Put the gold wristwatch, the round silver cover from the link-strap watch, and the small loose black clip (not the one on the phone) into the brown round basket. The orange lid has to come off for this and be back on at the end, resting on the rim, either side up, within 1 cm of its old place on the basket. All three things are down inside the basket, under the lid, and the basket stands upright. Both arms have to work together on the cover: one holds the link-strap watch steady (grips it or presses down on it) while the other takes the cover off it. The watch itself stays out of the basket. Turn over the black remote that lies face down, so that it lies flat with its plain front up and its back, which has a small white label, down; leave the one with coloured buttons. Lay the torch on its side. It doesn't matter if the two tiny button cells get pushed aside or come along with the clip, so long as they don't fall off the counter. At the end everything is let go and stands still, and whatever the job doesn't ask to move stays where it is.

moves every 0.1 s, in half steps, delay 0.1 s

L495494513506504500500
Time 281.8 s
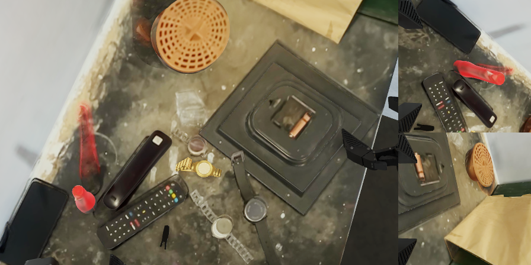C573 R574726333452556567582502557108e608714212 L449732264490583555599500517108e426694155

L491488526513508498500
L482482538520508499489
L478478543522508497489
L481476542524510498486
L481476540524510498490e528498474
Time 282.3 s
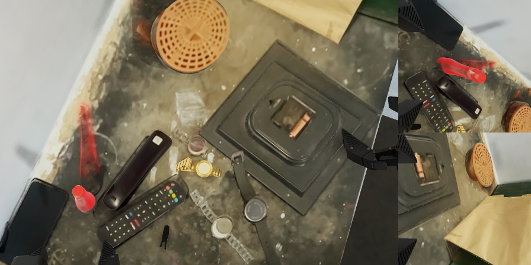C573 R574726333452556567582502557108e608714212 L446729273498574567600496508099e434699155

L488478534524512498490e514466456
L491488526523514500493
L496490522525516496490
L497494520525516494493
L493498513530518494490
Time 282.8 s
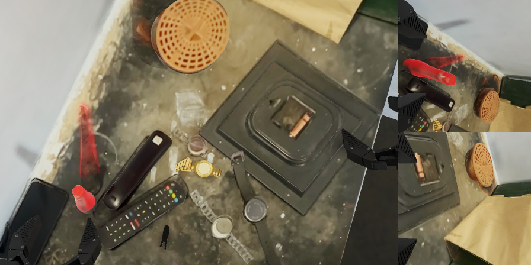C573 R574726333452556567582502557108e608714212 L442722283508555583600495494084e440695146

L495500509532520492493e517482476
L494508498534518493493e521496488
L496508492538520494495
L501516479537520492500
L499516472539520493500
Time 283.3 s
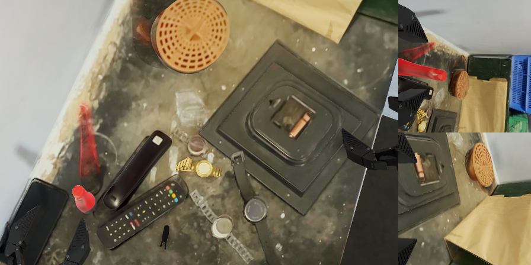C573 R574726333452556567582502557108e608714212 L442719283528522593596497472074e445694143

L500516477527514495500
L497516484516508497500
L500504494509504499500
L498506499
hold
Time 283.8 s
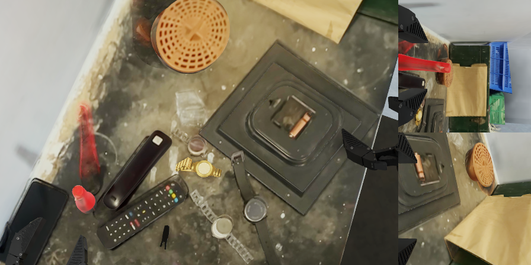C573 R574726333452556567582502557108e608714212 L443721279538504593593500462073e450700147

hold
hold
L505504515501500503500
L509506529504500508500
L519508554506500508500
L528510571504500508500
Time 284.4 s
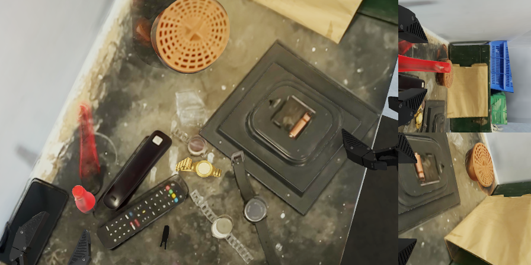C573 R574726333452556567582502557108e608714212 L444723283537503593593504463073e449703149

L525504560
L519498543
L507500522500500500460
L502500507502502501460
L500502500499500502460
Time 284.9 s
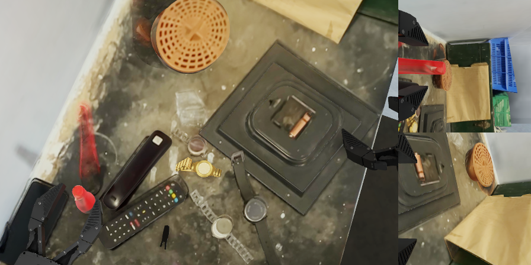C573 R574726333452556567582502557108e608714212 L448723294537503593593506463055e448709157

L500500500499500502460
L500498500500500500466
L500500500500500500474
L500500500500500500474
L500500500500500500474
L500486500
L500470500
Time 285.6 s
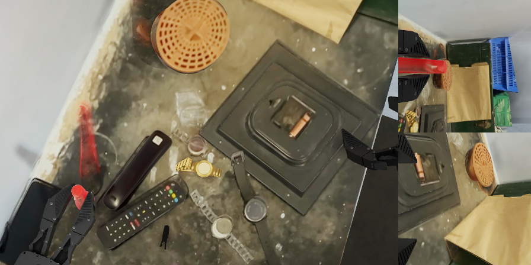C573 R574726333452556567582502557108e608714212 L449723294537503593592507462028e447708157

L498458499
L498458499
L498476499
L498490499
hold
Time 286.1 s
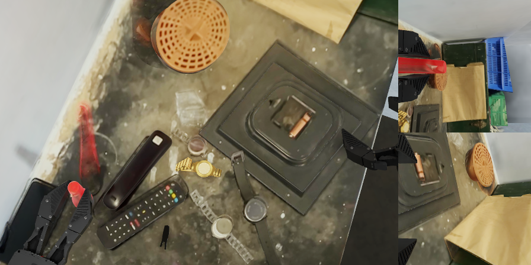C573 R574726333452556567582502557108e608714212 L449716294538503593592507462028e446706154

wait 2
L496500494491496501490
L496502488485492501490
L494500475469488504490
L489504464454482503490
L493498459453480507490
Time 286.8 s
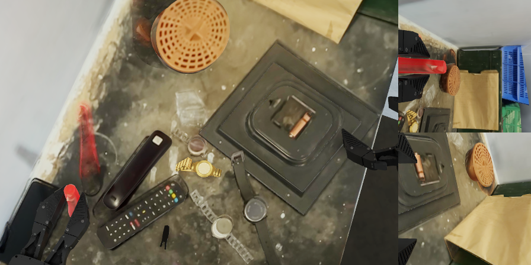C573 R574726333452556567582502557108e608714212 L446718291529521593595500470028e444700149

L493506459453480507490
L494506462457484506490
L491506467461484507490e458498521
L488508474468486508490e454514539
L486508480472488507490
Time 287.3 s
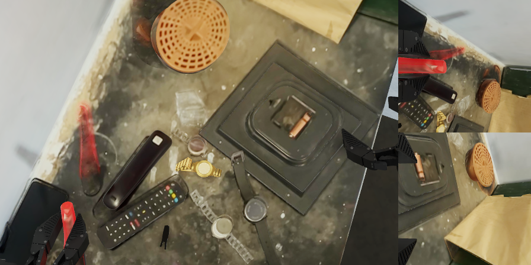C573 R574726333452556567582502557108e608714212 L445722281514557581599493488028e438693146

L485510484475488506490
L484508490479488505490e441498551
L483514489479488505490e427460531
L488528481475490504490
L489540473465486502490
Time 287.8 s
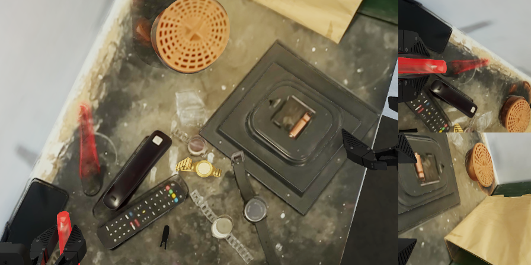C573 R574726333452556567582502557108e608714212 L442727275502577564600497501028e423693160

L487552466454480503490
L488568479461486501490
L493576495470492500490
L495568507481496500490
L497558509489500500490
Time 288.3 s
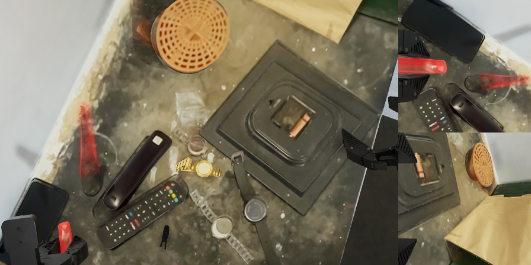C573 R574726333452556567582502557108e608714212 L439741272495592539599500514028e405677172

L498550506492500499490
L500540506494500498490
L499522502496500499515
L498508499498500499515
L498504499500500500513
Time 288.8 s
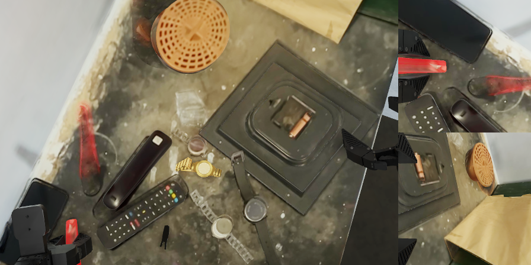C573 R574726333452556567582502557108e608714212 L439750273495594534599500514032e401672179

L500502500500500500506
hold
hold
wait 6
R485496499501492498500 L500484500
R472494496500486494500 L500470500
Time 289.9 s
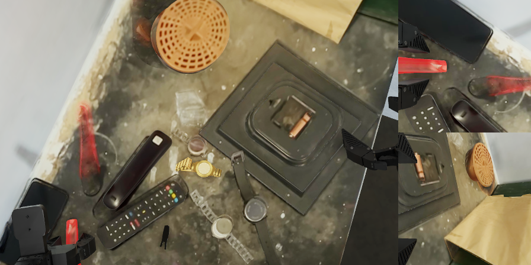C573 R574726333452556567582502557108e608714212 L439750273495594534599500514042e401672179

R437486492501468485489 L497438503501500503513
R409478489502452482489 L497414501501500503513
R391476489502440475483e595462625 L496426505503502503527
R382480485501436473487e586450658 L496450505502502501521
R383484488504434472485 L499476502500500500514
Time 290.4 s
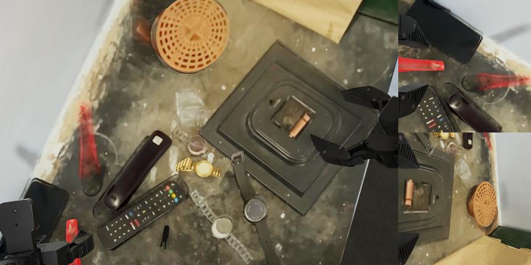C573 R553722330439565546554491584094e624707233 L440734273496594534599500514063e400669180

R383488490503434473490 L494492504501500503505
R387496489503436473489
R390498493505440474492
R395504492504440476491
R396506495504440476494
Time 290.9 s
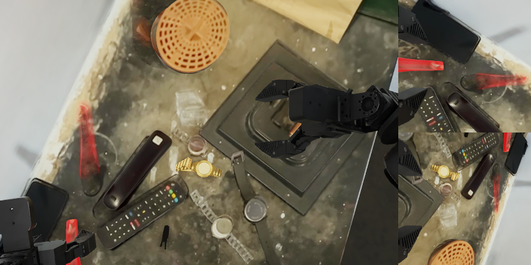C573 R523722325439579510496485599077e627691275 L439732273495594534599500514072e399668180

R395514496505442474494
R384516492505438474500
R380524491503436473500
R381530494503438473500
R390534493504442476500
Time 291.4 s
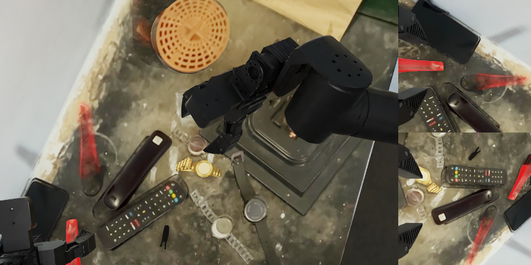C573 R495727322462591482441491580071e600679300 L439733273495594534599500513072e399668180

R398534493504448478500
R429526498502464484500
R455514501501478490500
R483506505501492496500e471478504
R493502502e494484504
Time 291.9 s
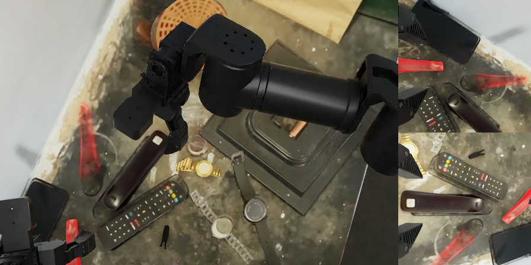C573 R476734320482595473416500554071e571673305 L439732273495594534599500513072e399668180

R502500505
hold
hold
R496516494500502500500
R490530488500504500500
R479562469499508497500
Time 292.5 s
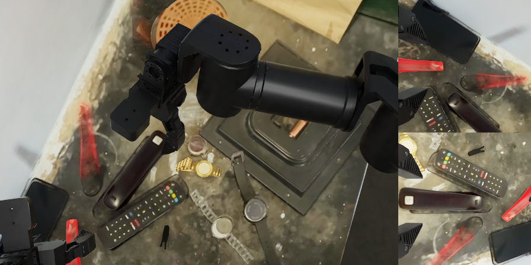C573 R475735320482595474417499555071e569673305 L439732273495594534599500513072e399668180

R467584456499508497500
R477574462
R490554480
R498526495500502500460
R500510494500500500460
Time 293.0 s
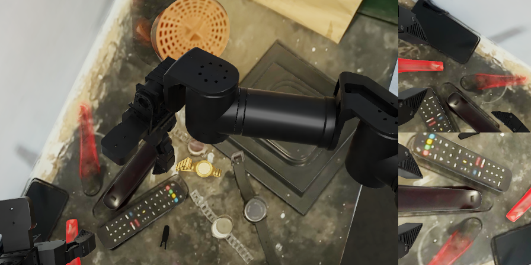C573 R470750314482595475419500559071e565679302 L439732273495594534599500513072e399668180

R499500497500500500460
R500500500500500500460
R500500500500500500460
R498500499500500500460
R500500500500500500460
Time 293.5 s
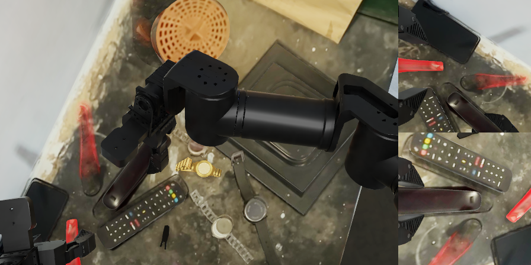C573 R470751314482595475419500559043e565679301 L439732273495594534599500513072e399668180

R500480500
R498460499
R497448501
R497446501
R499468502e505478510
R497486501e504484508
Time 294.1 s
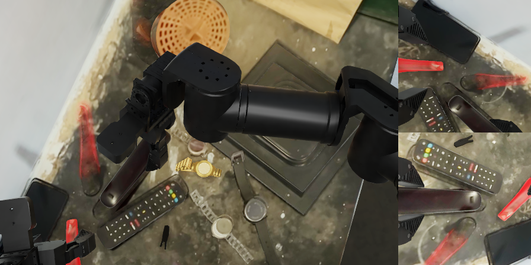C573 R470742313482595474419501559043e566676303 L439732273495594534599500513072e399668180

R503498503
hold
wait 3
R503496499494504504490
R506492496488510509490
R513484492473522516490
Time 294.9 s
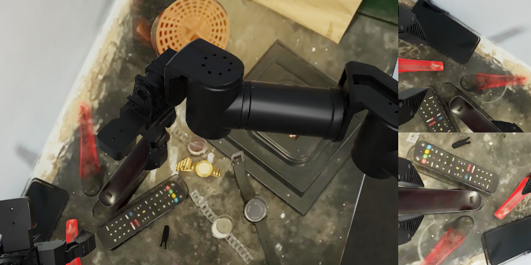C573 R471740313479594473420500560043e569676303 L439732273495594534599500513072e399668180

R518476485460532524490
R526474488452540527490
R529474485448542528490
R529474483445542529490
R529472485445542529490
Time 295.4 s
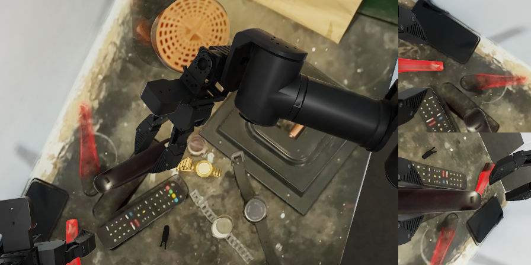C573 R475733309448570451442513580043e586686299 L439732273495594534599500513072e399668180

R531474485446542527490 L515494505503498491500
R531476484446542525490 L529488513507496481500
R532476482444542525490 L557476525513494462500
R534476482444542525490 L575466533520490450500
R536478483443542522490 L584460539523488440500
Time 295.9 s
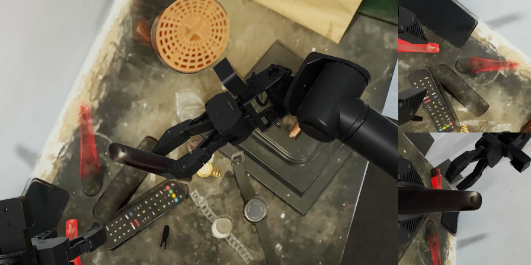C573 R482724305416527453467544584043e603701281 L448729277513590541597479515072e403675177

R536478481441542522490e541556381 L593456542524488434500
R538478482442542520490e531552371 L591458541524486432500
R537474479439540521490 L594460540524488432500
R539474480440540519490 L597460539523488430500
R542478479439540516490 L597458539523488430500
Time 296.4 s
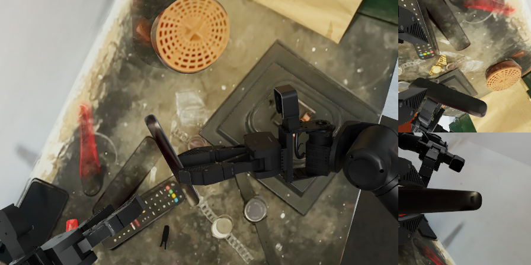C573 R490717301402492484484579560043e613713252 L473716288554556563565425512072e421698168

R542476477439538516490 L591462537520490437500
R544476478437538516490 L585466535518492443500
R542478479440534513490 L563474525513494458500
R540482478445530512490 L545484516506496470500
R531486485461522509490 L523494508503498486500
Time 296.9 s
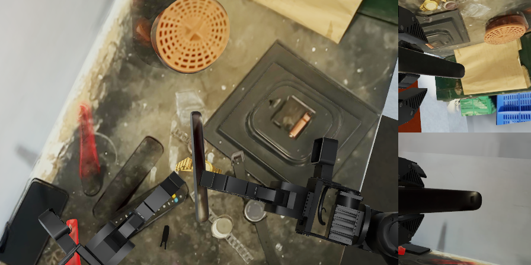C573 R500710297405482524486598515043e615712218 L493707297566515574522402500072e445714167

R519494488475514504490 L508502503
R510496497489506502490e520484486
R504496499e521490506
hold
hold
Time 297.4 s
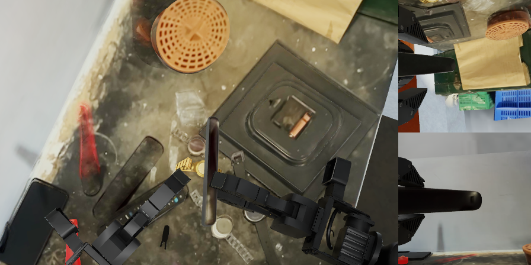C573 R504709295408484535483599500043e616708207 L495707297566512574518402500072e449716168

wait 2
L511502510
L520502520
L535506538
L547508553499500497500
L542504543
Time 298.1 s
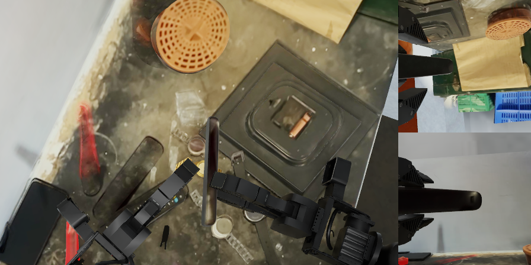C573 R504708295408484535483599500043e616708207 L499708303566512574518402500072e451718172

L530502530
L514504515500500500460e492502512
L505500504500500500460e487498502
L503502499499500502460
L503500499500500500460
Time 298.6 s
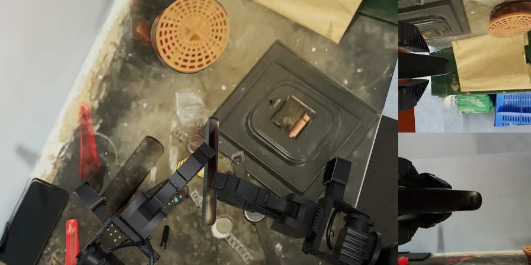C573 R504708295408484535483599500043e616708207 L504709308566511574516401500045e452721179

L501500498500500500461
L501500498500500500462
L501500498500500500462
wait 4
R500502500500500500522
R500502500500500500522
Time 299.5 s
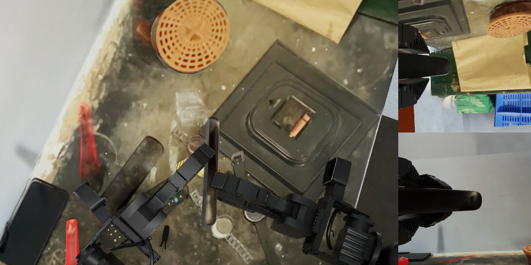C573 R504708295408484535483598500043e616708207 L504709308566511574516401500040e452721178

R500500500500500500519
R500502500500500500508
hold
hold
hold
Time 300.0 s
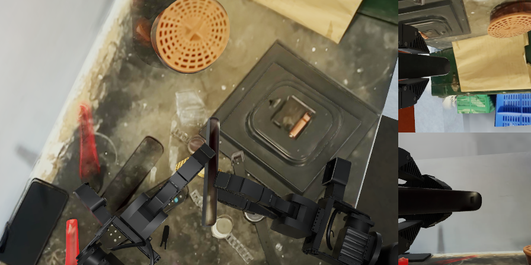C573 R504708295408483535482598500063e617707206 L504709308566511574517401500040e453721178

hold
R517504495
R532506488
R564520474512498491500
R587528463522494487500e575438486
R570544470538488471495e567450509 L492506504503502510490e469494508
R538548476552480461495 L483514507506504519490e454490515
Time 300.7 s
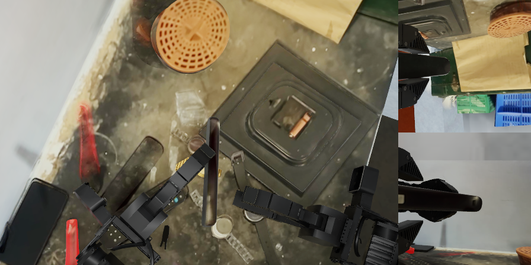C573 R515711290407483532485599509063e625700204 L505709308566511574517401500040e453721178

R526536480560478462491 L462528512511510536490
R524534481560480462493 L447540517512514549490
R523534476560480464488 L429546526516514561490
R524536468560478464490 L430544524519518566490
R526536463560478462484 L428544523519518566490
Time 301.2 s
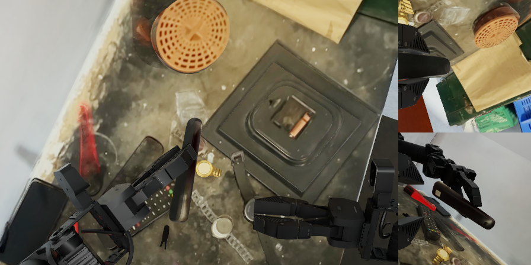C573 R523723284401508511512580558053e636693209 L495717311566528569550414487040e435716186

R527534461558478463488 L430544524519518566490
R528536457558478463483e522448474 L433546521517520566490
R528536453558478463487e520444469 L435544521517520566490
R525532454552482468482 L433548521519518566490
R525530454549482471487 L436550518519520566490
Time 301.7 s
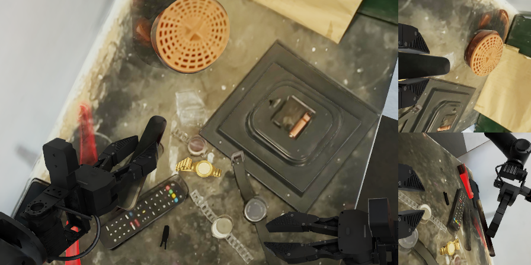C573 R531734274409542505516524596028e643680205 L474732318548557567588470462040e417704197

R518522462533486480489 L458568510511514546490
R510514472517492487494 L479582505506510525490
R504506489508496494500 L493574495499504510490
R498498493 L496550494
L498520499500500500520
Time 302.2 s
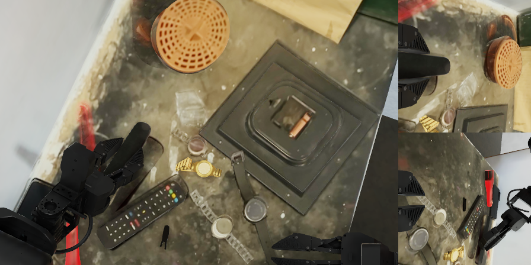C573 R535739268415553508509500600015e645671202 L466747320536564568588500453040e412699198

L498510499500500500520
L498506499500500500517
L498504499500500500507
L499504497
L497504497
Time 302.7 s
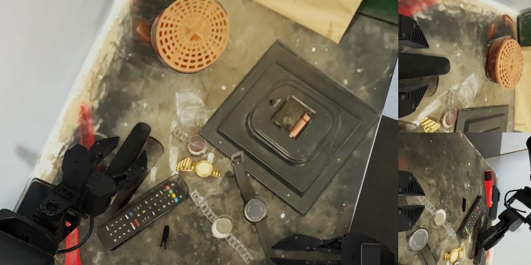C573 R535739268415552508509500600015e645671202 L466749320536563568588500453058e413699198

L496504499
L496502499
L496502499
L496504499
L498504499
hold
L496502499
L496502499
hold
L498502499
L498502499
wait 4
L496486499
L495468496
L511436498497494501500
L528414499495490502500
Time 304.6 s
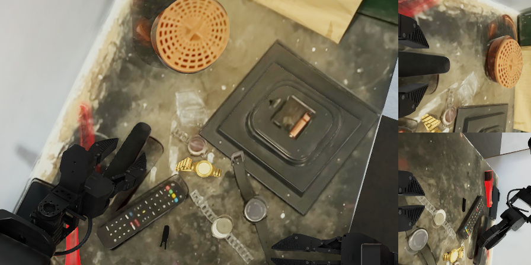C573 R535739267415552508509500600015e645671202 L466746319535565567589499454058e413700199

L562428511492488504500
L577460521490482505500
L582474521491484501494
L565480519491486501494
L555488518489486500494e571522570
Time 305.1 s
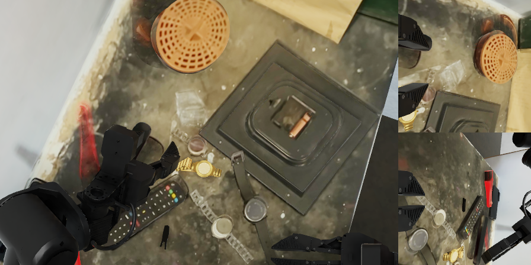C573 R535739267415552508509500600015e645671202 L481735320523573564594499467055e429711216

L558488516489486500500e546502561
L557496512488484504500
L572496507485486501500
L570500495480486501495e520482552
L564500487480484503495e444436563
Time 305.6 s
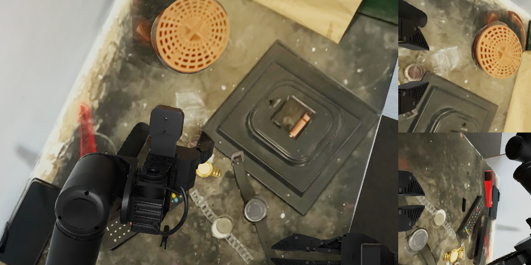C573 R535739267415552508509500600015e645671202 L495733323514580559598498480051e444714231

L557502472479484505495
L546506461476486508500
L539508444474488508500e446364585
L530508434472486507500e469370574
L519512405466486507500
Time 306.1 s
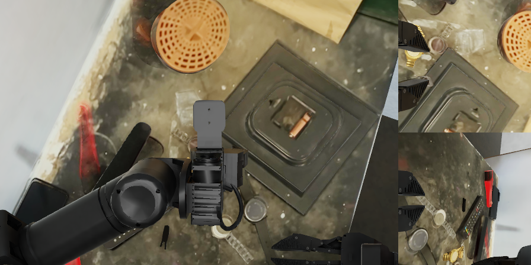C573 R535739267415552508509500600015e645671202 L511733312504593537600496499045e429688250

L514514384460484505500
L507516379461486503500e494436523
L498516387468488501500e490460509
L497512420478494501500
L497508448485496501500
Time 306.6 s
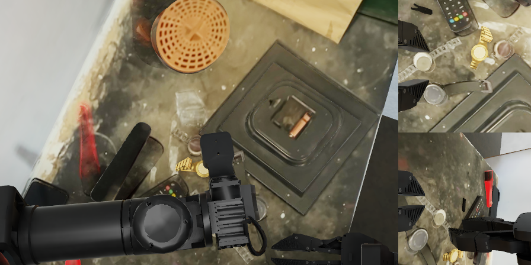C573 R535739267415552508509500600015e645671202 L513737284500600505599500513045e426671258

L497502478494498500500
L500502494e497484503
Le498482506
hold
hold
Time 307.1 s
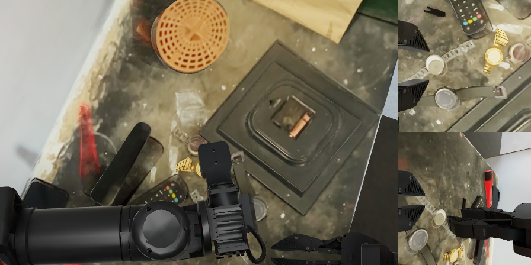C573 R535739267415552508509500600015e645671203 L512738279500600501599500514045e426669257

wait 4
R484510503500500500495 L501512503498488499500
R469518504500500500495 L502526505498478499500
R442534507501500498492 L502550507500468500495e514510507
R423546508501500498494 L501568509500458500495e522514510
R443538505501498503492 L496556505499474502500
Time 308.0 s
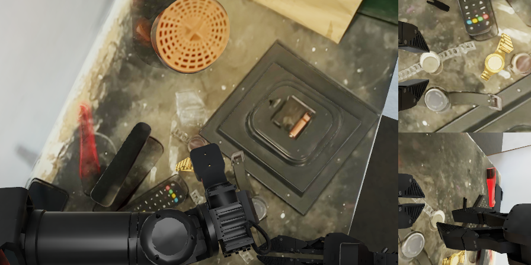C573 R527744268416554508510500599006e644678207 L513745281501600500594499534043e427671258

R473532503 L499540497497494501500
R494522504 L499518502e506490508
R499506504 L498506499e504486508
R503506503 L496504499499500502460
R503506503 L496504499499500502460
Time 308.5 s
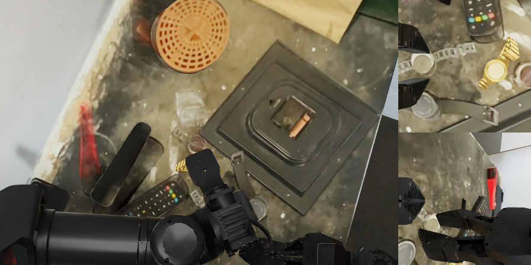C573 R521749268415552508509500600000e642686211 L513751281500600500592500540036e430671260

R503506503 L498506499500498500470
R503506503 L499506497500498500470
R504506501 L499506497500500500470
R504506501 L499498497
R504506501 L499488497
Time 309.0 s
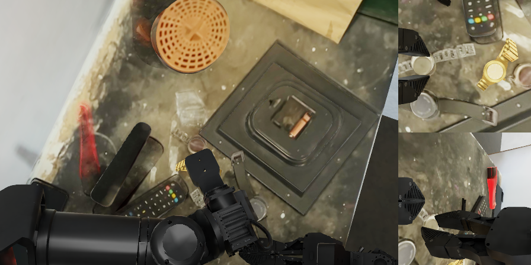C573 R521749268415552508509500600000e641686211 L513751282500600501592500540031e430671260

R504506501 L499464497e500460513
R504506501 L499444504e499446515
R504506501 L499450508
R504506501 L499464504
R504504501 L499482502
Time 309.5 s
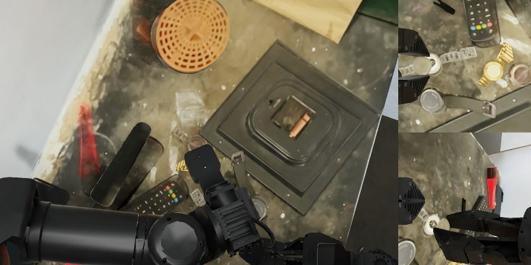C573 R521749268415552508509500600000e641686211 L513743281500600500592500540031e429664261

R504504501 L499492504
R504506501
R502506501
R502504501
R504504501
R504506501
R504506499
R504504499
R504504501
R504506501
R503506499
R503504499
R511490500
R520478499
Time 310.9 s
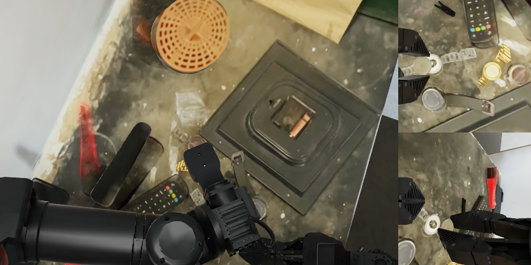C573 R521749269415552508509499600000e642685211 L513740281500600500592500540031e429663261

R534444512507498498514
R543416528517494500507
R539428575537486498513
R530456613551480495508
R513474636557480495512
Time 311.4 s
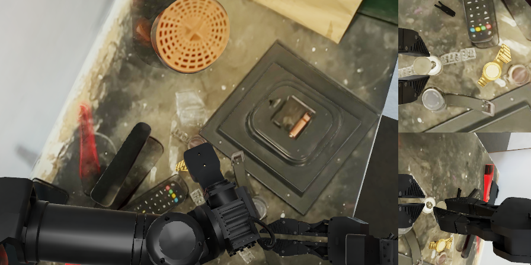C573 R530736279416552512503482598010e646678213 L513740281500600500592500540031e429663261

R496482641554480496508
R488486640553480495509
R484486641553480495506e481540612
R480486639552480497507e470540608
R477486641552480497505
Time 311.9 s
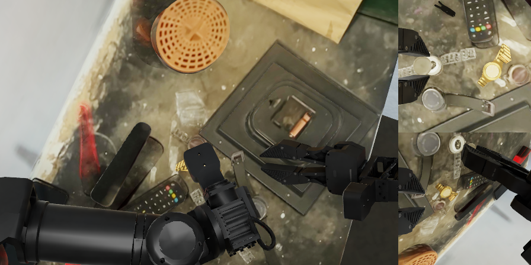C573 R530734315415548522485439578023e644687239 L513740281500600500592500540031e429663261

R477488641553482495507
R475488640552482497505
R474486639549482499506
R472486643550482497500
R474482633546484497505
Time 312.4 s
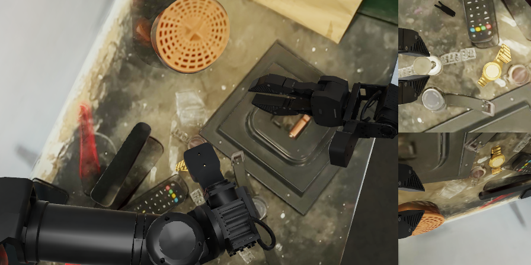C573 R526735350413541528471412538031e630695265 L513740281500600500592500540031e429663261

R475482623540486500500
R482482587528490499500
R484482556515494499500
R489488524508496501500
R492494504
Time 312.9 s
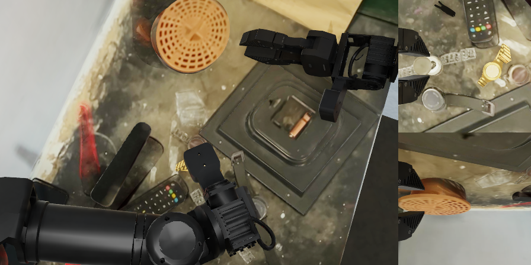C573 R522733372411535531467406511035e613693286 L513740281500600500592500540031e429663261

R496496494
R496496494
R496498494
R496496494
R496496494
R496496494
R496496494
R496498494
R496498494
R496496494
R496496494
R484504496
R475512498
R455522501499496502500
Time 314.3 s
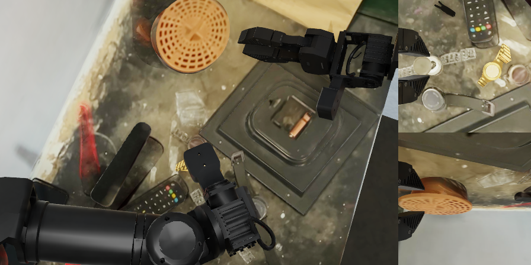C573 R521734373411535531467406511035e611693287 L513740281500600500592500540031e429663261

R445528506
R450516503
R464506504
R484498503500498500466
R490496499500498500465
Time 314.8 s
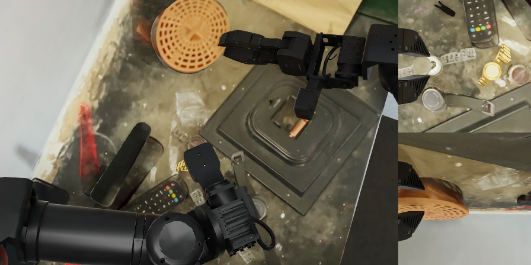C573 R511739375411534529467406511030e603693291 L513740281500600500592500540031e429663261

R496494499501498503476
R495496496499498502489
R495496496500498500489
R496498494500498500489
R495478496504498508490
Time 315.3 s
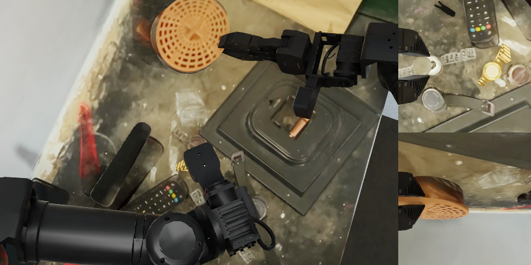C573 R511739375411534529468406511013e602693291 L513740281500600500592500540031e429663261

R493460495505498515490
R492434497505500517490
R494416498505500515490
R498424499503498510492
R501444498501498503492
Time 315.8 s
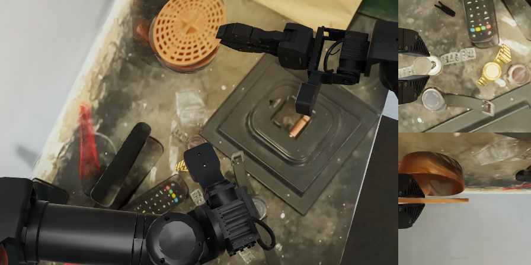C573 R509726375408523530478403508009e604693290 L513740281500600500592500540031e429663261

R501466498502498501492
R499482497
R499494497
R499494497
R499494497
R499494496
R498494495
R498494495
R499494496
R499494497
R499494497
R499494497
R499494497
R510494491502502501493 L496498518502502501490
R523494483 L492496533506504502490
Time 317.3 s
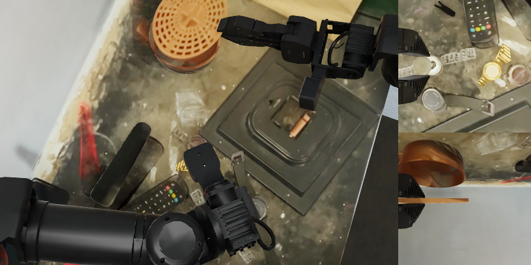C573 R510721375408523530478403507009e607693289 L513740281500600500592500540031e429662261

R547496470499504502493 L483488577515508501490
R561496465499508502493 L478482609519514500490
R582500449500510500493 L467478633523514502490
R594502438500510500493 L467476641527516501490
R602504435499512497493 L463478644527516501490
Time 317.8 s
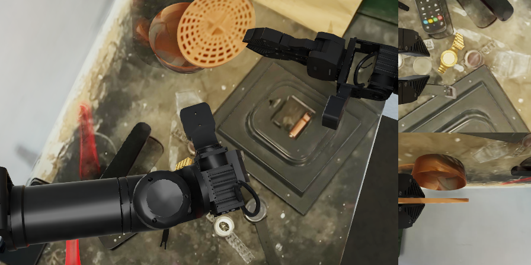C573 R525720368410521538480402508009e622695276 L508736305500599515596495527031e427657261

R600504434499512497493 L462480642527516501490
R598504433500510500493 L464482642529518502490
R598506433498510499493 L465484638528520504490e514506509
R585506441497510497493 L465488640530520504490e517516511
R569504448499508497493 L472490639530520500490
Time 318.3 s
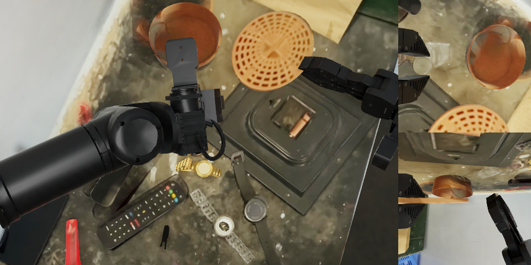C573 R551721354415522548481402511009e642688254 L500731342505591541599492507031e429653263

R547498464500506500493 L474496637535526502490
R533500474 L471500640542530502472
R512496483 L472522632545532504489e524550509
R501496492 L474536631547534504500e538574512
R496496494 L491578580525520501500
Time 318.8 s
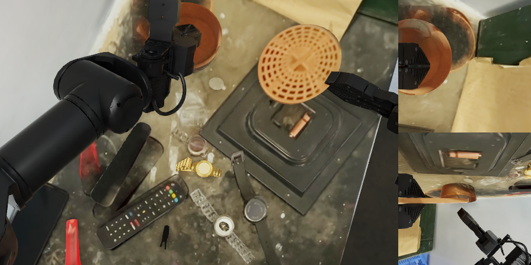C573 R561721348418523552480403512009e647684244 L495729380521568570597497474000e435658266

R494494494 L494602540508504501500
R493494495 L502588511
R493494495 L497560501
R493494495 L496526501499498502540
R493494495 L501512498497500501540
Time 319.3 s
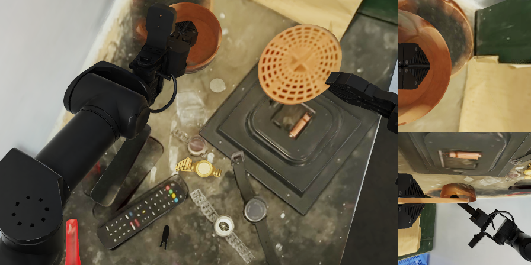C573 R561721348418523552480403512009e647684244 L494746388524562574595500469004e446672268

R493496495 L503504499500500500533
R495496496 L500500500500500500515
R497496497 L503502499500500500505
R499498497
hold
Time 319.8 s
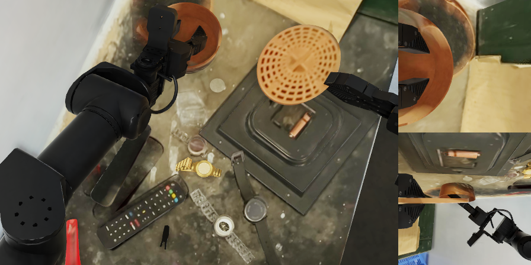C573 R560721347417523551480403511009e647684244 L494747388524563574595500469040e446672268

L501504498
L501504498
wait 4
L501486498
L499472496
L499434491
L501406485498500499500
L526412452485492501500
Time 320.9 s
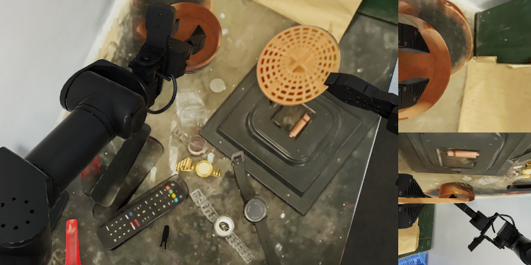C573 R560721347417522551481403511009e647684244 L494740386523564573595500470041e442668267

L547436415473484503500
L569476391466486505500e496496499
L562508391461482507500e518522504
L557532401461480503500
L553538413465482502500
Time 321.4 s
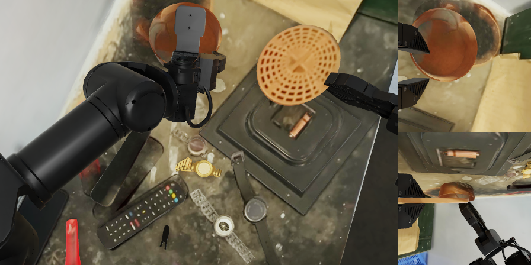C573 R560721347417522551481403511009e647684244 L503734362507584554599499488041e438663267

L529530442478486503500
L520520467487492502500
L509506486494496500500
L505500498
hold
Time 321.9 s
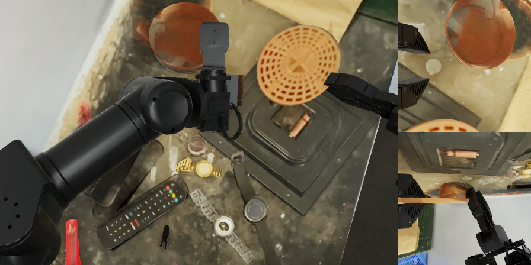C573 R560721347417522551481403511009e647684244 L509740351501591541600500496041e444666269

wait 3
L501510515
L503524527
L500546536
L500560540
L495550526
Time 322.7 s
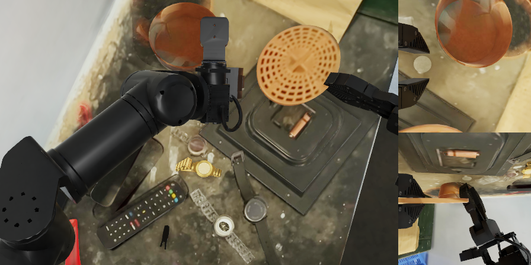C573 R560721347417522551481403511009e647684244 L510746357503591541600499496041e449667270

L495534509
L497516503
L500506500
hold
hold
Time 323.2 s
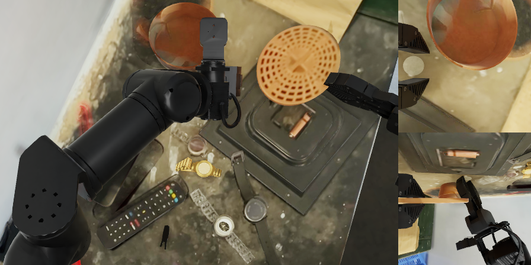C573 R560721347417522551481403511009e647684244 L510751360502591541600499497041e454669271

L499502496
L500502494
L499502496499502502494
L499502497499502502494
L498502499499500502488
L500502500500500500488
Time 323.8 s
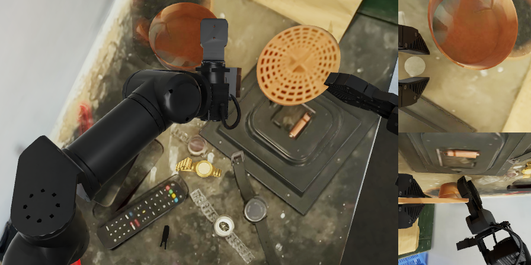C573 R560721347417522551481403511009e647684244 L510751359502591541600500496037e453669271

L501504498500500500488
L501504496500500500488
L499504496498500499494
L499504497497500501494
L499496497499500502494
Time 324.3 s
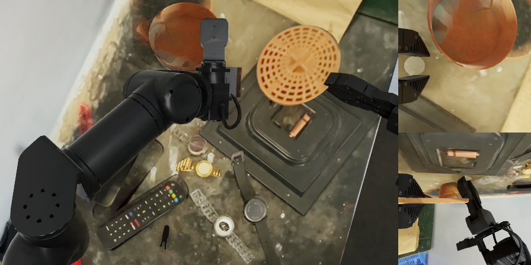C573 R560721347417522551481403511009e647684244 L510751359502591541600500497031e453668271

L499486497500500500504
L501464498
L499444502
L502448505
L501460504
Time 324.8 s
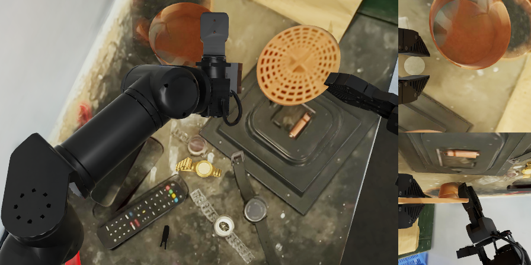C573 R560721347417522551481403511009e647684244 L510744359501591541600500497031e451666271

L499478502
L499490502
hold
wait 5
L499486504504502501500
L495472509508504501500
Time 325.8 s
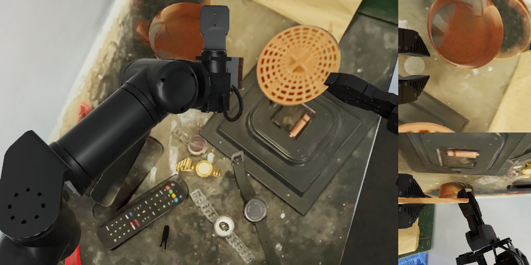C573 R560721347417522551481403511009e647684244 L510740359502591541600500496031e450664271

L481458529520510497500
L469452546527514495500
L455470556531516496500
L452488563534516495500
L449510560529514496500
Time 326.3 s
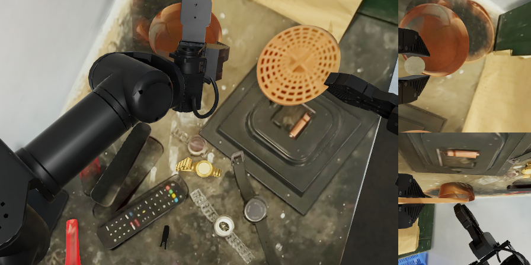C573 R560721347417522551481403511009e647684244 L503730370510579560599499485031e441662268

L451518559527514497500
L467536550518510498500e505540493
L479556541509504499500e527546501
L503564527
L506560519
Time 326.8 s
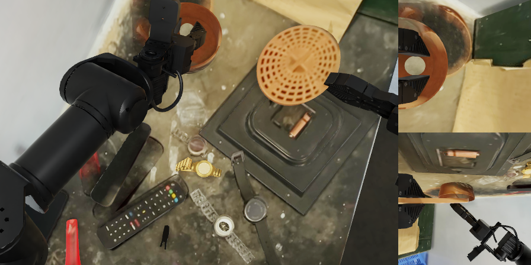C573 R560721347417522551481403511009e647684244 L494737384518567572597500475031e439669266

L501552509
L497542501
L498522499499500502514
L501510498500500500511
L502502501500500500508
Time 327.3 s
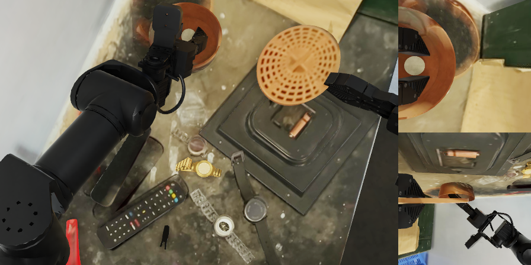C573 R560721347417522551481403511009e647684244 L495746386518567572597500476036e445674267

hold
hold
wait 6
L501486498
L500470500
L503430492502508501500
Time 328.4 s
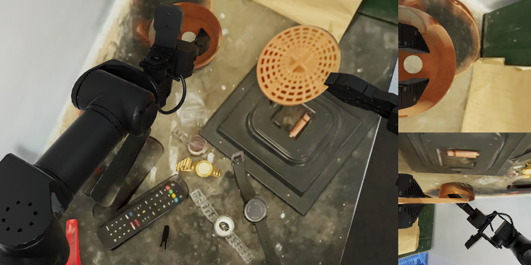C573 R560721347417522551481403511009e647684244 L495745386518567572597500476041e444673266

L504400482504516501500
L512426453509542503500
L524470426511564504500
L517508411507568509495
L520506414509568510495e457498472
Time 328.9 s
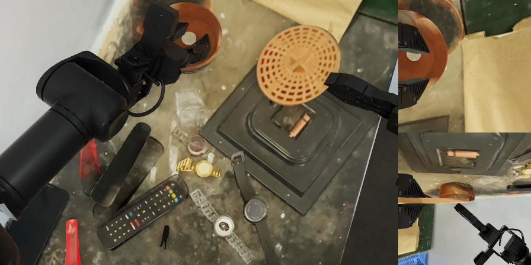C573 R560721347417522551481403511009e647684244 L499731374541564565582505443041e430664262

L520502416510568508493e468504476
L517504417508568507500
L508506413509566512500
L497506414510566514500
L489506411509566516500
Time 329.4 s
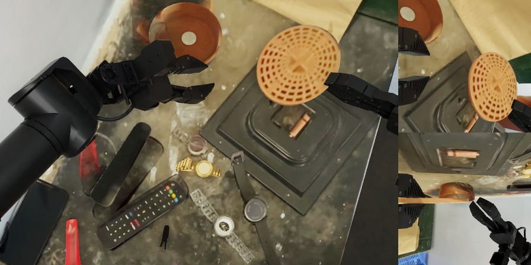C573 R560721347417522551481403511009e647684244 L504732352567565537535516408034e424663258

L485506412508564518500
L482504409508564520500
L480504408509564522500
L475504408508564524500e501494503
L474502408508564524500e501492503
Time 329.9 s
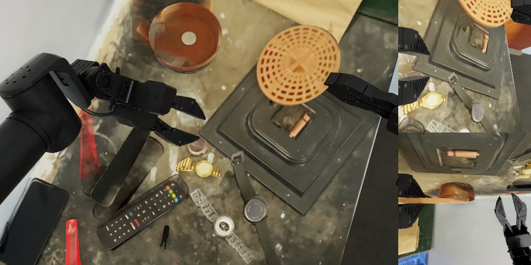C573 R560721347417522551481403511009e647684244 L498735324563578495465523409033e424659259

L478498407509564522495
L470500404510564527495
L467500401511564527500
L464500400511566527500
L464500404508560526500
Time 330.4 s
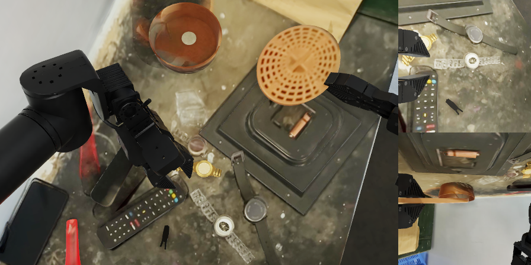C573 R560721347417522551481403511009e647684244 L490736299531591474415514448029e424654259

L467502409508554524500e488484492
L475500434507538517500e487494489
L492496457503524510500
L495498483501510504500
L499498496
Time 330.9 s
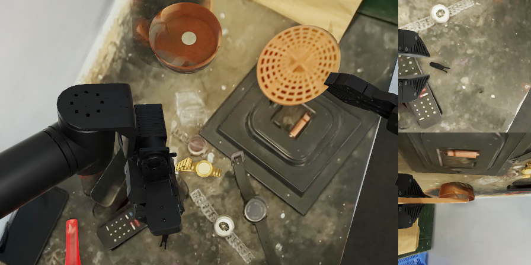C573 R560721347417522551481403511009e647684244 L483736283505596473402500482029e422650257

hold
hold
hold
L502514488
L504528482
L507554469
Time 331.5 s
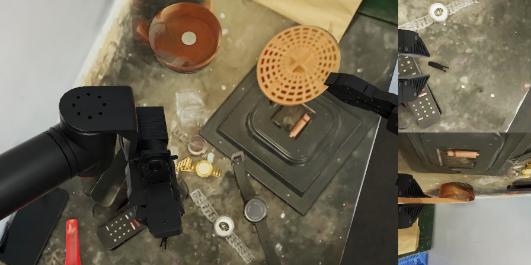C573 R560721347417522551481403511009e647684244 L483738282505596473402500482029e422651257

L508572460501502498500
L506560466
L505540480
L502518494500500500472
L501506498500500500472
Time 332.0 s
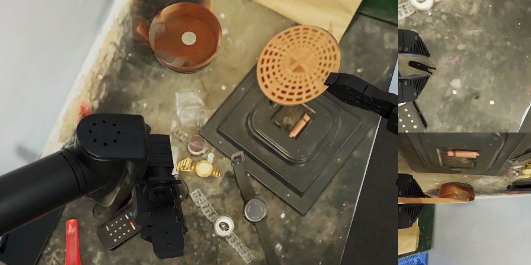C573 R560721347417522551481403511009e647684244 L484751276505596473401500483024e421656257

L502502501500500500481
L502502501500500500490
L500500500500498500490
L500500500500498500490
L500480500
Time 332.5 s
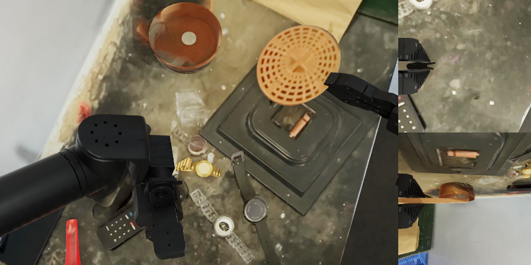C573 R560721347417522551481403511009e647684244 L484751276505596473401500483012e421656257

L500460500
L501448503
L501446503
L501468504e492496493
L501490504e495506496
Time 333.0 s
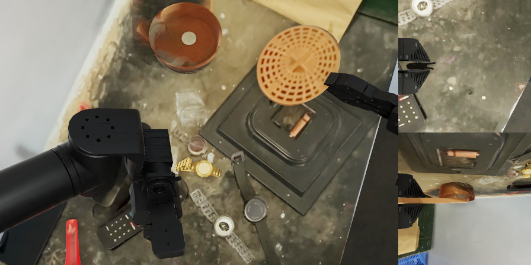C573 R560721347417522551481403511009e647684244 L484741275504596472401500483012e420652256

hold
hold
hold
L507498517501492496490
L512496532500486494490
L522492569498466489490
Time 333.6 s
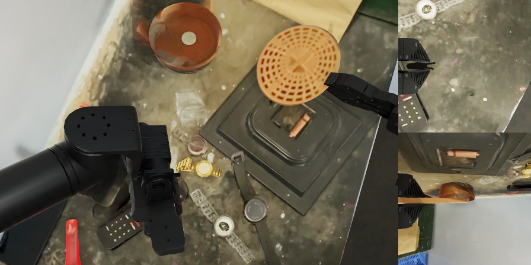C573 R560721347417522551481403511009e647684244 L485741277507596473402501480012e419653255

L532488601495450483490
L534486625497438480490
L535488634497432478490
L531488634497432478490
L529488632497432478490e516536508
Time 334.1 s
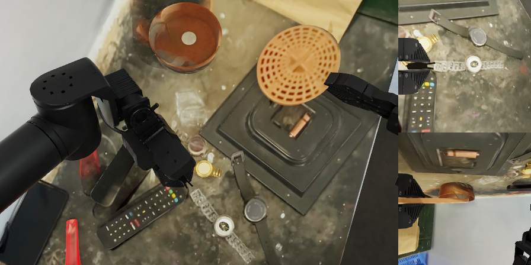C573 R560721347417522551481403511009e647684244 L494737305536591480426515434012e423657258

L525488626495432477490e515538505
L525486621494430475490
L516488621496430475490
L511488617498432476490
L504490608495434477490
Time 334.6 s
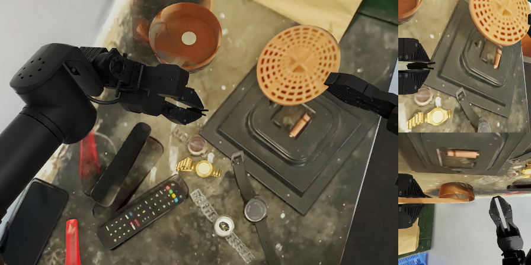C573 R560721347417522551481403511009e647684244 L499734339559580509485522404012e427664259

L500490602495434477490
L489492596495432477490
L482494587495434477490
L477494581496434475490
L476494579496434475490e515544495
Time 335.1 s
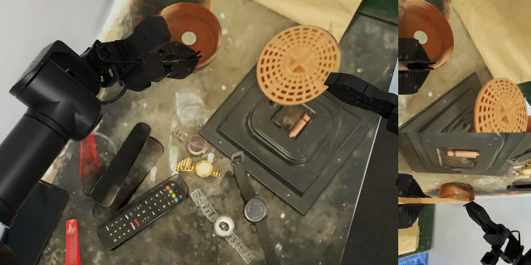C573 R560721347417522551481403511009e647684244 L496732363558570542544516411012e428669259

L475502580494434475490e532550501
L479506584495434473490
L489548560497458484490
L504584536498484493490
L503580514496494499490
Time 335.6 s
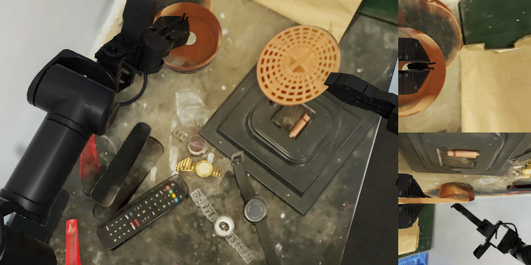C573 R560721347417522551481403511009e647684244 L491737384541561568586501448012e438680261

L497556501
L497522501500500500514
L501510498500500500511
L500500500500500500508
hold
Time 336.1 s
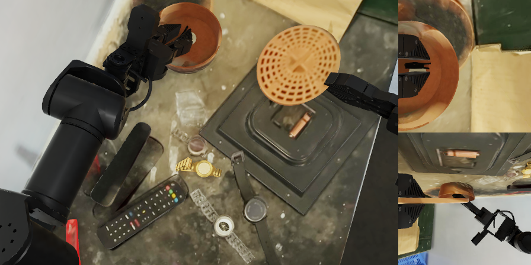C573 R560721347417522551481403511009e647684244 L491746385540562568587500450020e444684262

hold
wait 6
L501486498
L501470498
L508432496502508501500
L514402490501514503500
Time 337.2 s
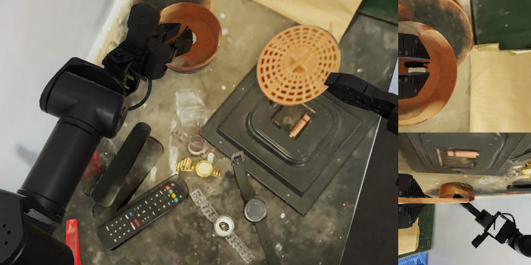C573 R560721347417522551481403511009e647684244 L491743384540562567586500449021e442682262

L535426468502540507512
L558464444501562509512
L546502430497566514516
L538506429497566514511
L523510417498566512511
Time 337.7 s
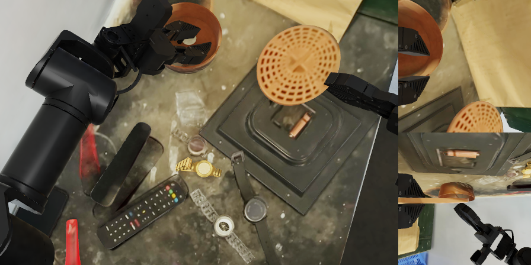C573 R560721347417522551481403511009e647684244 L502731371562566542553503415035e438673264

L509514403498566512507
L488518390497564514507
L480516383499566515500
L470518377498564512500
L465518377499562510500
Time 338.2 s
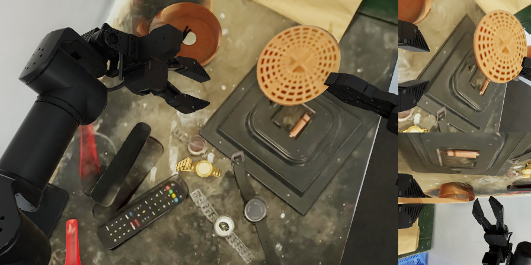C573 R560721347417522551481403511009e647684244 L503734342567574498493504400047e438670265

L464518387499554510500
L469514396497548508500
L478508426498534506500
L486506455501520504500
L495502479500510500500e494508494
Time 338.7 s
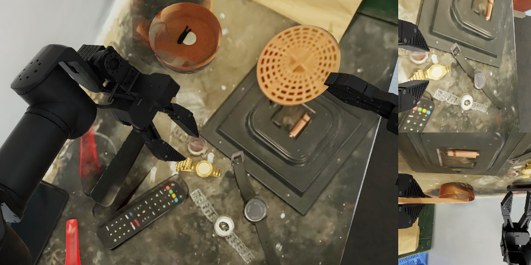C573 R560721347417522551481403511009e647684244 L495738317555578471453500412047e433671262

L498502493e499510496
hold
hold
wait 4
L513508494
L524516487
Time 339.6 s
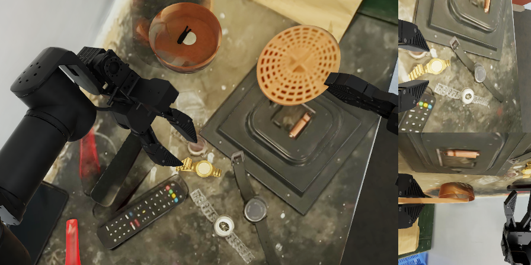C573 R560721347417522551481403511009e647684244 L494738315554578469450500413047e432672261

L544536473
L555552465
L541550468
L521538482
L506520494499500502460
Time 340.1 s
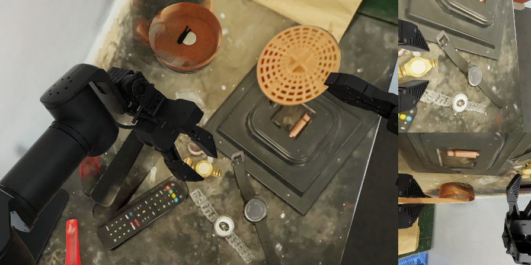C573 R560721347417522551481403511009e647684244 L504747310554578469450500413047e433675260

L501508498501498503460
L500502500502498501463
L498502499500500500466
L497502501500500500466
L498502499500500500466
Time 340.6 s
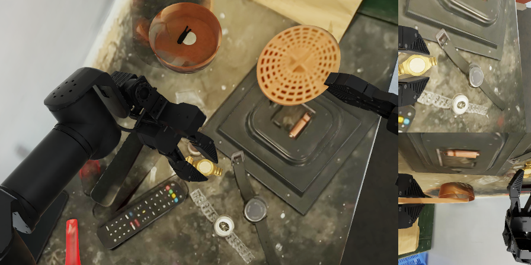C573 R560721347417522551481403511009e647684244 L505749309554579470451501413036e433676260

L498480499
L500456500
L499442502
L501440503
L500464500
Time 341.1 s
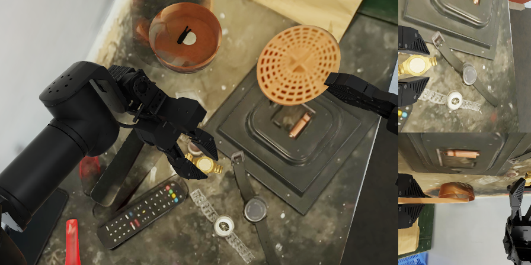C573 R560721347417522551481403511009e647684244 L505741309554579469451500413036e431673260

L502486501
hold
hold
L496498516500490500490
L495496532499482497490
L490490562501464496490
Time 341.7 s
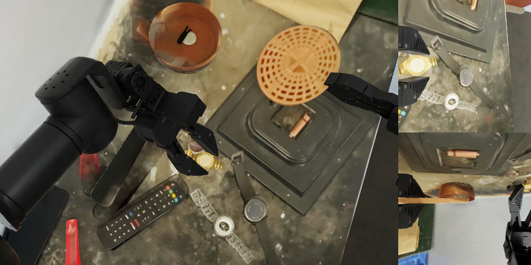C573 R560721347417522551481403511009e647684244 L505738311555579472454500411036e429671260

L486488586501448496490
L481486600502440494490
L484482609502434494490
L482482608502432494490
L484482605502432494490
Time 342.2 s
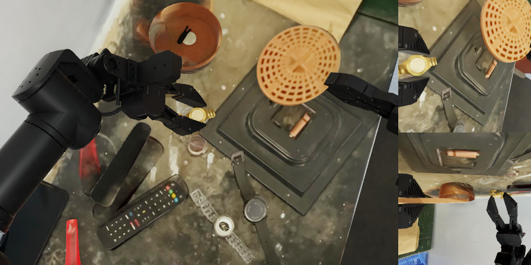C573 R560721347417522551481403511009e647684244 L501735336565576506506502400036e427670258

L484484603502432494490
L484484603503434492490e518526504
L488482606501434492490e534530512
L489482609501432490490
L486496610503434492490
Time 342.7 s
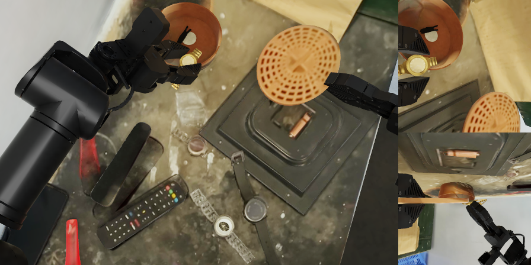C573 R560721347417522551481403511009e647684244 L496732365551573546565503424036e431674259

L487516608501438492490
L496554564498466495490
L502580524499490497490
L494574506
L499552497
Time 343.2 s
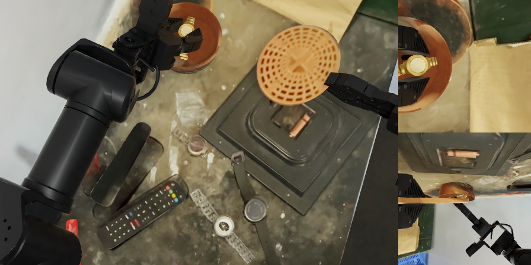C573 R560721347417522551481403511009e647684244 L494742383536570562586500450036e446680265

L500518500500500500514
L500506500498500499511
L500500500500500500509
hold
hold
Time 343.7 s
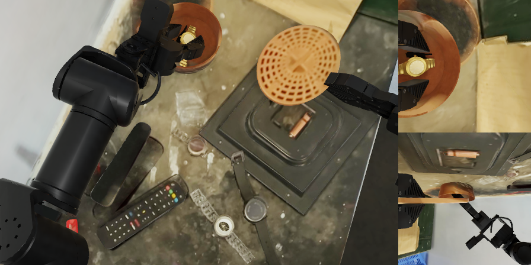C573 R560721347417522551481403511009e647684244 L495746383536570561586500450045e447681265

hold
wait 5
L500484500
L500466500
R487500506 L501424492499504502500
R474500512500498500493 L502392482497508503500
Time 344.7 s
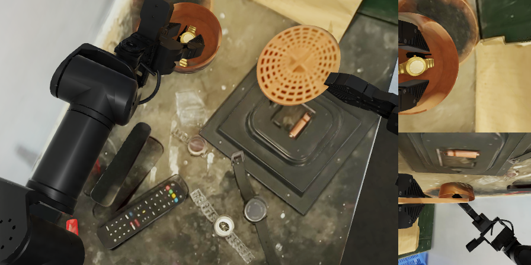C573 R560721347417523551481403512009e646684245 L494742382535571560586500450046e445679264

R453496526499492502493 L504402436492526512500
R439496535500490500493 L506434388484542520500
R419494548503490499493 L503460367480548525500
R404494555502488501493 L506464364480550527500
R396490560501486503493 L503468374482546526500
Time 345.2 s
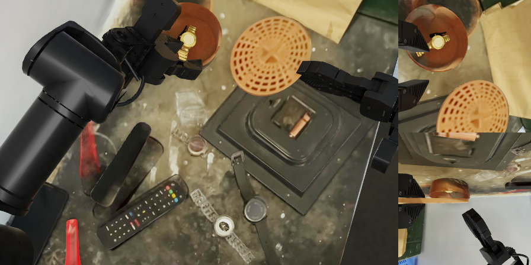C573 R545722355414523545480403511009e640687258 L495725357540584538567502426046e432666262

R393488562502486501493 L499470385483542524500
R393486562504486501493 L497480418488528517500
R395484562503486503493 L499486451493518513500
R408488554501488503493 L496496475496508505500
R422488546502490501493 L498498495
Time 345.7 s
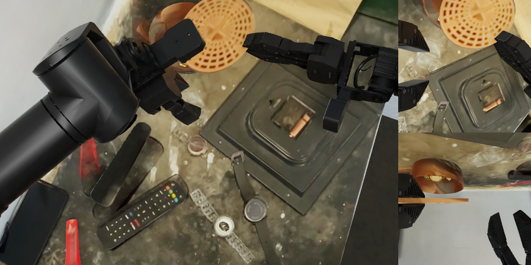C573 R520722369409523534479403508009e620694279 L496720335534592517544500410046e426654261

R445490534502494501493
R462490524502496501493
R483496513
R494496504
hold
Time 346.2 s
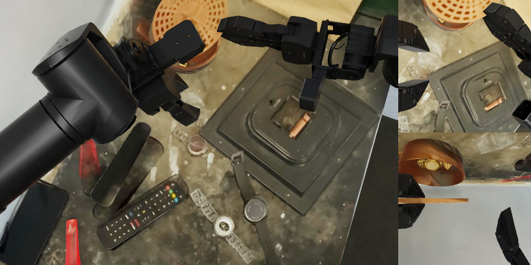C573 R510721375407522530479402507009e607692290 L495719335534592517544500410046e426653261

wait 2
R500516500500500500508
R500530500
R499550497499500497500
R499558497
R501556498494498492500
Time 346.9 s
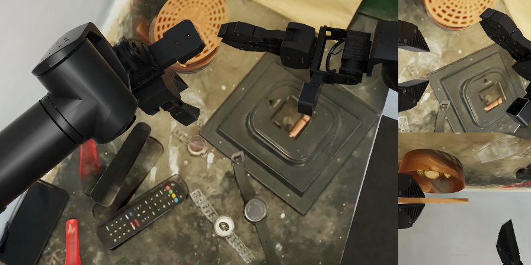C573 R510728375407522531479403506009e606692290 L495719335534592517544500410046e426653261

R503550499493500485500
R501538503495500483508
R499538497497500486500
R499524497497500490522
R499514497499500496521
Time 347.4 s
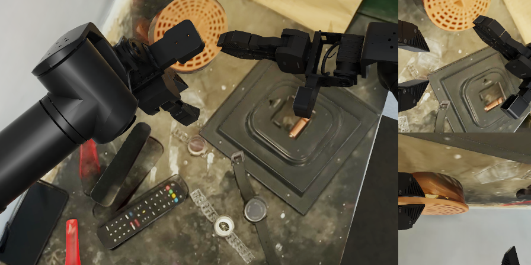C573 R510738375410533529469406510014e603692291 L495719335534592517544500410046e426653261

R498502499500500500516
R498502499500500500506
hold
hold
hold
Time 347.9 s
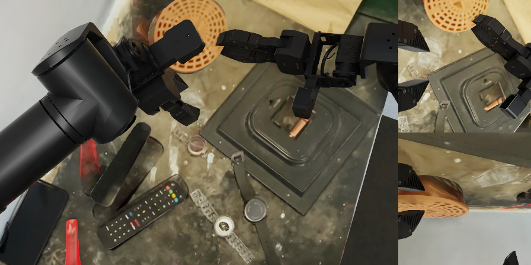C573 R510738375411534529468406510031e604692291 L495719335534592517544500410046e426653261

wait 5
R510496495
R520490492
R541476491
R553462489
R546468491500500500505
R531476492500500500505
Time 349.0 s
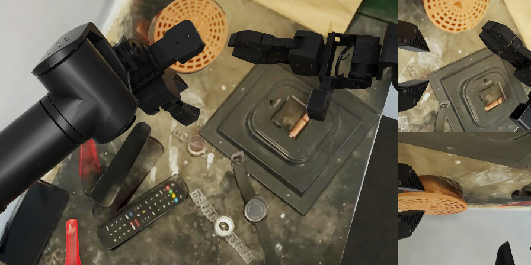C573 R517734372411534529468406511032e610692288 L495719335534592517544500410046e426653261

R514488497
R508494501
R504496501
R504498501
R504496501
R503496503
R503496503
R503496503
R503496503
R503496503
R503496503
R503496503
R503498503
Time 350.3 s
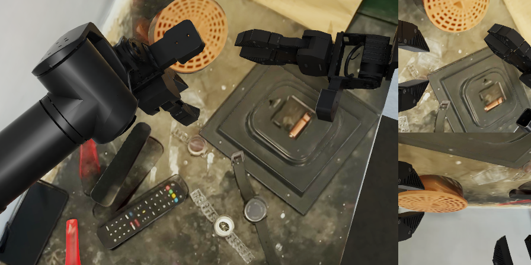C573 R520732371410534529468406511035e613692287 L495719335534592517544500410046e426653261

hold
hold
hold
hold
hold
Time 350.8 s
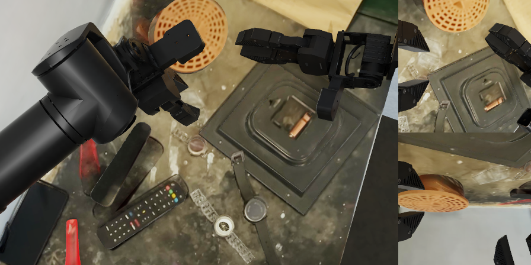C573 R520731371410534529468406511036e613692287 L495719335534592517544500410046e426653261

hold
hold
hold
hold
hold
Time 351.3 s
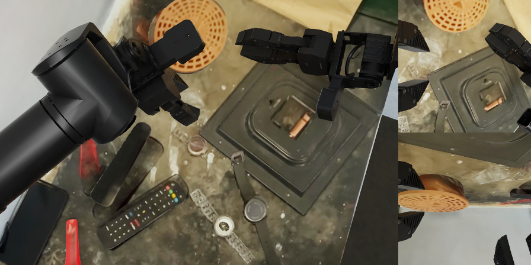C573 R520731371410534529468406511036e613692287 L495719335534592517544500410046e426653261

hold
hold
hold
hold
hold
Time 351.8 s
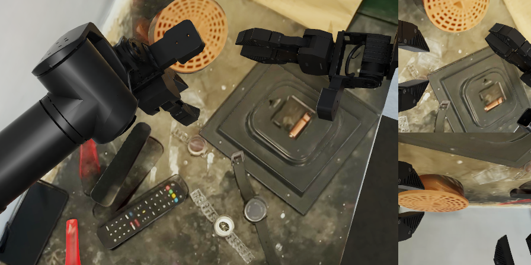C573 R520731371410534529468406511036e613692287 L495719335534592517544500410046e426653261

done
